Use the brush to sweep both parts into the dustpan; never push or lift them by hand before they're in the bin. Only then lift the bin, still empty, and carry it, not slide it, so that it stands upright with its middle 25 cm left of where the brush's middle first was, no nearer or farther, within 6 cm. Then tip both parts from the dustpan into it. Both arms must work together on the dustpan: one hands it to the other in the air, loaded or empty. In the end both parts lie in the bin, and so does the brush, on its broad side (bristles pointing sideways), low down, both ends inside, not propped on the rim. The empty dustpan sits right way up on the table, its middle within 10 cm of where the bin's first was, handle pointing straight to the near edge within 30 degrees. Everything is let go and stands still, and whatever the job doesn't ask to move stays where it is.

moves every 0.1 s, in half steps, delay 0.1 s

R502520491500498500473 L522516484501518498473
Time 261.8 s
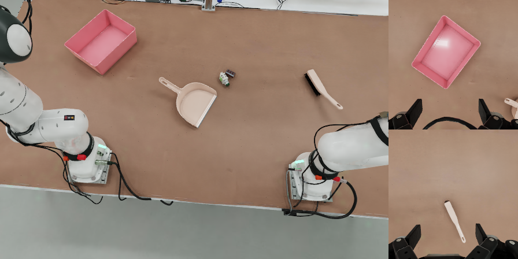C570 R663652441507600503600493493089e642604323 L388660459500600498600500500089e378605343

R502540484500494500473 L543534470504536495473
R505574471499490502475 L575556449505560491474
R507598455499486502491 L597572423507576488490
R509612439500484503500 L606576405508586486500
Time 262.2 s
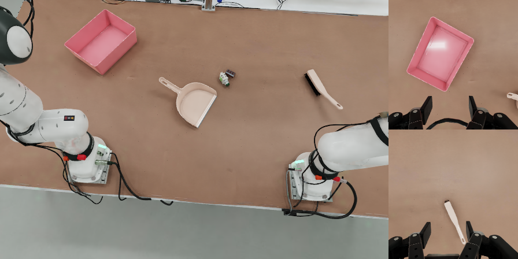C570 R663659441507600502600493495062e642604322 L394666458502600498598498482062e379605341

R512616426502484504500 L607576393511590486500
R511616420502482504500 L604576391512590484500
R511614417502482504500 L601576391512590484500
R508612421502482504500 L599578395512590484500
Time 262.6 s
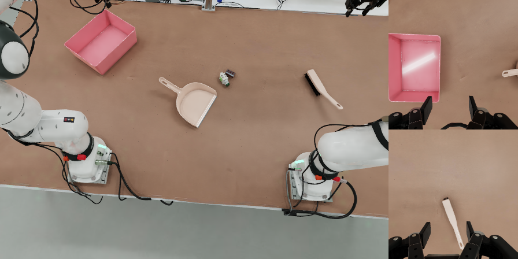C570 R665680434506600500600494503062e643602316 L413680445509600498576491436062e381603331

R507612425502482504500 L598578399512590484500
R506612426502482504500 L600576403512592484500
R508612428504482505500 L602576404512592484500
R509610429505482504500 L602574407512590484500
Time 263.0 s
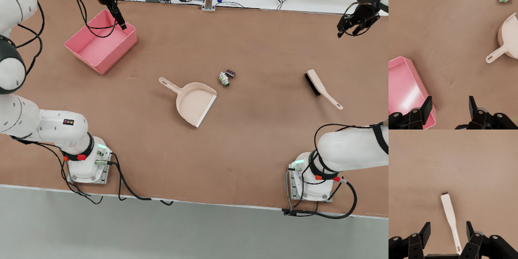C570 R666699425504600499599496512062e643601312 L429693433515599495537490408062e382602324

R508608431505482504500 L602574407512590484500
R508608431504482505500 L601574409512590484500
R507606432504482505500 L602574410511590483500
R507606435504484505500 L600590416511586483500
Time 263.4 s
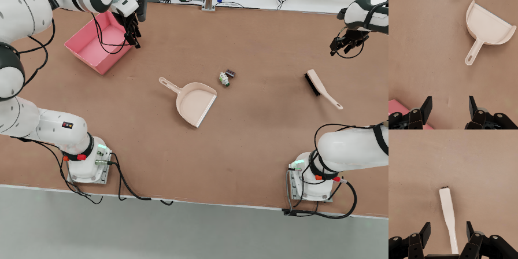C570 R668718417503600499598497520062e643601311 L446705420519598491491493401062e383602323

R508608438504484505500 L601608421509580485500
R507610442501484506500 L593634435505564486500
R507614445501484506500 L584654446503548490500
R506602456501486506500 L564650463502530491500
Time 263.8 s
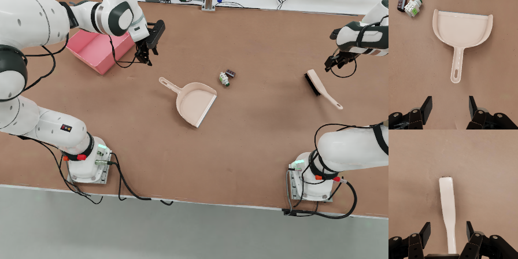C570 R669732409502600500596498527062e644602312 L458719410520597489459498409062e386602326

R507590465501488506500 L550638475500516493500
R507556480502492504500 L530590488498508493500
R506528492 L518546496499504494500
R506506499 L510510500
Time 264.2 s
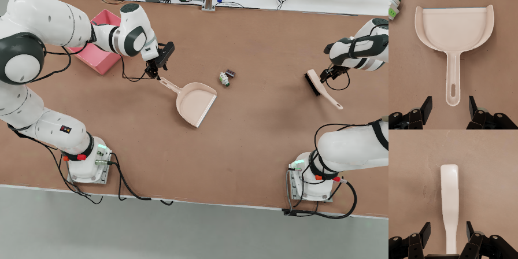C570 R669746403501600499594499533062e645603317 L464741405520597486451498413062e391605338

R503498502 L510490503
R502496501 L509486502
R503496500 L509486502
R502496497 L507486500
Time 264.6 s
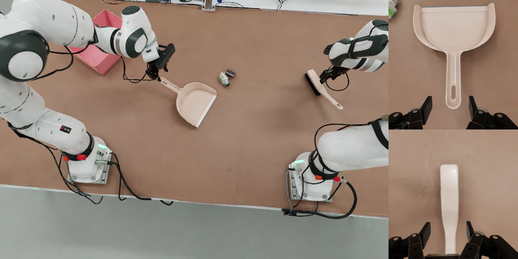C570 R669746404500600500594500533062e645603318 L465741406521597487451499413062e391606340

R500496497 L504488498
R498496496 L501490498
R497496498 L498494496
R497496498 L495496496
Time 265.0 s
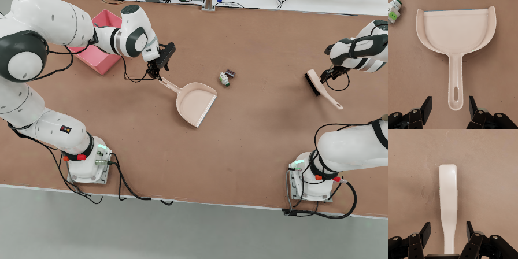C570 R670746404500600500594500533062e645603318 L466740406522597487450500413062e391606340

R497496498 L495500496
R497496498 L494502495
R497496498 L494504495
R497496498 L494504495
L494502495
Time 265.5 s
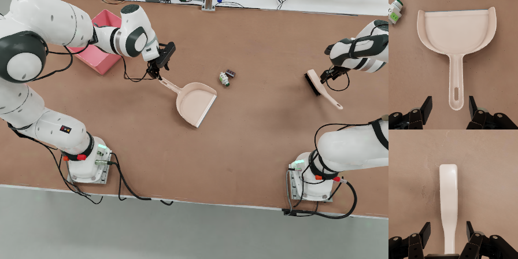C570 R670746404500600500594500533062e645603317 L466740406523597487450500413062e391605339

L495500496
hold
hold
hold
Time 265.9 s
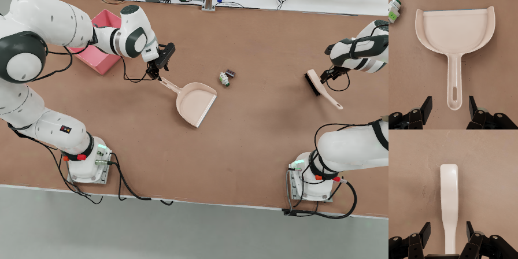C570 R670745403500600500594500533062e645603317 L465740406522597487450500413062e391605339

hold
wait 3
R499534502 L508530493
R500566500 L515560487
R500592500 L522582481
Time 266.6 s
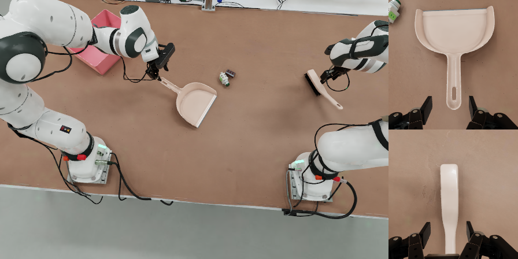C570 R669746403500600501594500533062e645603319 L465741405522597487450500413062e392606340

R502610501 L531598483
R504606505 L534596488
R504596508 L535586494
R504568511 L532562502
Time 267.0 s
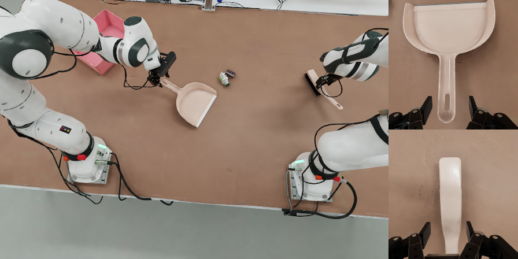C570 R669759401499600502594500533062e645605326 L466751401522597487450500414062e394607344

R505542514 L526542505
R505522516 L524526508
R507512518 L524518511
R506512512 L524516511
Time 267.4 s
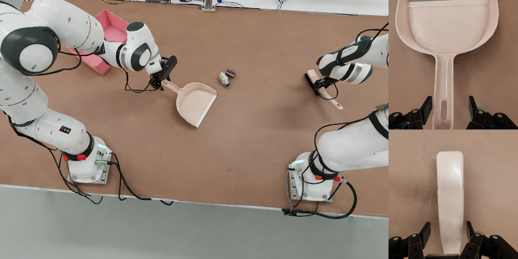C570 R669762402500600501594500533062e646608332 L466754401522597487450499413062e395609347

R505512506 L524516511
R503512500 L521516509
R501508498 L517516508
L510512507
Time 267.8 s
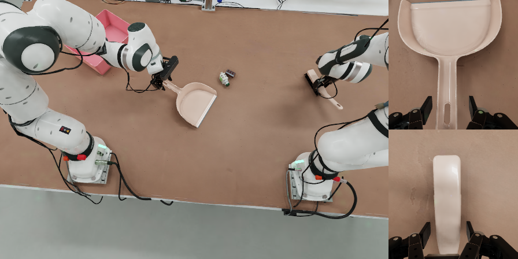C570 R669764403500600500594500533062e646608333 L469755401523597487450500414062e396610348

L504506505
R501496498 L496500505
R500494497 L493496502
R498494499 L492494501
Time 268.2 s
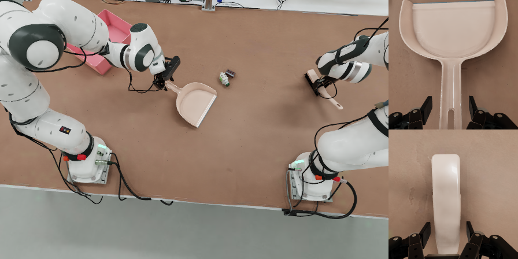C570 R670765403500600500594500533062e646609334 L471757402523596487451500413062e397611351

R498494499 L492494501
R498494499 L492494501
R498494499 L493494500
R498494499 L494494498
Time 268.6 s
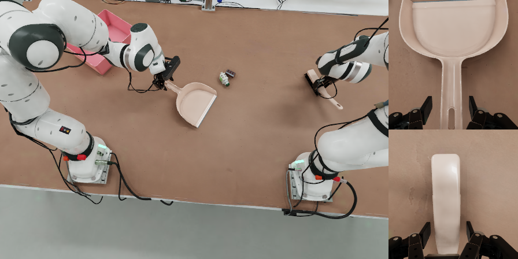C570 R670765403500600500594500533062e646609334 L470757402523597487450500413062e397611351

R498494499 L495494496
R498494499 L495494496
R498494499 L495494496
R498496499 L495494496
R498496499 L495496496
R498498496 L495498494
R498498496 L495500494
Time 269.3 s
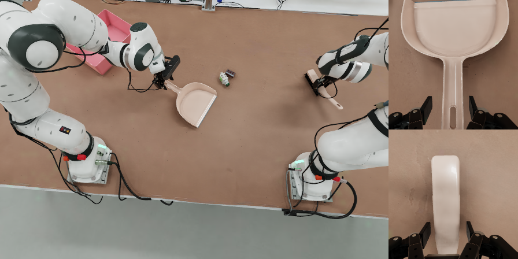C570 R670764404500600500594500533062e646609334 L470756403523597488450501413062e397611351

R499500494 L495500494
R498500493 L496500495
R499500494
R498500496
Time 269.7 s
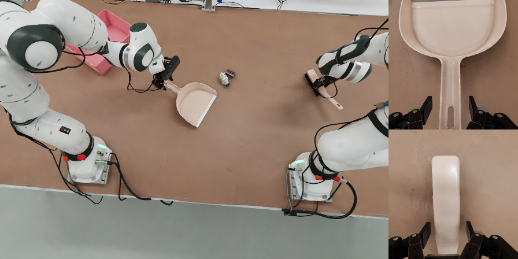C570 R670764404500600500594500533062e646608334 L469756402522597487450500413062e397611350

hold
hold
hold
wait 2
R500500500500500500460 L500500500500500500460
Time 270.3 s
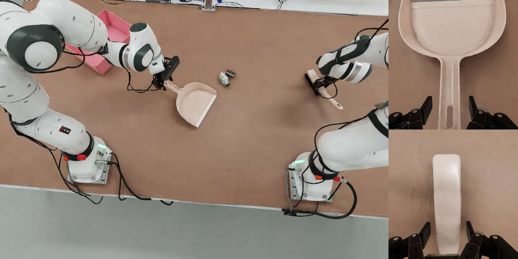C570 R669764403500600500594500533062e646608333 L469756402522597487450500413062e397610350

R500500500500500500460 L500500500500500500460
R500500500500500500460 L500500500500500500460
R500500500500500500460 L500500500500500500460
R500502500500500500461 L500500500500500500468
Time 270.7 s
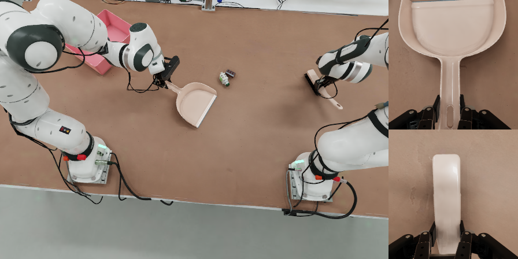C570 R669764403500600500594500533039e646608333 L469756402522597487450500413033e397610350

R500502500500500500461 L500500500500500500468
R500502500500500500461 L500500500500500500468
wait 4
R481476508 L500500487495488496490
R461450515 L500498474493476492490
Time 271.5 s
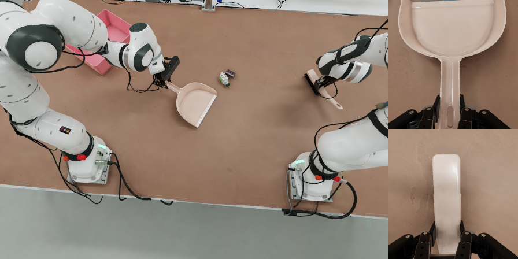C570 R669764403500600500594500533039e646608333 L469756402522597487450500413033e397610350

R416438534500496500490 L501496456493458492490
R378432550501492498490 L504496442496446492490
R349450565500488497490 L508494433499438494490
R337474571500484497490 L511494430502436497490
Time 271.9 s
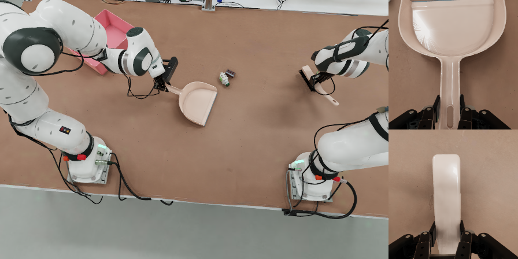C570 R654756408498600500593502538039e642606329 L470757395527596489471497404033e397609346

R338494572498482496490 L517492429504434498490
R343508576499482494490 L518492431504434498490
R348520580498482493490 L523492431502434497490
R347528587496482495490 L526492434502434497490
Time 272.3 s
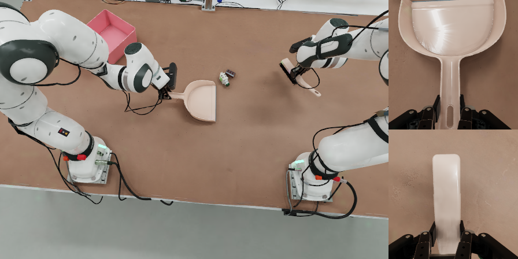C570 R628752415498600501588501548039e636607330 L473757384529596499504498400033e398607340

R345534590496482495490 L530492438502432497490
R344534592496482495490 L534492440502434497490
R341536592498484493490 L538492444504434498490
R338536592499484494490 L543492445504432498490
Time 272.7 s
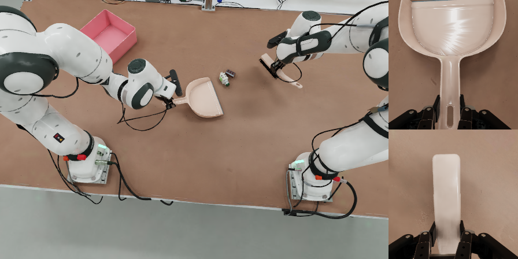C570 R604753424498600500582502558039e630611338 L478757375527596508534498406033e401607334

R344540574499486494490 L551492451503434500490e540502422
R349544555499488494490 L561492454503434500490e548506415
R382554525499494494490 L568490474500444503490e548510434
R410562502499498494490 L575490497499454504490e551514451
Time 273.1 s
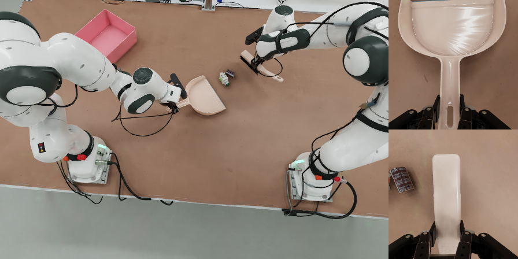C570 R584755430498600500577502564039e623616344 L480757370525596512550498414033e404607329

R451556498 L577490521497468510490e553518470
R478548506 L576492546495482516490
R492534517504504495490 L556500556500494513490
R497526523504504495490 L534510554503498510490
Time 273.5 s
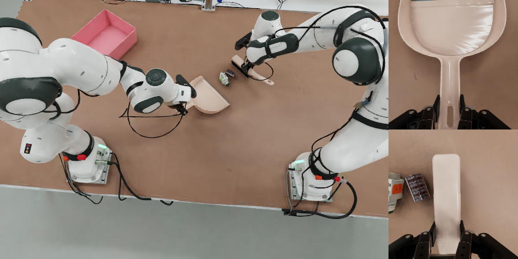C570 R576760427499600498576503565039e619620347 L488753366519598510564496423033e406607324

R497522523504504495490 L521516544505498506490
R497520523504504495490 L514520534505500504490
R497522523502504497490 L514518528
R497522523502504497490 L514516528
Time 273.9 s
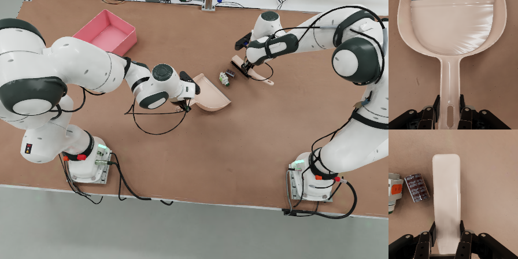C570 R576761428499600498576502565039e619620348 L490753369516598510565497424033e408608324

R497522520 L513516525
R498518516 L512512517
R497512510 L510510507
R499502504 L504504501
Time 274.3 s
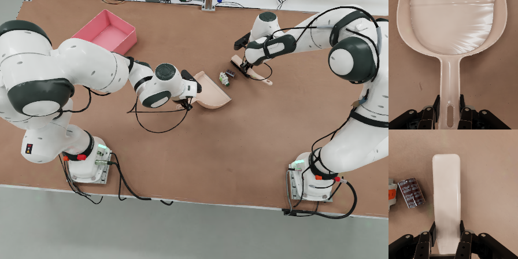C570 R575764430500600498577501564039e618622350 L492755373515598512565499424033e411609325

hold
R500496497 L498498496
R501498496 L498496496
R501498496 L498496496
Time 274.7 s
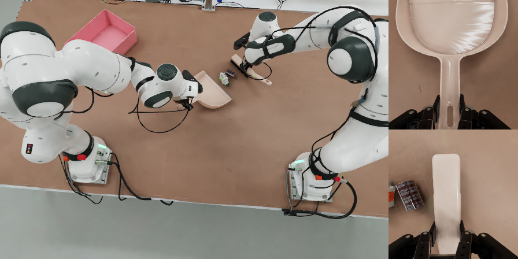C570 R575764431500600499577501564039e618623350 L492755373515598512565500424033e412610324

R501498496 L498496496
R501498496 L498496496
R501498496 L498496496
R502498497 L497496498
R502498497 L497496498
R502498497 L497496498
R502498497 L497496498
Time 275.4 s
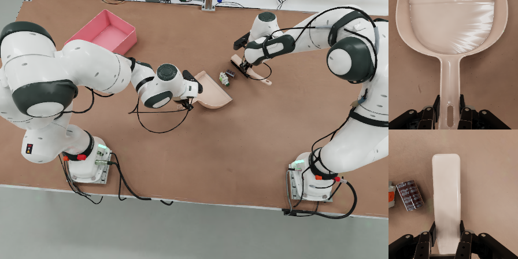C570 R575764431500600499577501564039e618623350 L492755373515598512564499423033e412610324

R501498496 L497496498
R501498496 L497496498
R501498496 L497496498
R500496497 L498496496
R500496497 L498494496
R474498475 L504492501499500502490
R447498451 L509490505496500505490
R407498418 L508492506496500505490
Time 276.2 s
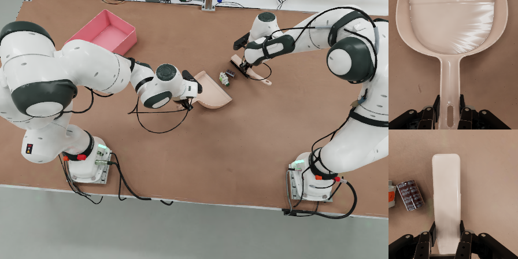C570 R573764429500600499577501564039e616622349 L492755373516598512564499423033e412609324

R379498392 L508494506496500505490
R365492373 L508496509
R365488368 L507498508496502505490
R384484382 L506498505496502505490
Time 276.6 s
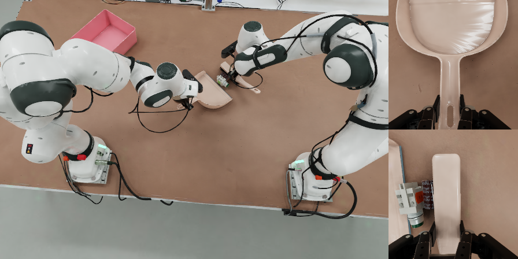C570 R554764413500600499577501564039e611621344 L492755373515598511564499424033e412609325

R403480400 L509498505498502506490
R444482442 L509500505
R473488469 L509500505
R505460496 L505504504
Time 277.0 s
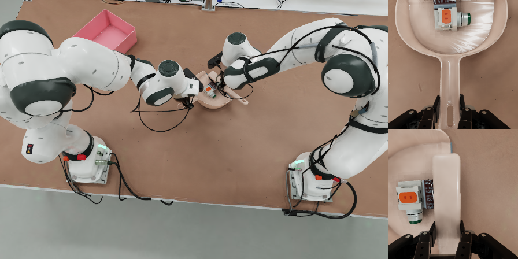C570 R542762401500600499577500564039e608619339 L493753373513599509564498423033e411609325

R527426518 L502506504
R565400550 L500508503
R598384576 L499508504
R615408586 L501508506
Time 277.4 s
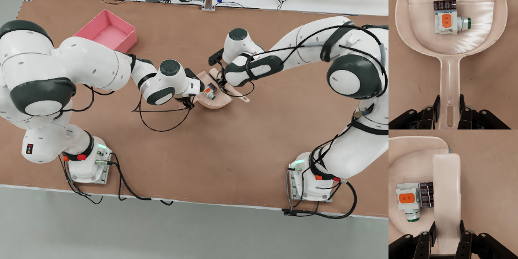C570 R545755405501600500577499563039e610617337 L493753373513599509564498423033e411609325

R616442585 L501508506
R577476551 L501508506
R535496520495496504490 L499508504
R504502498495496504490 L499506504
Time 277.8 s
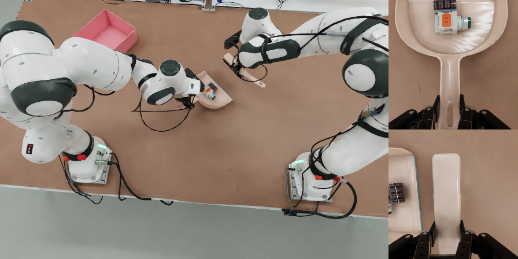C570 R563745418502600502578498562039e618613336 L493754373513599509564499423033e412609325

R487500490495496504490 L499504504
R488498493495496504490 L499502504
R489498494495496504490
R491498495495496504490
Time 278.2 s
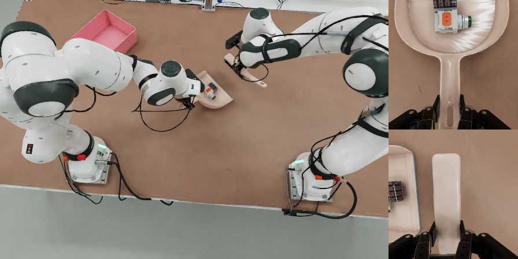C570 R562746417501600501578498563039e618613336 L493755373512599510563500423033e413610325

R496498499
R498498503
R499498504
R498498506
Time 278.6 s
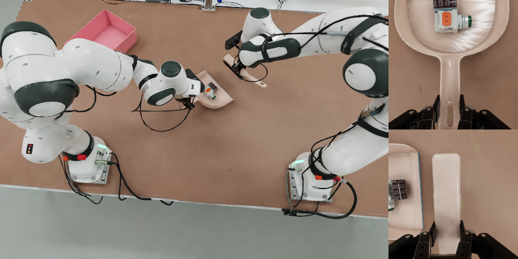C570 R561745416500600499577500564039e618613336 L493755373512599510563500422033e413610325

R499500504
R499502504
R500504503
R500504503
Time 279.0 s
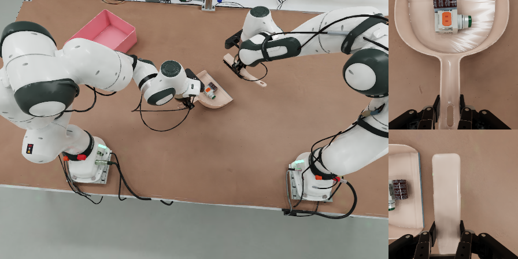C570 R561745417500600499577501564039e618613336 L493755374512599510563500423033e413610325

R499504502 L501496498
R499504502 L501496498
R499504502
R499504502
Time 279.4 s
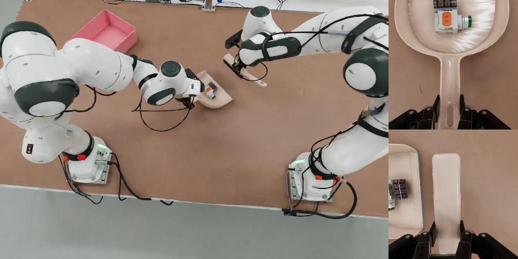C570 R562745417500600499577501564039e618613336 L493755374512599510564500423033e413610325

hold
hold
hold
hold
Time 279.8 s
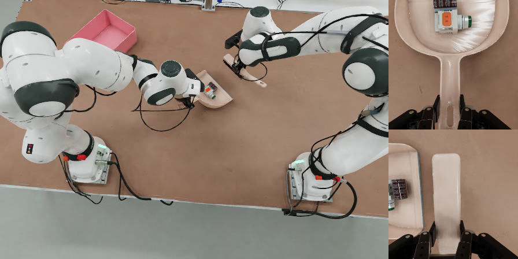C570 R561746417500600499577501564039e618613336 L493755374512599510564500423033e413610325

hold
hold
R489502514495508514490 L500498497498500499521
R476504527488516529490 L500498497498500499521
R462508552479526550490 L498478496498500499521
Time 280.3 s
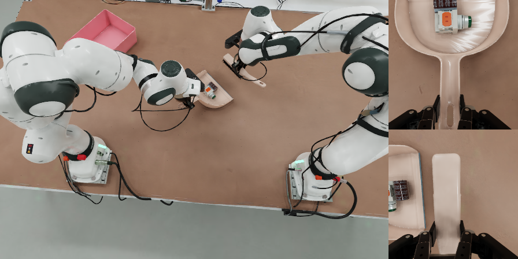C570 R560745417495600496578507562039e619614338 L493754374512599510564500423039e412610325

R454514573475534562490 L494458495498500499515
R450520585472538569490 L483408492
R446524590469540570490 L473364486
R440524588468538571490 L439352504492496501500
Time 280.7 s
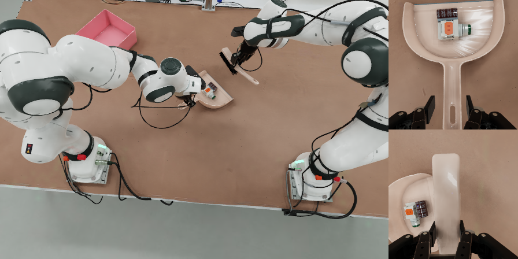C570 R553746427460590486580542543039e624619348 L494746376513598513564502423054e405607326

R434522583465538572490 L409356526490496500500
R431520583465538572490 L373404556487494500500
R431522580465538572490 L350452576487494500500
R442552562474528553490 L338490585487494500500
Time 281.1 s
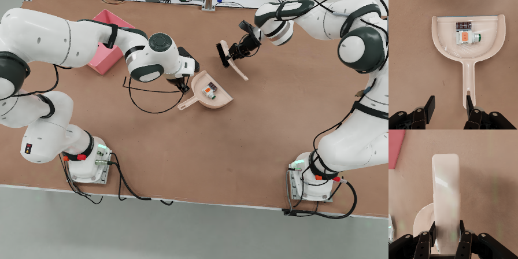C570 R544748438427566485564575518039e631632362 L482727386512599511567500426054e384603331

R454582540483518535490 L338506585487498500500
R465586519491508518490 L346508586487500500500
R471576505494502508490 L351504585487502500500e435504496
R477550500 L356500586490502500500e449504494
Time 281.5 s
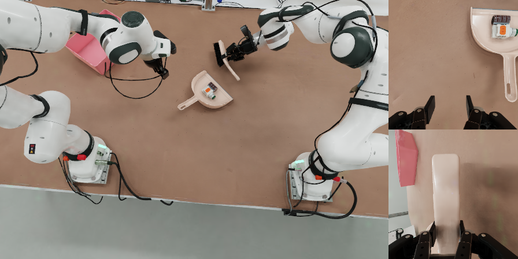C570 R540760443416553486552585508039e635645371 L458728403511599508571498429054e372603333

R484528501 L359498588490500500500
R488514499 L363498586487498497500
R491508495 L369496588487498497500
R492508491 L374492595486498495500
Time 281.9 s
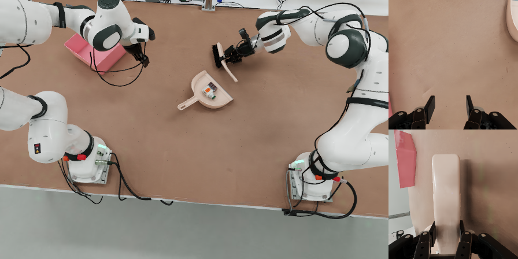C570 R539762445415552487551586508039e635649373 L435729420509599506573497431054e366604334

R493510490 L376492599488498496500
R494510488 L375496606488498499500
R494510488 L373500612489498501500
R499510492 L374502620491498505500
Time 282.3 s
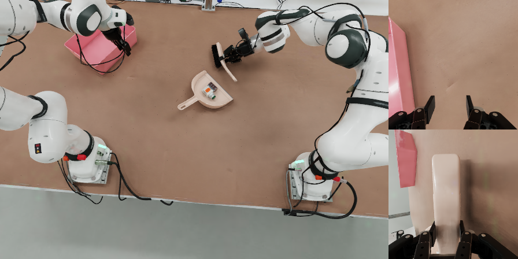C570 R538762444416552486551586508039e634649373 L414727434516599500575488435054e369604336

R502510494 L375502629494498511500
R505508496 L372502636497500518500e721546587
R507504498 L369510637497500520500e687568614
R506500499 L370520632492500517500
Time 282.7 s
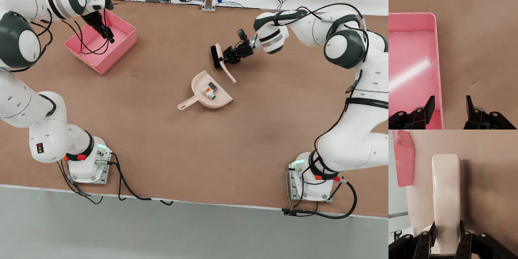C570 R538763444416553486552585509039e633649373 L393724451514599499578488438054e387607344

L371524628488500509500
R501496498 L373522629489500504500
R500496497 L377522633490500500500
R500496497 L385538636491502498500
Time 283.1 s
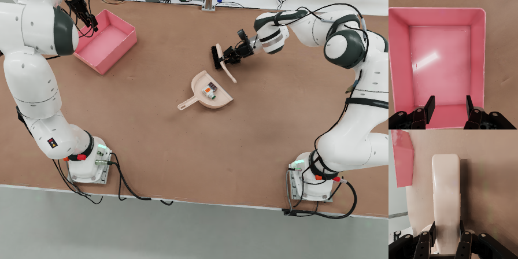C570 R539764444416553486552585508039e634650373 L370724468509599496581490442054e397618362

R500496497 L392556637492504497500e456634658
R500496497 L413578622492506497500e450634641
R500496497 L434596608494506495500
R500496497 L471582576495508494500
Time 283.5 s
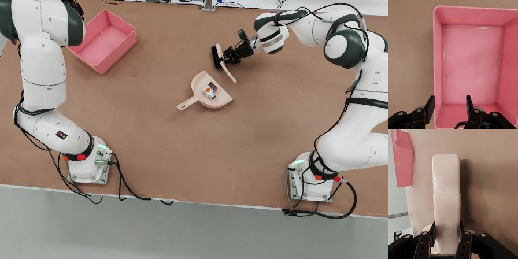C570 R539764444416553486553585508039e634650373 L353727482508599494582490444054e392629377

R500496497 L501564548498510493500
R500496497 L522542530499510492500
R501496498 L534526518500510490500
R501496498 L531518512500508490500
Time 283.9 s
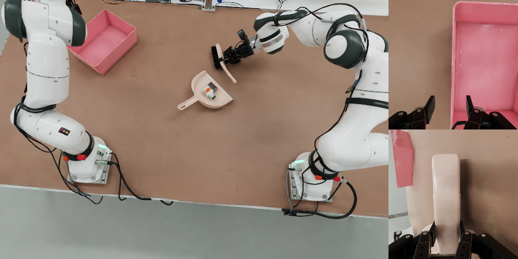C570 R538764443416553486552585508039e633649373 L348734489506600492582491444054e389639386

L528520509500508490500
L521522506499506492500
L514522505499504494500
L505516504
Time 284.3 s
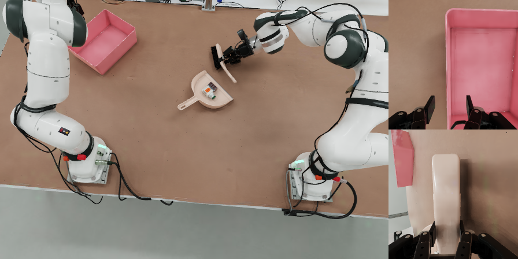C570 R538763443416553486553585508039e633649373 L351735489510599492580487441054e389640386

L499508504
L496500502
L497494500
L498492499
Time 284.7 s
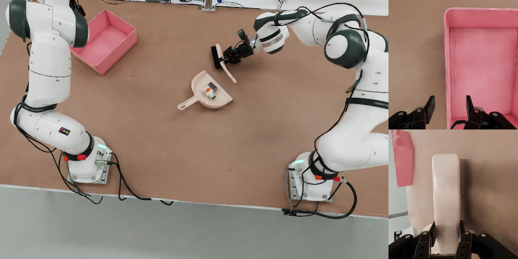C570 R538763443416553486553585508039e634649373 L351737490510599492580487441054e389641387

L501494498
L502496497
L505498496
L504498495
L504498495
L502498497
L502498497
L502498497
L502498497
L502498497
L502498497
L502498497
R499500502500500500515 L502498497
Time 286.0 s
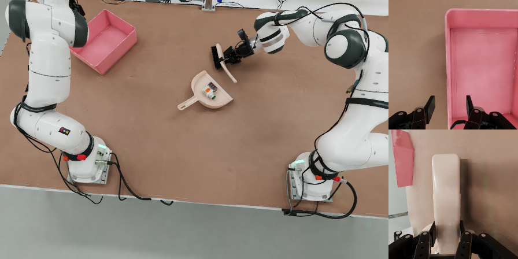C570 R539763443416553486553585508039e634649373 L351737490510599492580487441054e389641387

R500500500500500500515 L501498496
R515488504500500500515 L501500496
R531476506500500500509 L501500496
R549448508
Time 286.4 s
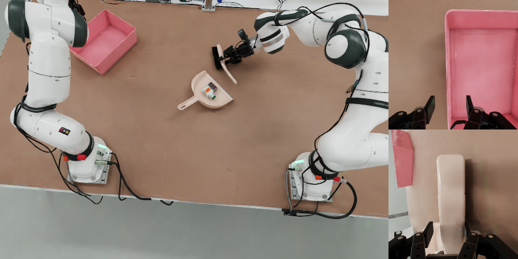C570 R539763444416553487553585508054e635648372 L351736490511599492580486441054e388641387

R564424506
R560378498500498497500
R552344492499500494500
R535332474500504467500
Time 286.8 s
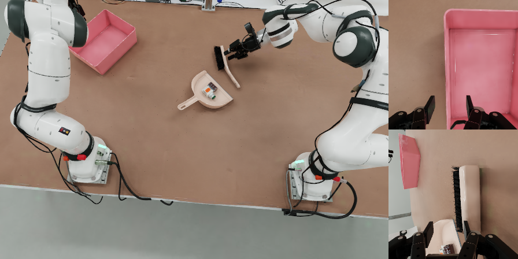C570 R546752447416552488552585507054e637641369 L351736490511599492580486441054e388641387

R523334457501508443500
R512352441503514421500 L497528500
R505370438507518409500 L497558500
R504382440510520405500 L495586504
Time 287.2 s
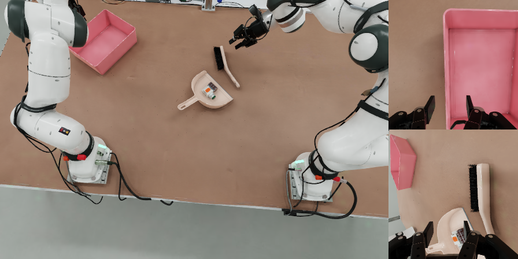C570 R550726442436576490576564504054e633622352 L352738489512599491580486441054e389641387

R504390445510522405500 L492606507
R506406459511520417500 L489602511
R509420469507518429500 L485594516
R509452492503512457500 L481564518
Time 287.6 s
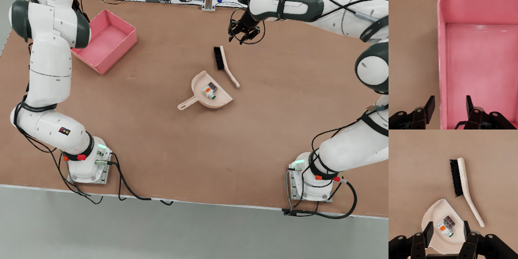C570 R550710432478597499597522498054e625611335 L353750487511599491580485442054e390644388

R507478510500508477500 L483540519
R509498522500504490500 L483522519
R509506522 L484512521
R501506518 L486512522
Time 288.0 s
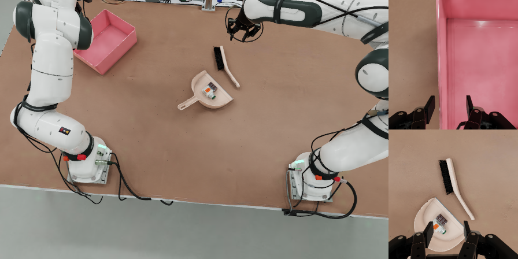C570 R551706432486599501599514494054e623610333 L353754487511599490580485442054e390646390

R495506514 L486512522
R490504513 L485512519
R489504511 L488512516
R493502510 L493510512
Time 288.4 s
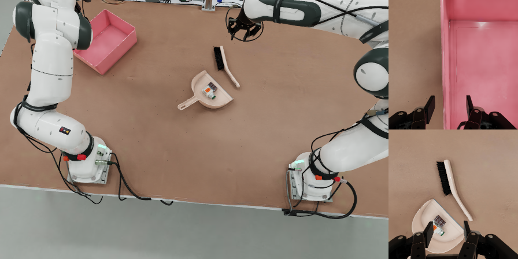C570 R551707432488599501599512494054e622610334 L351754488512599492580486442054e389647390

R496500505 L498508509
L502502504
R503498500
R504496498 L500494497
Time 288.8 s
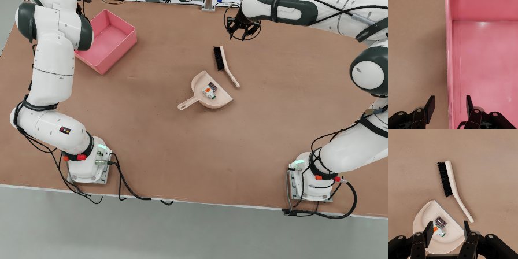C570 R550707434488599500599512494054e621611335 L351756490510599492579487441054e389649391

R502498497 L499494494
R502498497 L499494494
R502498497 L499496494
R502498497 L499496494
R502498497 L502496494
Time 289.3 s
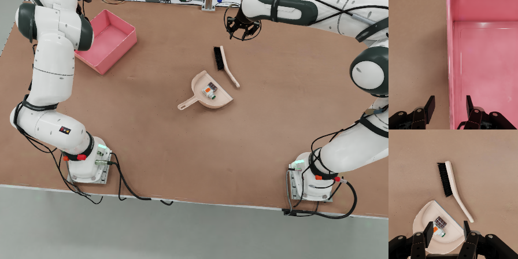C570 R550707434488599500599512494054e621611335 L351756490510599492580487441054e389649391

R502498497 L502496494
R502498497 L505498494
R502498497 L505498494
R502498497 L504498495
R502498497 L504498495
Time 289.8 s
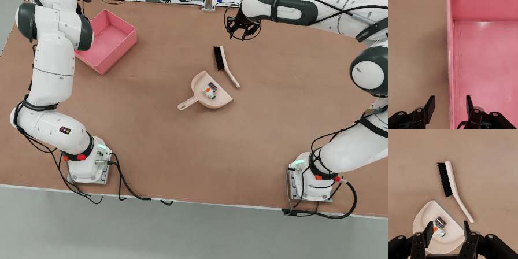C570 R550707434488599500599512494054e621611335 L351756490510599492580487441054e389649391

R502498497 L502496497
R502498497 L502496497
R502498497 L502496497500498500460
R504498495 L502496497500498500460
R504500495 L502498497500498500460
R502502497 L502498497500498500463
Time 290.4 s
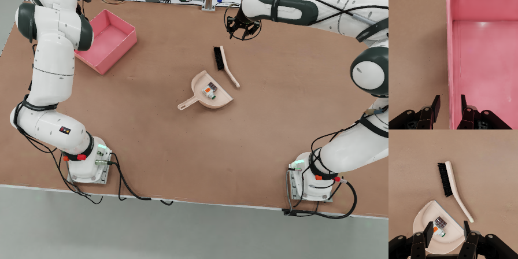C570 R550707434488599500599512494054e622611335 L351755490511599492580487441030e389649391

L502500497500500500478
L502500497500500500488
hold
hold
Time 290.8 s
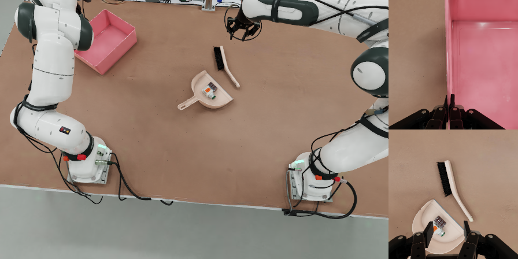C570 R551707433488599500599512494054e622611335 L351755490511599492580486442005e389648391

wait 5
L514468501
L527436501
L550386498
L566346493
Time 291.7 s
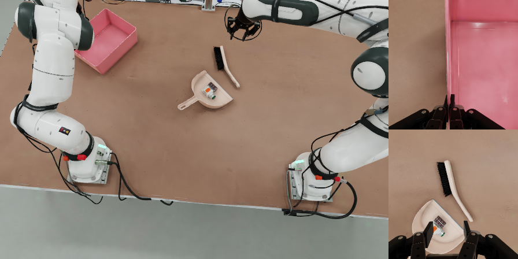C570 R551707433488599500599512494054e622611335 L353752490511599493580487441005e391646390

L591332477497496500496
L605336462494494501496
L627374444494488501496e529402416
L642410430494486501496e531408410
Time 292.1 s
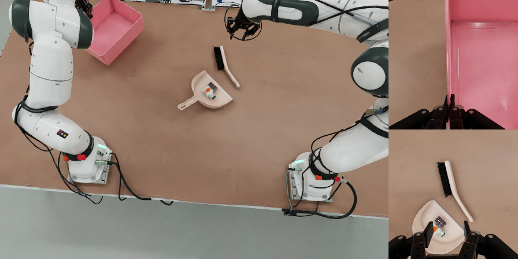C570 R551707433488599500599512494054e622611335 L370728489512599494581487443005e397635381

L652450420494482501496
L659476418497480500496
L658488420499480502496
L654490422500478503496
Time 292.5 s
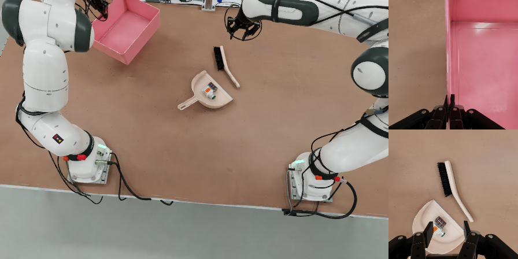C570 R551707433488599500599512494054e622611335 L397724478514599493587484452005e403625368

L650484424500478503496
L646478428502478504496e500450424
L645474433503478502496e493454431
L647470437503478502496
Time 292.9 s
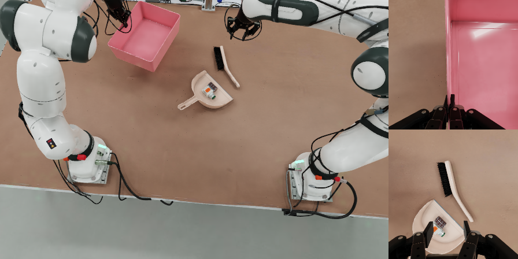C570 R551707433488599500599512494054e622611335 L422726466513599493592485463005e408619358

L653468439503478500496
L655468443504478501496
L656468446506478499496
L656470448507478500496
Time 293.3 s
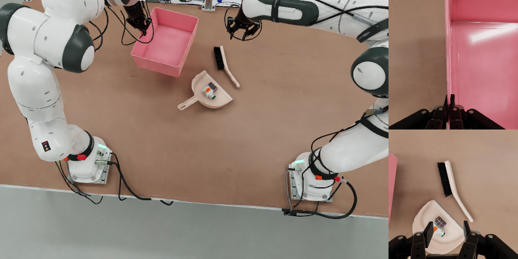C570 R551707433488599500599512494054e622611335 L447726454514599493595485474005e411616349

L656470451507478500496
L658468453506478499496e511496479
L660468457506478499496e517502485
L660466459506478499496
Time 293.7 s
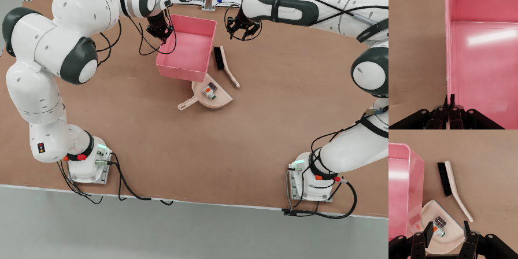C570 R551707433488599500599512494054e622611335 L472727441515599494598485485005e415616344

L640462476507480500496
L619462490509484502496
R500520500 L575466515509490502496
R500542500 L539474535509494505496
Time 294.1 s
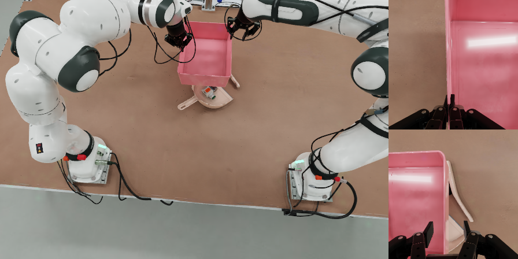C570 R551707433488599500599512494054e622611335 L490725431517598495598483493005e418616341

R500568500 L516480548509496505496
R499588502 L508482552509498505496
R498586503 L508482552509498505496
R496578505 L508482552509498505496
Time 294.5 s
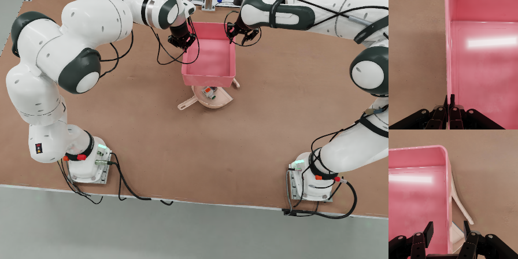C570 R551717433488599501599512493054e621612336 L492725431517598495598483495005e419616341

R496550505 L510482546508498503496
R495526506 L516480535506500502496
R496508505 L518480519
R496500505 L518482506
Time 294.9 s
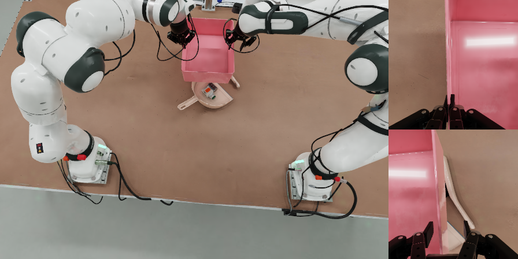C570 R551723433487599500599513493054e620614339 L492724437514599499599486496005e420618342

R496500505 L511488499
R498500506 L504494495
R498500506 L498498496
R498500506 L495500496
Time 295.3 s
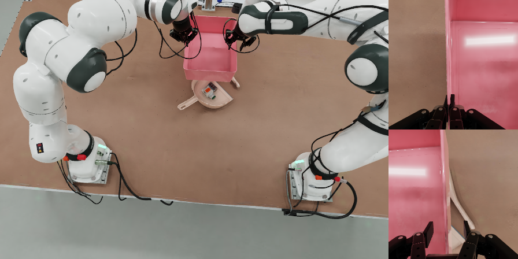C570 R551723433488599500599512494054e620614339 L494722437515599499599485495005e421618342

R496500505 L495500496
R496500505 L496500495
R498502503 L498500496
L498500496
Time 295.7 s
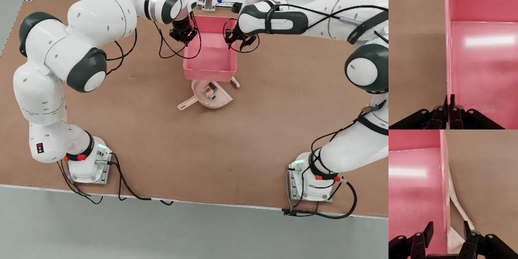C570 R551723433488599501599512494054e620614339 L493722437515599499599485495005e421618343

L498500496
L498500496
L498500496
L498500496
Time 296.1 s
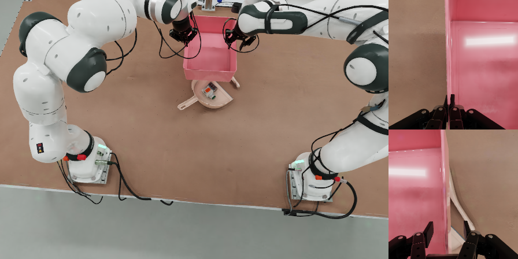C570 R551723433488599501599512494054e620614339 L493722437515599499599485495005e421618343

L498500496
L498498496
L498498496
R504498498 L500498497
L500496497
L500496497
L500496497
L500496497
hold
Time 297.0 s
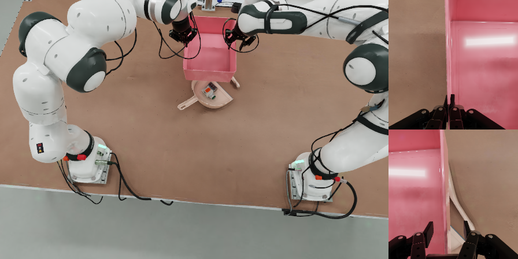C570 R551723433488599500599512494054e620614339 L493723437515599498599485495005e421618342

hold
hold
hold
hold
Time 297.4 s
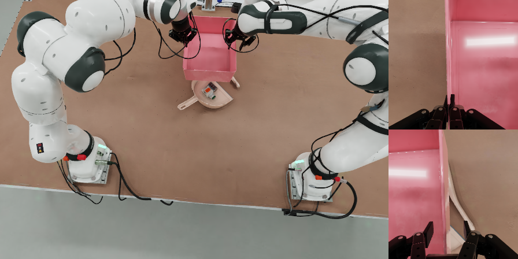C570 R551723433488599500599512494054e620614339 L493722436515599498599485495005e420618342

hold
hold
hold
R501498498500500500460
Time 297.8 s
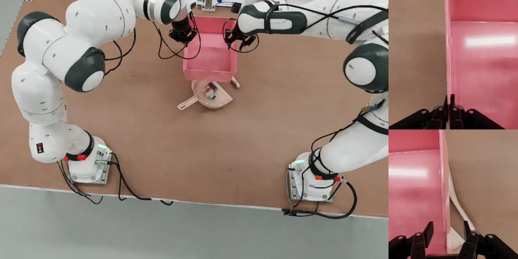C570 R551723433488599500599512494054e620614339 L493722436515599499599485495005e420618342

R501498498500500500460
R501498498500500500460
R501498498500500500464
R500498500500500500479
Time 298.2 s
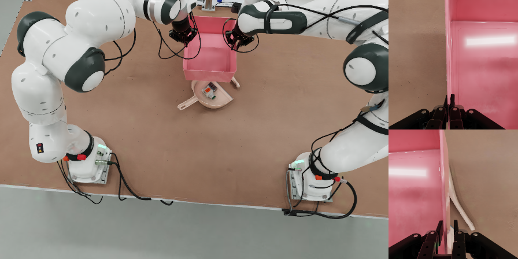C570 R551723433488599500599512494011e620614339 L493722436515599499599485495005e420618342

R500498500500500500489
hold
hold
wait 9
L499500502500500500536
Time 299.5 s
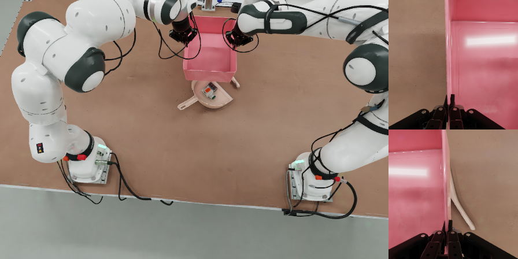C570 R550723433488599500599512495004e620614339 L493722436515599499599485495005e420618342

L499500502500500500536
L496478502500500500536
R496498502 L498456499500500500523
R493496500 L484410498498506499511
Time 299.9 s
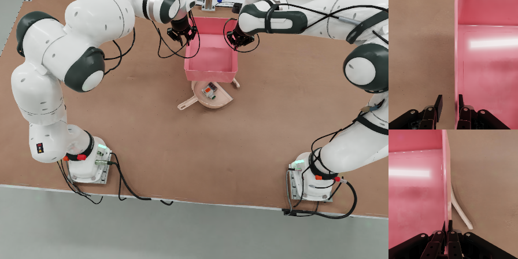C570 R552724433489599499599511494004e620614339 L492720438516599499599484495041e418617342

R494496498 L467372500498512499500
R536500482 L418390515496530495500
R578504467 L375424528496546489500
R629506451 L342468537494556488500
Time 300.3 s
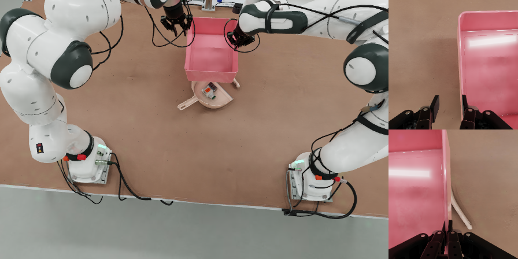C570 R555725432490599499599510494004e622613337 L483704441518598497597482483040e411613342

R663504436504500505496 L325498540493560487500
R676500426504502508496 L354510529494554488500
R679498418505502506496 L393510518495546486500
R675498418505502506496 L454506505496528489500
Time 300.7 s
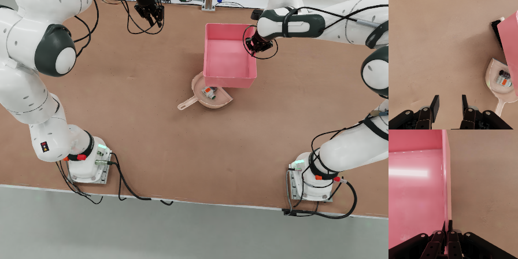C570 R581727425490599498599510494004e629607328 L454703449520597489587478457040e402610345

R668500417505502506496 L499504494496514492500
R665502420507502508496 L526504490496506492500e495502506
R664502425508502506496 L534504488498502493500e498502506
R665502427508502506496 L530502490498500493500
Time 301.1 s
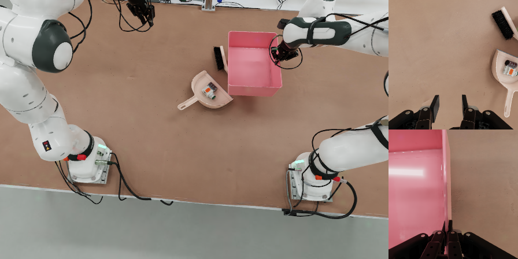C570 R608730414489599498599511494004e635602315 L451703449520597487584476451040e400610346

R663502429508502506496 L524500496498500493500
R636528441508502506496 L520498497
R611556454508502506496 L513498500
R566588473506500505496 L508498503
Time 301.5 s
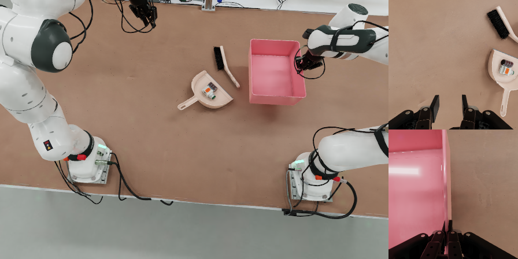C570 R633734405488599500599512493004e639601308 L453704447522596486583473451040e400610347

R533610487505500504496 L505498504
R509608502 L502500504
R501602511 L502500504
R497578518
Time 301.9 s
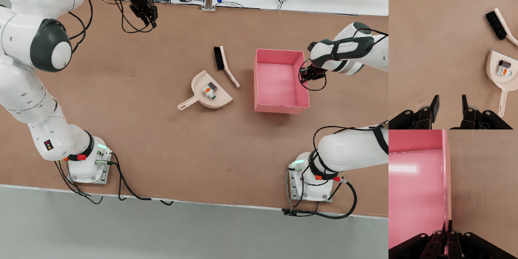C570 R638748401487599501599513494004e640602314 L454703448523596486583473452040e399610347

R493558520
R489532521
R486512522
R486502522
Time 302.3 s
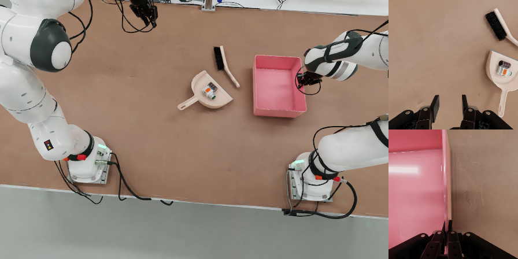C570 R639755400488599500599512493004e640604321 L454703448524596486583473452040e399610347

R487500520
R487500517
R487502517
R488502516
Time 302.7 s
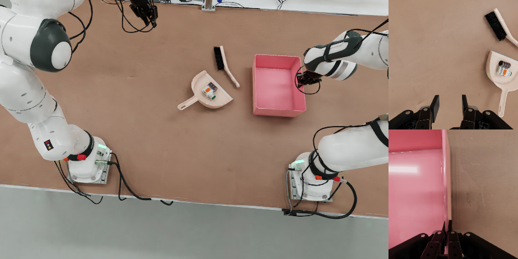C570 R638755402487599501599513493004e640604322 L454703448524596486583473452040e399610347

R493504512
R498506506
R502504504
R503504500
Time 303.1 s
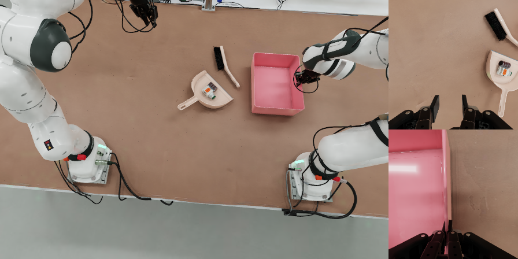C570 R637755403487599502599513494004e639604323 L454703448524596486583473452040e399610347

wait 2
R501496498
R501496498
R501496498
R501496498
R501496498
R501496498
R501496498
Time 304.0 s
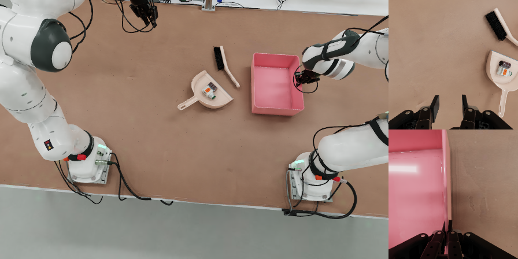C570 R637756403487599501599513494004e639604324 L454703448523596486583473452040e400610347

R501496498
R501496498
R501496498
R501496498
R501496498
R501496498502500501528
R501496498502500501528
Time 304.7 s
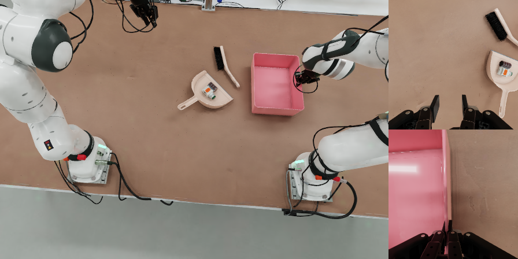C570 R637756403487599501599513494004e639604323 L454703448523596486583473452040e400610347

R501476498502500501527
R501460496500500500515
R490414490498498499500
R484372485497494498500
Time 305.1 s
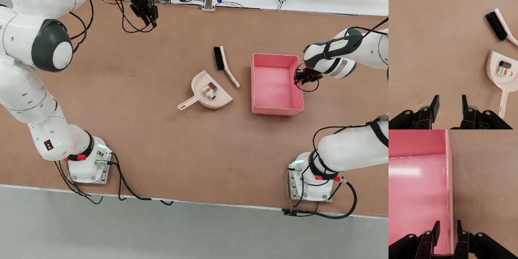C570 R636751405485599503599515495032e639603318 L454703448523596486583473452040e400610347

R440374469499474489500
R401392454502454481500
R362440437504438475500
R335484426503428470500
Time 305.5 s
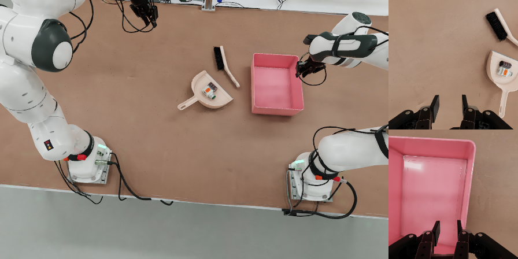C570 R625732402489599502598510515032e639601303 L454703448523596486583473452040e400610347

R330512422503422467500
R333522425503420467500
R337522433504420468500
R339518437504420468500
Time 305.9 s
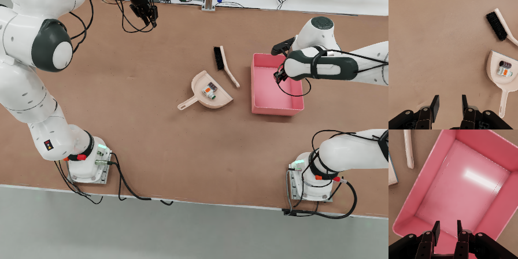C570 R598731391503600504584495555032e636601296 L454703448523596486583473452040e400610347

R337516443504420468500
R332516446503420470500
R324522450503420470500
R319528454500420470500
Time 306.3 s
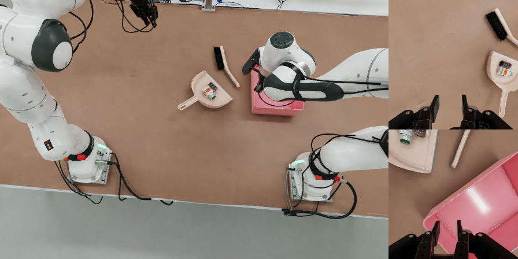C570 R575730381514598514551481584032e631601297 L454703448523596486583473452040e400610347

R314534453500422470500
R310540455499422472500
R311564463498434476500
R312586471497446480500
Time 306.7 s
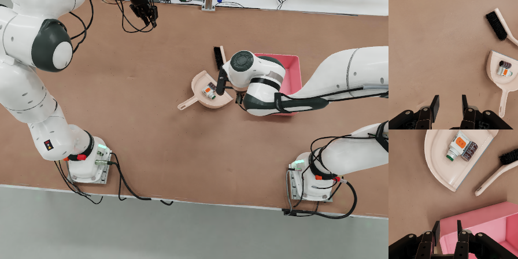C570 R553730375520595523514473595032e625602305 L454703448523596486583473452040e400610347

R337608485495468486500
R360620495493486492500
R405602502494496495500
R440576506
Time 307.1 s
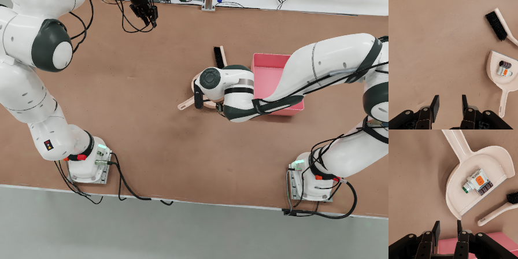C570 R533738371521594527494473596032e613608320 L454703448523596486583473452040e400610347

R466548504
R479528501
R484518498
R486520495
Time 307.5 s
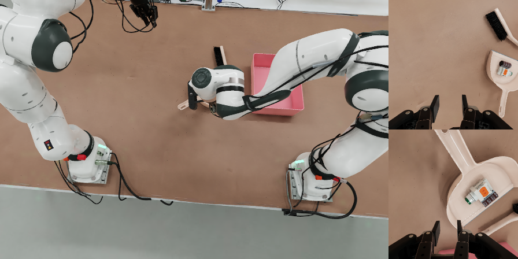C570 R528744373522594525493476597032e608613328 L454703448523596486583473452040e400610347

R489522494
R491522495
R494518501
R495510504
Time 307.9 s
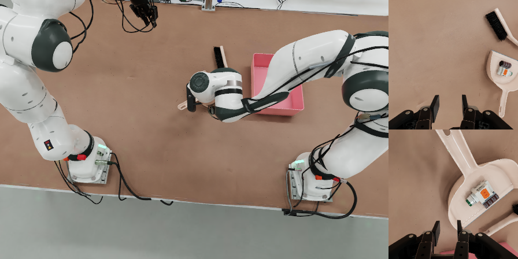C570 R527745372522594527493474596032e607614328 L454703448523596486583473452040e400610347

R499502504
R499496502
R501494498
R502494497
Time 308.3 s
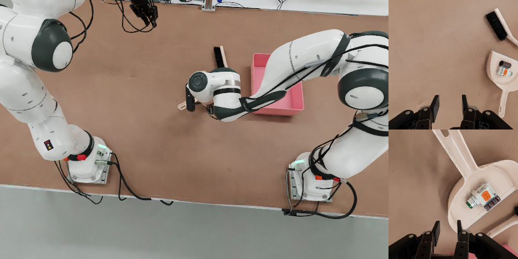C570 R526747372523594526494475597032e605615330 L454703448523596486583473452040e400610347

R504494498
R504494498
R504494498
R504494498
R504494498
R504494498
R504494498
R506496499
R506496499
R506498499
R506500499
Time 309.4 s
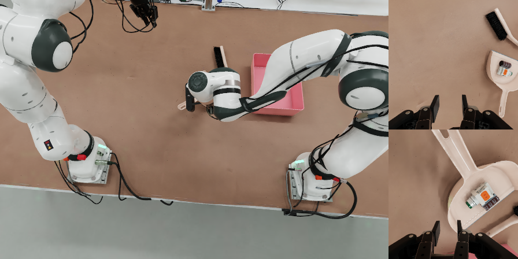C570 R526746372522594526494475597032e606615329 L454703448523596486583473452040e400610347

R504500498
hold
hold
hold
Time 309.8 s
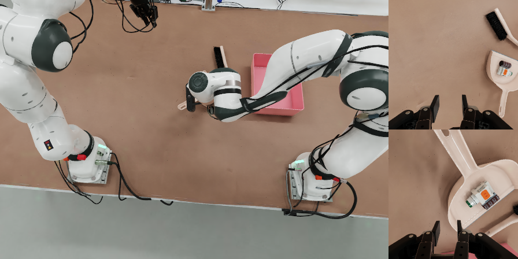C570 R527746372523594526494474596032e606614329 L454703448523596486583473452040e400610347

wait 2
R507530508
R513560515
R517582521
R515596527499498502500
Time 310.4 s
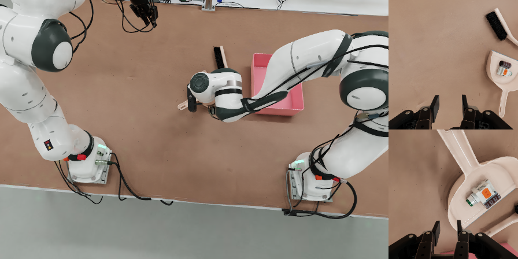C570 R530749373523594527493474596032e606615330 L454703448523596486583473452040e400610347

R507594523
R500588520
R493564512
R487544507
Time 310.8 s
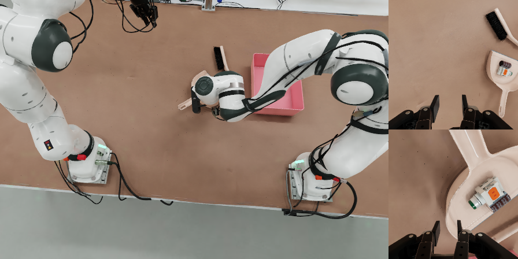C570 R533759376523594526492475597032e604618334 L454703448523596486583473452040e400610347

R484528505
R481520505
R481518508
R482518507
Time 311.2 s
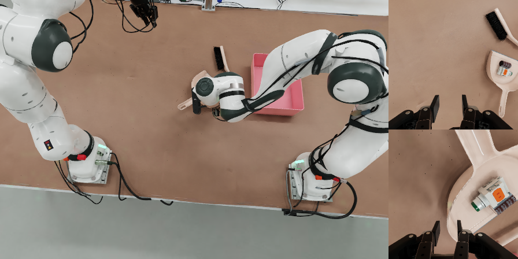C570 R533760376523594526492475597032e603619335 L454703448523596486583473452040e400610347

R484518505
R486518505
R490514503
R494508501
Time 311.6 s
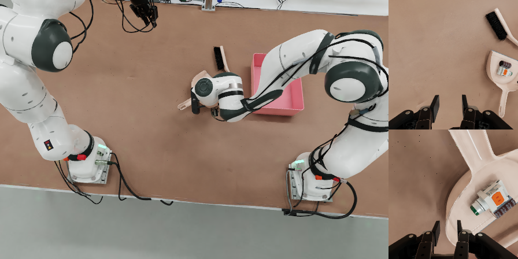C570 R531763376522594526493475597032e602620336 L454703448523596486583473452040e400610347

hold
R500494500
R501492498
R503492500
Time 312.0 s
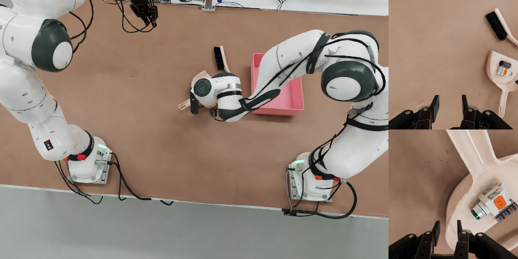C570 R530764377522594526493475597032e602621337 L454703448523596486583473452040e400610347

R506492499
R506492499
R504492501
R506492499
R506492499
R506494499
R506494499
R507496498
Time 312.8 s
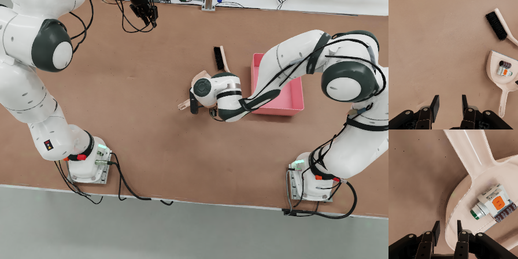C570 R530763377522594526493475597032e602621337 L454703448523596486583473452040e400610347

R507498498
R508500496
R505500496
hold
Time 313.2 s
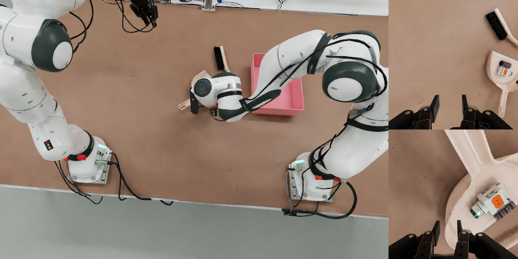C570 R531763377522594526493475596032e602621337 L454703448523596486583473452040e400610347

hold
hold
hold
R500500500500500500468
R500500500500500500468
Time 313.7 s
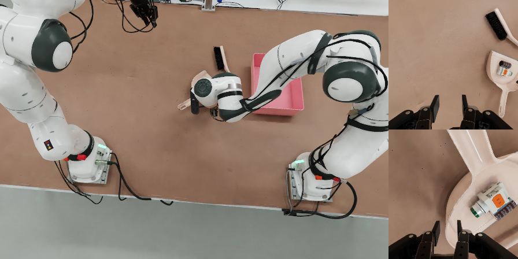C570 R531763377522594526492475596031e602621336 L454703448523596486583473452040e400610347

R500500500500500500470
R500500500500500500486
R500500500500500500494
R500500500500500500494
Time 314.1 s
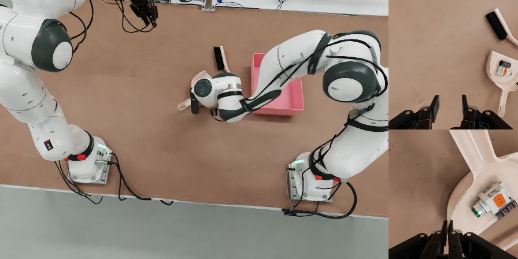C570 R531763377522594526492475596006e602620336 L454703448523596486583473452040e400610347

R500500500500500500494
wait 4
R498470499504500495494
R497438498509500489494
R502390497513500487494
R504350498511500489494
R522324501509504492494
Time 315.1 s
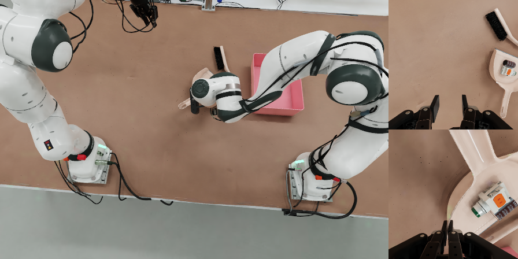C570 R532753376528591530492471595006e604617331 L454703448523596486583473452040e400610347

R544316509505506494494
R591352520504526495494
R632396529501544498494
R667454535498562499494
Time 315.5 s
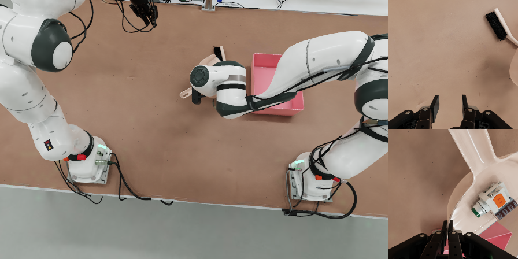C570 R539731377534589531500467594006e612609321 L454703448523596486583473452040e400610347

R682496542497574500494
R685518542499582502494
R680526538499584502494
R657520533500570503494
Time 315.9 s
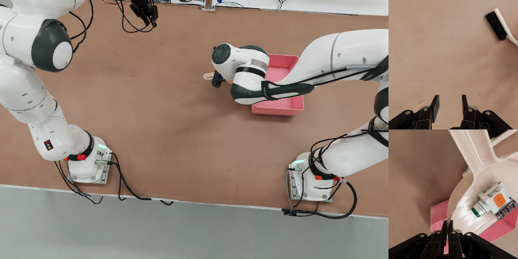C570 R569729383544589513539468586006e621604315 L454703448523596486583473452040e400610347

R634514525500554503494
R607506519500532503494
R587504514502516504494
R551502509504506505494
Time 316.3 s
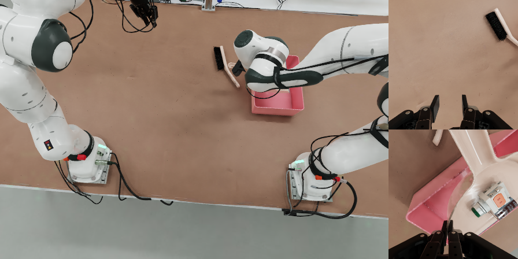C570 R589731387547588502558468575006e625603314 L454703448523596486583473452040e400610347

R525498507
R506496505502496504494
R497494508502496504494
R495496509502496504494
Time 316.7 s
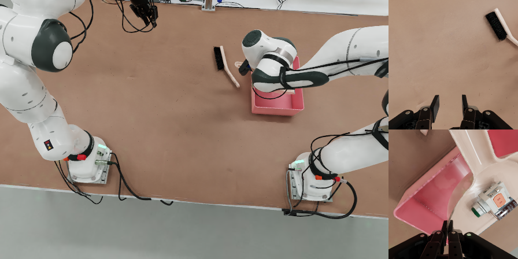C570 R593732386547588502559467574006e627603312 L454703448523596486583473452040e400610347

R494496511500496503494
R497498508
R498498506
R499498504
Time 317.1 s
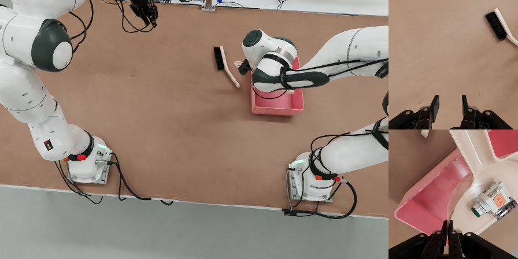C570 R592732387546589503559467574006e627603312 L454703448523596486583473452040e400610347

R499498504
hold
hold
hold
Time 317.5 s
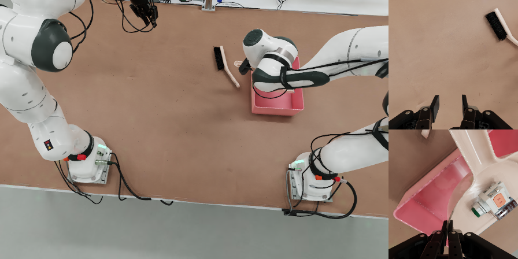C570 R592731387546589503558468575006e627603312 L454703448523596486583473452040e400610347

hold
R501530498501500511494
R506560495503502522494
R513576490503504535494
R523580483503504542494
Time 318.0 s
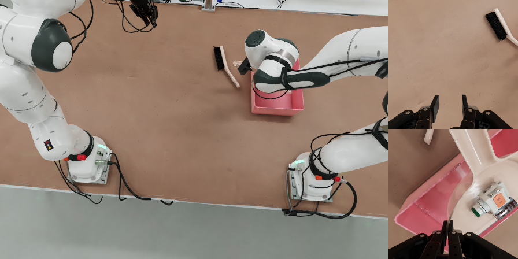C570 R591737388537593505561472574006e628602312 L454703448523596486583473452040e400610347

R529558482501504544494
R529534485504504544494
R525514487504502544494
R521502489505502542494
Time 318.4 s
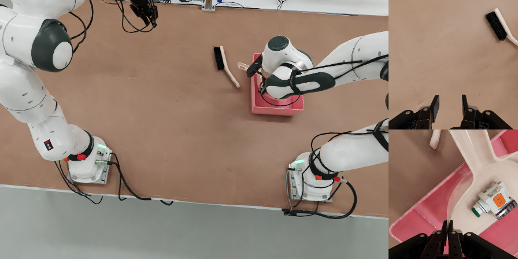C570 R594746388515599504567487573006e631602310 L454703448523596486583473452040e400610347

R517490488504502541494
R513482487505502539494
R507476485503502538494
R501474483503500538494
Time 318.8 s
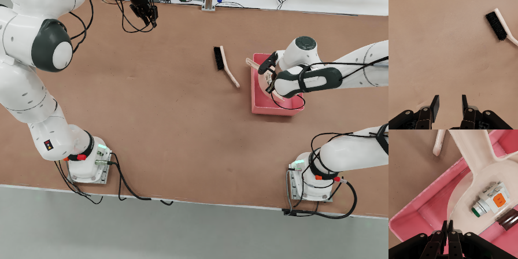C570 R596744388493600506568500573006e635601304 L454703448523596486583473452040e400610347

R498472483503500538494
R495472484503500538494
R495472484502502537494
R492472484502502537494
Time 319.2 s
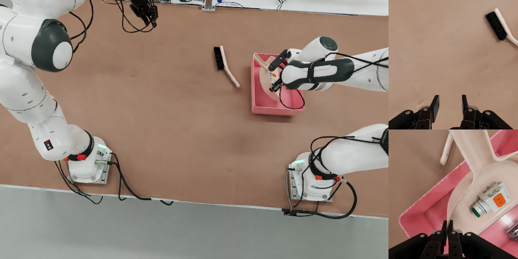C570 R597740388474596508567512573006e640600300 L454703448523596486583473452040e400610347

R491472485502502537494
R489472484500500536494
R488478483498500526494
R486486482497500518494
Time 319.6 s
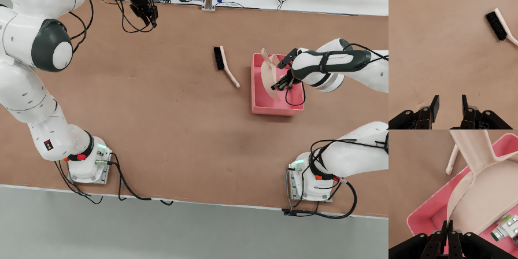C570 R597737388460591510565520573006e645601297 L454703448523596486583473452040e400610347

R478456483496500505494
R468424483496500495494
R449380488496498482494
R435346496498498470494
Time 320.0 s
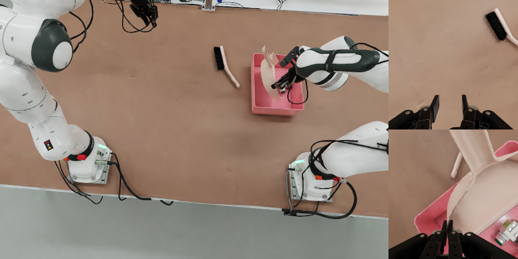C570 R594730387461592508563520575006e647601291 L454703448523596486583473452040e400610347

R399386510503488460494
R369442523508476453494
R343508533508468448494
R327556544504462445494
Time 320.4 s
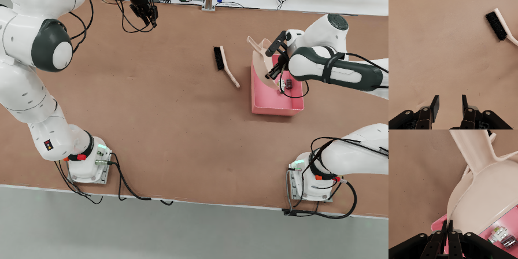C570 R577712388480597513556500583006e643602286 L454703448523596486583473452040e400610347

R316582555502462446494 L535510497
R310592566499462446494 L572520495
R307592571498462448494 L626534491
R304588571500464447494 L666546497
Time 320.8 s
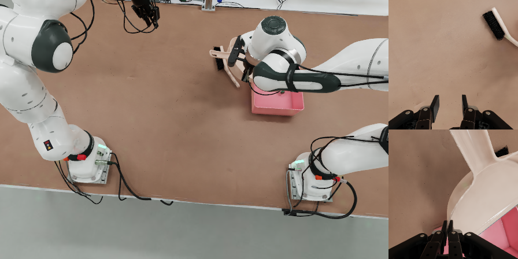C570 R553719393505598518531481593006e628603306 L460704445524596485582471451040e402611347

R319580565503468454494 L691560508
R334574554503474460494 L701568518504496505500
R387560539501486473494 L680590525504496505500
R435546528501496483494 L659606527504496505500
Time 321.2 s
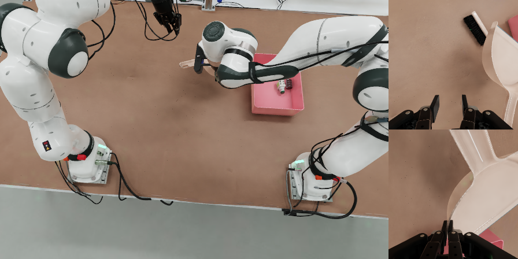C570 R532725399519596522511476596006e613610327 L483708441525596485582471451040e411615348

R474532520502504491494 L617616525504496505500
R495522516503506492494 L586616523502496504500e566574546
R503518510503506492494 L559598522e546560538
R502520507503506492494 L543580520
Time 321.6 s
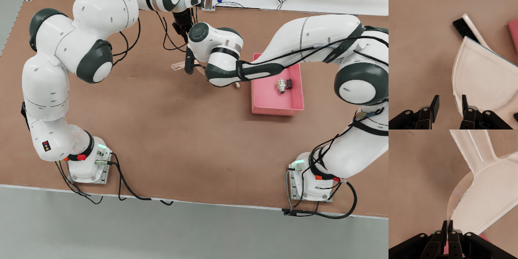C570 R526727401522595522508476597006e607616333 L499723440523596486583473451040e422624352

R498522503502504494494 L526552522
R493522502 L519532525
R493518502 L517520523
R496508502 L517516523
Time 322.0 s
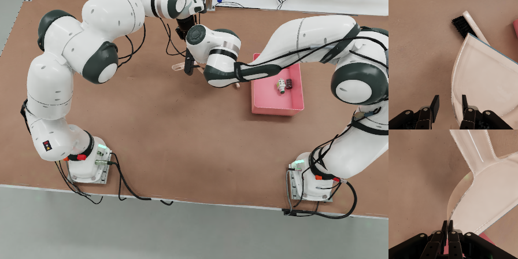C570 R526730401525594523509474596006e605617334 L501729440522597486583474451040e424627354

L517518521
R502494501 L518520519
R503492500 L515520517
R504494498 L512518514
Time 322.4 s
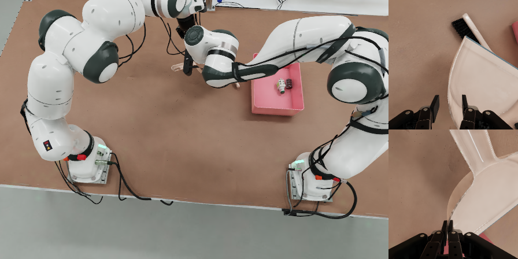C570 R525730402525594522509475596006e604618335 L502729441523596486583473451040e425628355

R505496496 L507512510
R505496496 L504504505
R505496496
R505496496 L500492497
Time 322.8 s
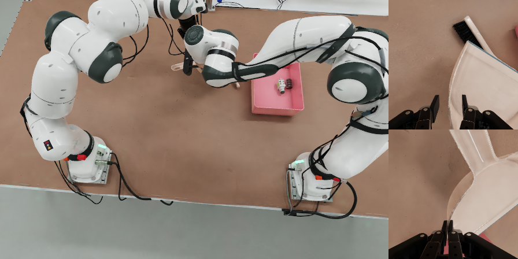C570 R525730402525594522509475596006e604618335 L504732443523596486584473452040e426630356

R505496496 L498492496
R505496496 L496494495
R505496496 L495496494
R505498496 L495496494
R504498495 L495496494
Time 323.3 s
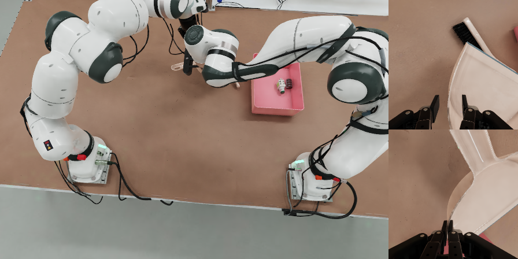C570 R525730402525594523509474596006e605618334 L504732443523596486584473452040e426630356

R504500495 L495496494
L495496494
L495496494
L495496494
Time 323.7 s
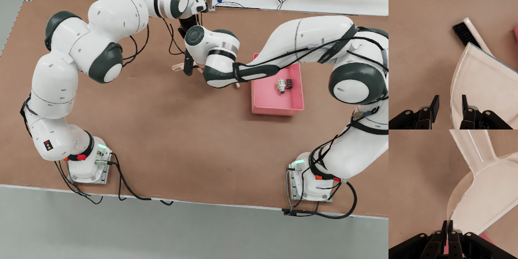C570 R526730402526594523509474596006e605617334 L504732443523596486584473452040e426630356

L495498494
L495498494
L495500494
L495502496
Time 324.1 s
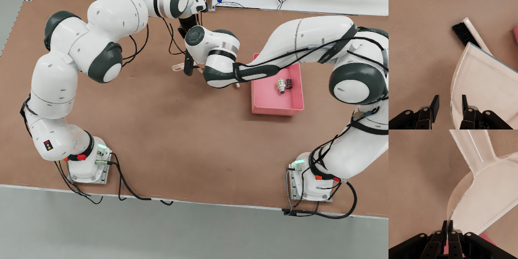C570 R526730402526594523509474596006e605617334 L504731443523596486584473452040e426630356

L497502498
hold
hold
hold
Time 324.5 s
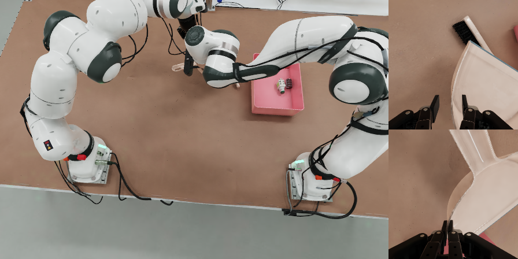C570 R526730402525594523509474596006e605617334 L503731443523596486584473452040e426630356

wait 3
L500500500502502501460
L500500500502502501460
L499500502502500501461
L499500502502500501477
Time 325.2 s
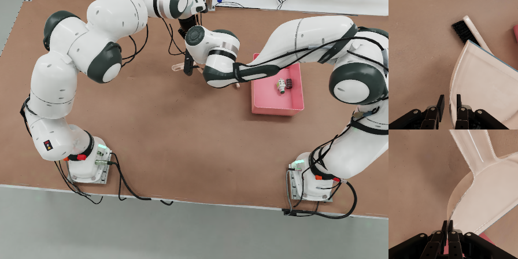C570 R526730402525594523509474596006e605617334 L504731442523596486584473452016e426630356

L498500503502500501492
L498500503502500501495
L498500503502500501495
L498500503502500501495
L498500503
L498500503
L498500503
L498500503
L498500503
L498500503
L498500503
L498500503
L498500503
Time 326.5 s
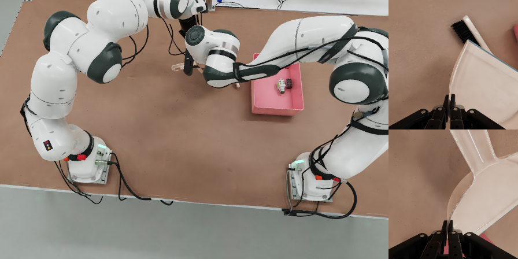C570 R526730402525594523509474596006e605617334 L504731442523596486584474452006e426629356

L498500503
L498500503
L498500503
L498500503
L498500503
L498500503
hold
R500502500500502500540
R500500500500502500540
R495478494500502500540
R487454490500500500530 L504500495
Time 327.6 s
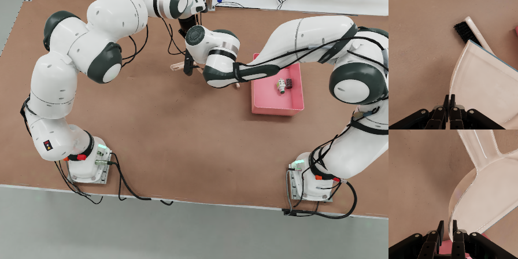C570 R526730401525594522509475596031e605617334 L502731444522597488584475452006e426629356

R493418500501516506518 L510502490
R501384511499530512505 L511502489
R536400545500554520500 L476504499497494498495
R565430576499574524500 L438508508497488498495
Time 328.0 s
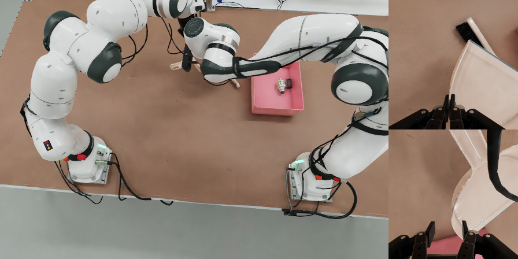C570 R525720401523596516520479596049e607616333 L502731444522597487584475452006e425629356

R590474597498586529500 L384512526497478498495
R599508607498592529500 L342510537498470496495
R597548607498594532500 L319506542499466494495
R593576599498594532500 L313502540498464493495
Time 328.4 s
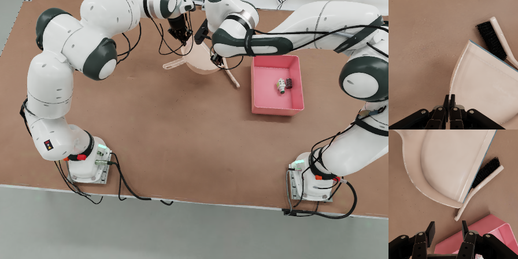C570 R539718416513599504562488578049e613615336 L483735450521597490590477463006e421625356

R579614584499584527500 L319502535499464492495
R565642573499576522500 L325504534499464492495
R536654548499552514500 L331504536500464490495e427466507
R512652527501532508500 L334506539500464490495e430472512
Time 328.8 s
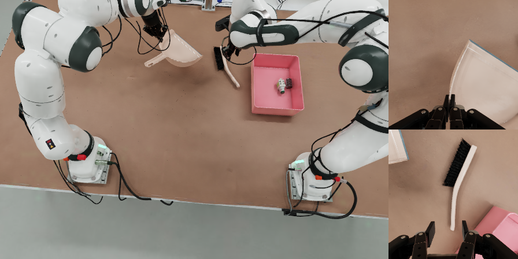C570 R552736428501600499587499549049e617617343 L453737457521598494596478480006e411620357

R493606512502516504500 L335504544501464488495
R488556506503510502500 L333504546503466490495
R490514507506506499500 L337502548503466490495
R493490510506506499500 L337502551503464490495
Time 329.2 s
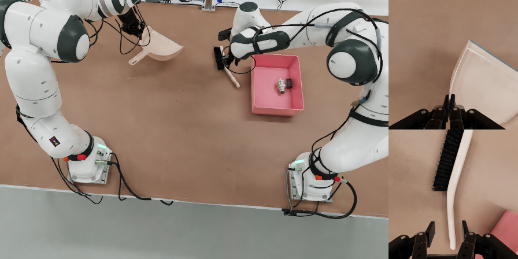C570 R552752428498600498589502545049e616623349 L425740463523597498597477498006e403618360

R493484510507504498500 L337504554503464492495
R494484508507504498500 L334506559503464492495
R494486508507504498500 L333510563505464494495
R495486506505502496500 L330516566504464495495e458528554
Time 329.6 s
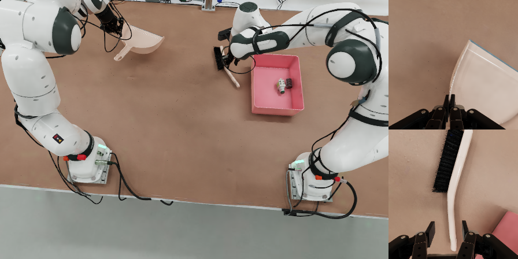C570 R551751429498600498590503543049e615623349 L399740469524597503596476516005e396618364

R501490506 L327520571504464495495e460540562
R506494505 L328522579504466495495
R509498502 L335534583504468495495
R509500502 L345546580502472497495
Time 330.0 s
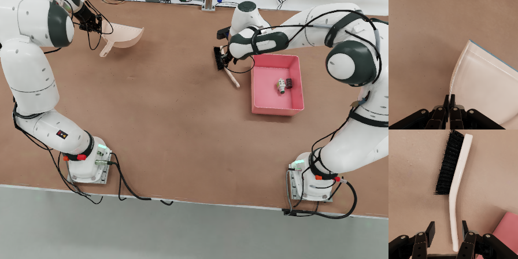C570 R550750429499600501590501543049e615622348 L371742474524597508591475534005e389621370

R507502498 L376574569502482497495
R505502496 L402598558502490497495
R502502497 L445604548
R501502496 L473600542
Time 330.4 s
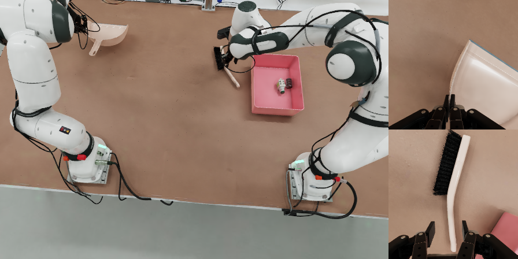C570 R551750430500600501590500543049e615622348 L353753478523597509588475541005e385629378

R501502496 L491578541
L498556542507502498495
L499530540507502498495e489532524
L498514536507500498495e487522517
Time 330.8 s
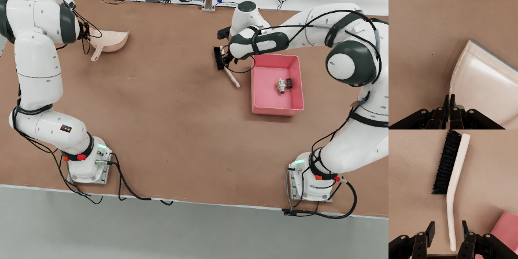C570 R551750429500600500590500543049e615622348 L352763479522597508588476541005e384635383

L494504534505500496495
L491502528505500496495
L492502527
L494504524
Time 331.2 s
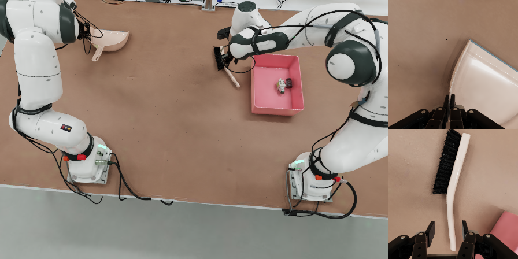C570 R551750429500600500590500543049e615622348 L352763480523597509588475541005e383635384

L496506522
L498508516
L500508510
L504506505
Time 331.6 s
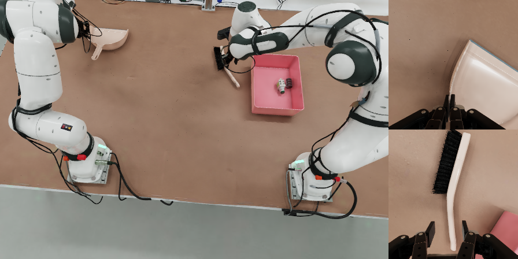C570 R551750429500600500590500543049e615622348 L351763483523597511588474540005e382637385

L504502501
L504498498
L502496497
L501496496
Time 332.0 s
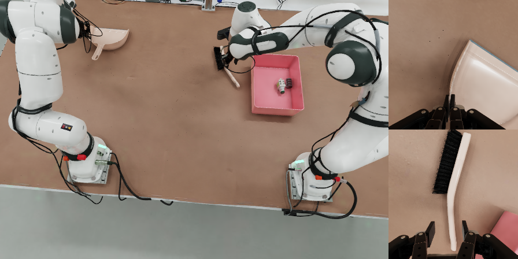C570 R551750429500600500590500543049e615622348 L352764483524596511588474540005e382638386

L500496497
L500496497
L500496497
L500496497
L500496497
L500496497
L500496497
L500496497
L500496497
L501498498
L502498497
L504498498
R499530502 L504498498500500500531
R499560502 L502496497500500500531
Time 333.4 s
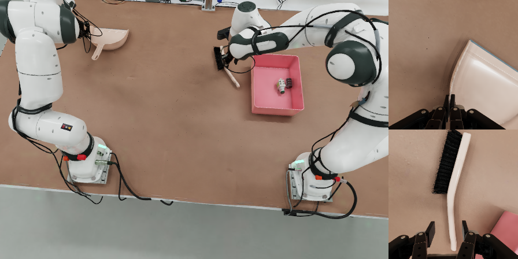C570 R551750429500600500590500543049e614623349 L351764483524596511588474541005e382637385

R496594502 L498482496500500500531
R494620505499498502500 L492466494500500500518
R493614510 L482424484500500500506
R495600514 L472384474
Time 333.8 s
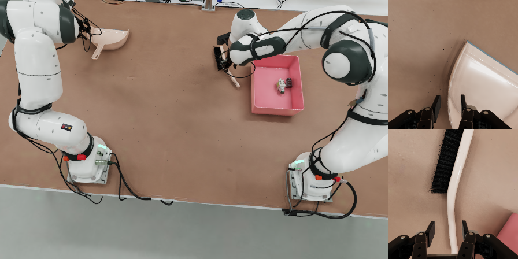C570 R551761427499600500590501543049e613626352 L351760484525596512587472540036e382635383

R495570516 L474358445
R493546520 L476346416
R491526521 L487350389495498504500
R491516518 L497358374495496504500
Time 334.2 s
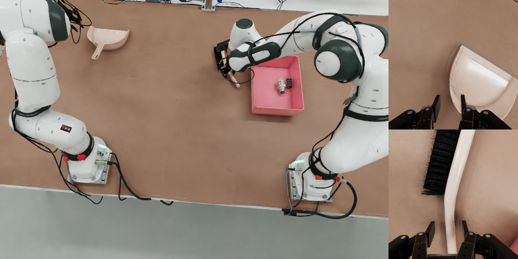C570 R551769427498600499590502544049e612630355 L346738479525596513588472538036e381624374

R491514518 L503378378493496502500
R492516517 L507396389495496504500
R493516515 L507436422496496502500
R493516515 L504470452496496505500
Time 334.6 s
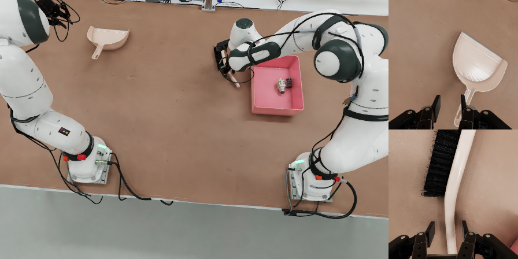C570 R551769428498600500590502544049e612631356 L346720464526596512587471539036e378612358

R495516514 L501494476495498506500
R494514511 L494508488495498509500
R495510506 L492508494494496511500
R496504502 L490506497494496511500
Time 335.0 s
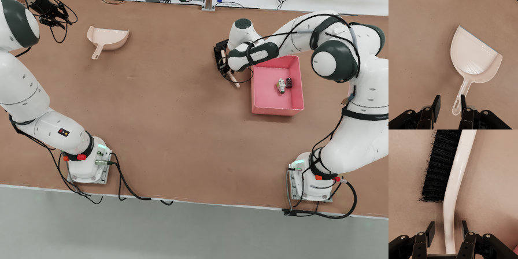C570 R550771429499600500590501544049e611632356 L348719461528595512587470539036e376609353

L489502501497496510500
R502494497 L490500503500498507500
R505494496 L492500504
R505494496 L496500502
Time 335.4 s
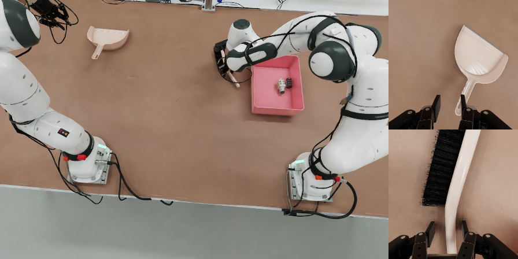C570 R550772430499600500590501544049e610633357 L347719461524597510588474541036e377609353

R505494496
R504494495
R504494495
R504494495
R504494495
R502494497
R502494497
R502496497
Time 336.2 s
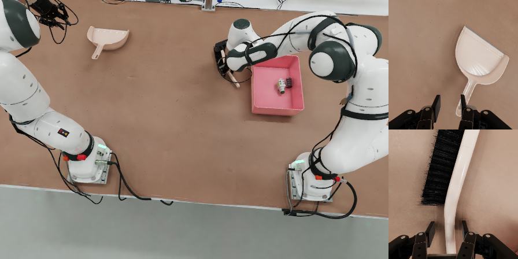C570 R550771430499600500590501544049e610633357 L346719461523597511588474541036e377609353

R502498497
R504500495
R504502495
R502502497
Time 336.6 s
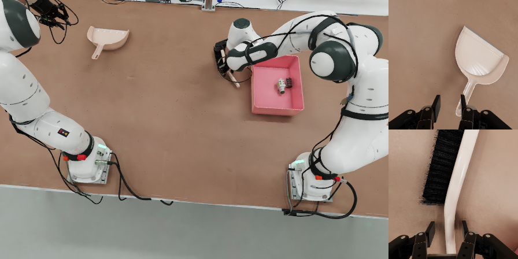C570 R550771429499600500590501544049e610633357 L346719461524597511588474541036e376609353

hold
hold
hold
hold
R499500502502500501460
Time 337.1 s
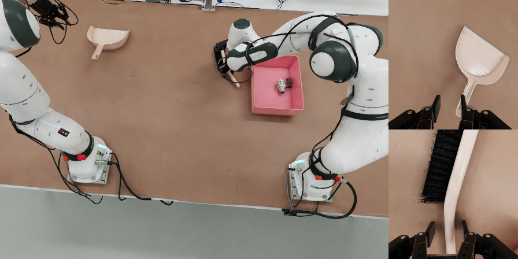C570 R550771429500600500590501544049e610633356 L346719461524597511588474541036e376609353

R499500502502500501460
R499500502502500501460
R499500502500500500469
R500500500500500500484
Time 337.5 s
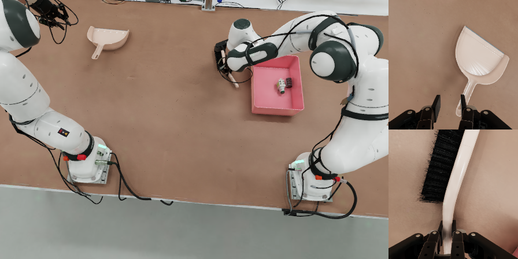C570 R551771429499600500590501544015e610632356 L346719461524597511588474541036e376609353

R499500502500500500486
R499500502500500500486
R499500502500500500486
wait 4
R499460502
R499420502
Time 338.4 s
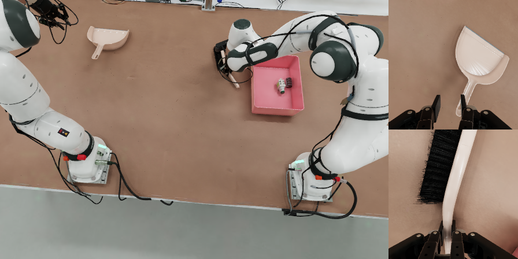C570 R551771429499600500590501544015e611632356 L346719461524597511588474541036e376609353

R499364502
R501320496
R530314470
R559326447
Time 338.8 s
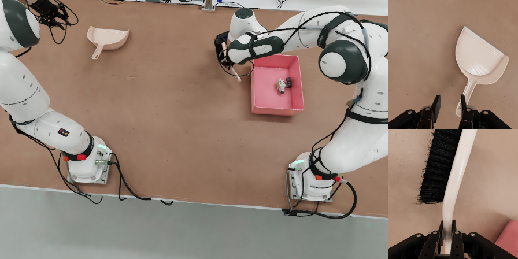C570 R551750431501600502590499543015e615623348 L346719461524597511588474541036e376609353

R604390414496502502490
R641446386
R663488371495502504490
R668506367496500505490
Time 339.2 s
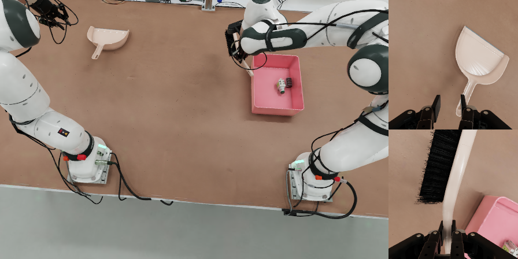C570 R568736421502600501591498541015e623611333 L346719461524597511588474541036e376609353

R667504369498502506490
R665498375
R647490388
R629486402504500505490
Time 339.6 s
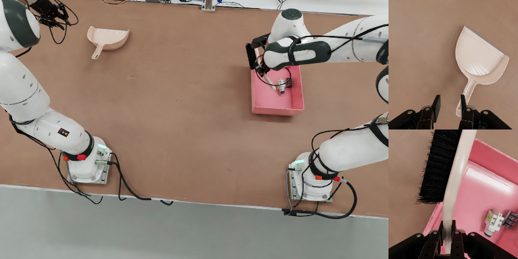C570 R590739405502600499592499540015e630604319 L346719461524597511588474541036e376609353

R578484434504500505490
R535484464505498506490
R503484487504498508490
R489486501502496507490
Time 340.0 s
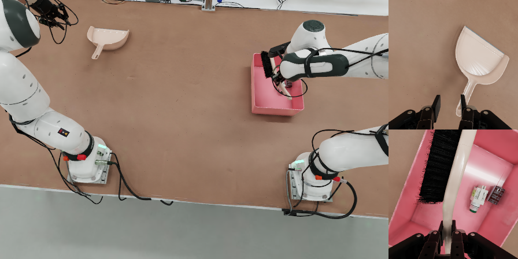C570 R605738394503600499592498539015e634601306 L346719461524597511588474541036e376609353

R485488506501496508490
R485490506501496508490
R487490507501498506490
R492490507
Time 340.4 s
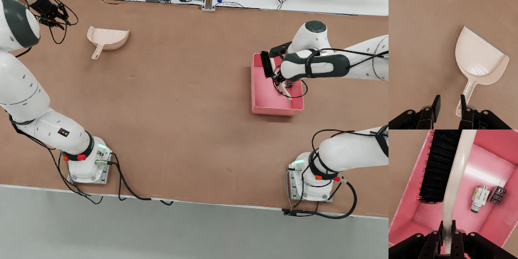C570 R604738394500600500592500540015e635601304 L346719461524597511588474541036e376609353

R495492504
R496494502
hold
hold
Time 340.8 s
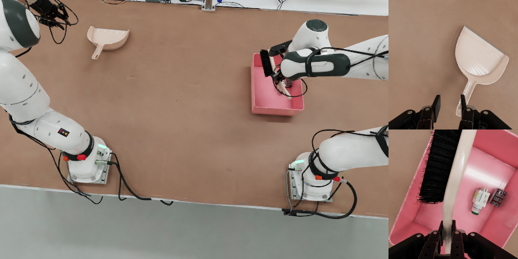C570 R603737395499600501592500540015e635601304 L346719461524597511588474541036e376609353

hold
hold
hold
hold
hold
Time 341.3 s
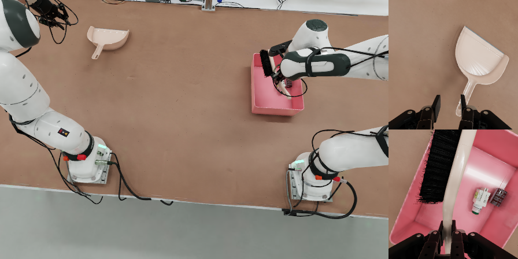C570 R603737395499600500592501540015e635601304 L346719461524597511588474541036e376609353

hold
hold
R517526498500494500490
R532552494500490500490
R532592494500490500490
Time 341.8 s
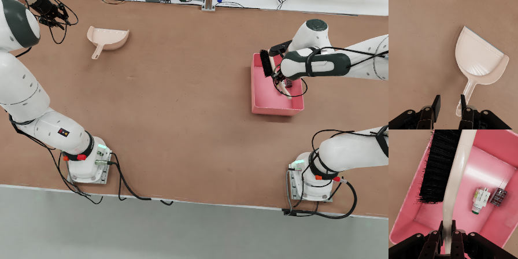C570 R604737395499600500591501541015e635601305 L346719461524597511588474541036e376609353

R522628497500492500490
R513646500
R505652504
R504636508
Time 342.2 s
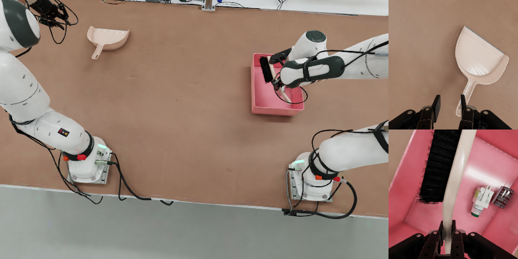C570 R607752393498600501590501543015e633603315 L346719461524597511588474541036e376609353

R504616508
R503586510
R499564512
R496542512
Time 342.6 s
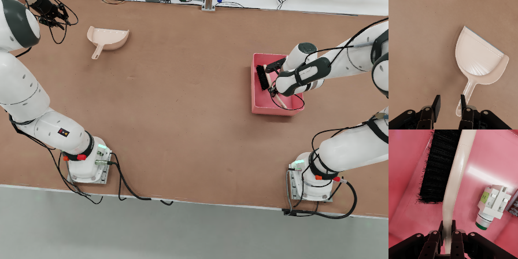C570 R608765393499600499589502545015e631606328 L346719461524597511588474541036e376609353

R497528510
R497520508
R496518505
R496518505
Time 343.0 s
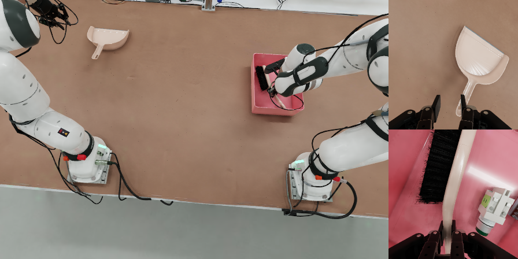C570 R608766394499600499589502545015e631607331 L346719461524597511588474541036e376609353

R498518503
R498518503
R499516502
R499510502
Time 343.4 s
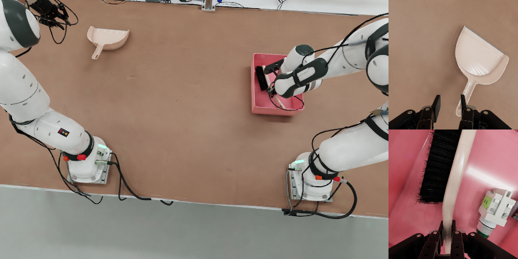C570 R607768394499600500590501545015e630608332 L346719461524597511588474541036e376609353

R500504503
hold
R502496501
R503496500
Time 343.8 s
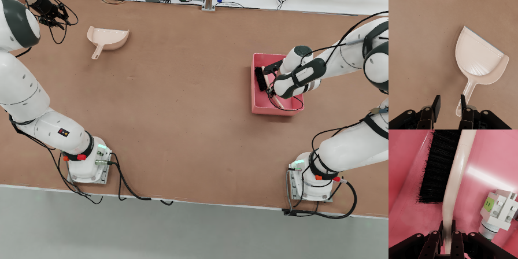C570 R607769394499600500590501544015e630609334 L346719461524597511588474541036e376609353

R501496498
R500496497
R500496497
R498496496
R500496497
R500496497
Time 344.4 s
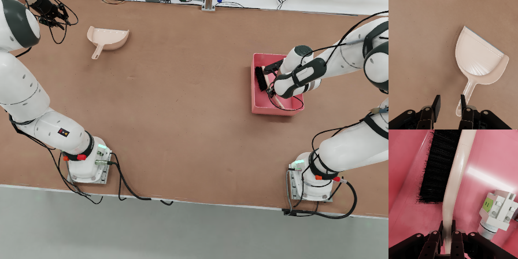C570 R607769394499600500590501544015e630609334 L346719461524597511588474541036e376609353

R501496498
R502496497
R502496497
R501496498
R501496498
R500496497
R500496497500500500521
R501496498500500500521
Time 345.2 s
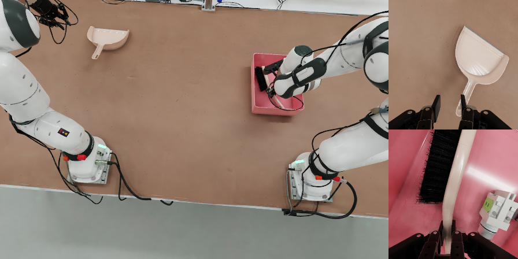C570 R607769395499600500590501544015e630609333 L346719461524597511588474541036e376609353

R502476497500500500521
R502456497500500500512
R502406494
R500362493
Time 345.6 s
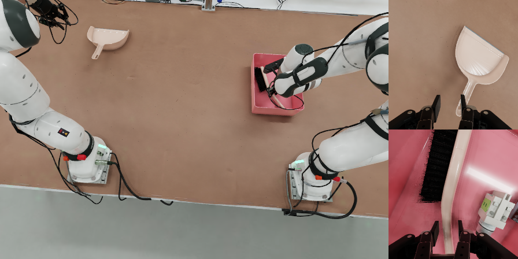C570 R607765395500600500590500544035e631606327 L346719461524597511588474541036e376609353

R500326487
R498306483
R498302473
R493306467
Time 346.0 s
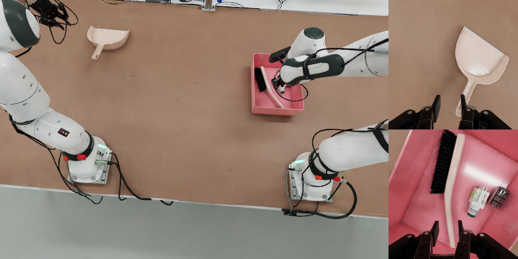C570 R608739394502600500590499543035e635602305 L346719461524597511588474541036e376609353

R487332467501496506500
R482354471500496507500
R478410483500496507500
R473454492498494509500
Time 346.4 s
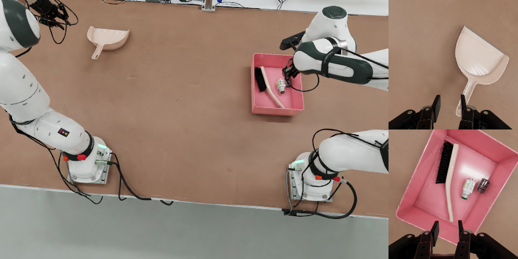C570 R610715389504600502591496542035e638602284 L346719461524597511588474541036e376609353

R473488499497494510500
R472504501494494511500
R473508502494494511500
R473508502495494509500
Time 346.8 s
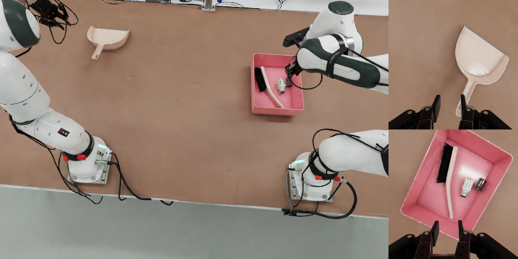C570 R610713389503600502591497542035e639603280 L346719461524597511588474541036e376609353

R476508504495494506500
R484506505496496505500
R488506509
R494502511
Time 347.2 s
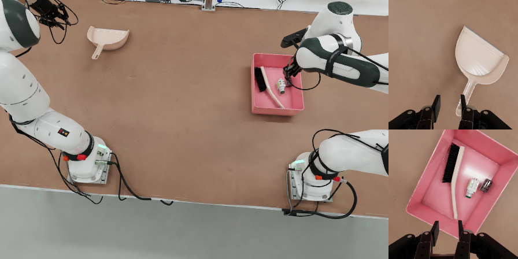C570 R607713388500600501590499544035e639602280 L346719461524597511588474541036e376609353

R497500510
R498498509
R499498504
hold
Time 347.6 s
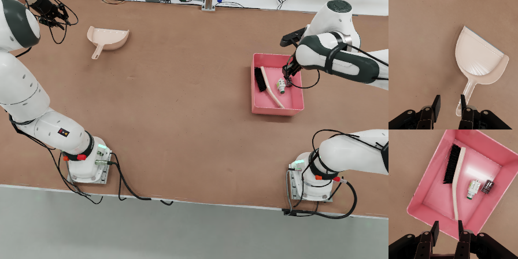C570 R607714389499600500590501544035e639602283 L346719461524597511588474541036e376609353

hold
hold
hold
hold
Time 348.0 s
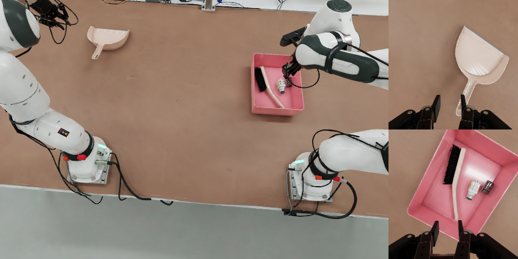C570 R607714390499600500590501544035e639602283 L346719461524597511588474541036e376609353

hold
hold
hold
hold
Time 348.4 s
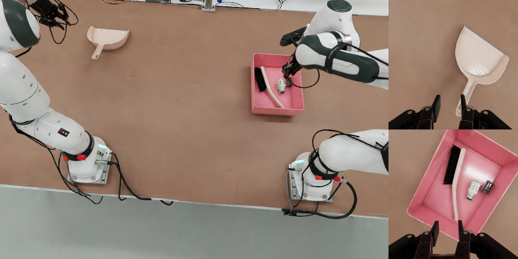C570 R607714390499600500590501544035e639602283 L346719461524597511588474541036e376609353

hold
hold
hold
hold
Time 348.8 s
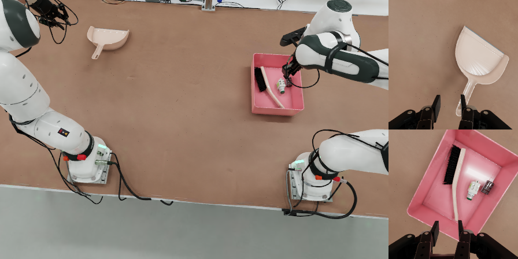C570 R607714390499600500590501544035e639602283 L346719461524597511588474541036e376609353

done
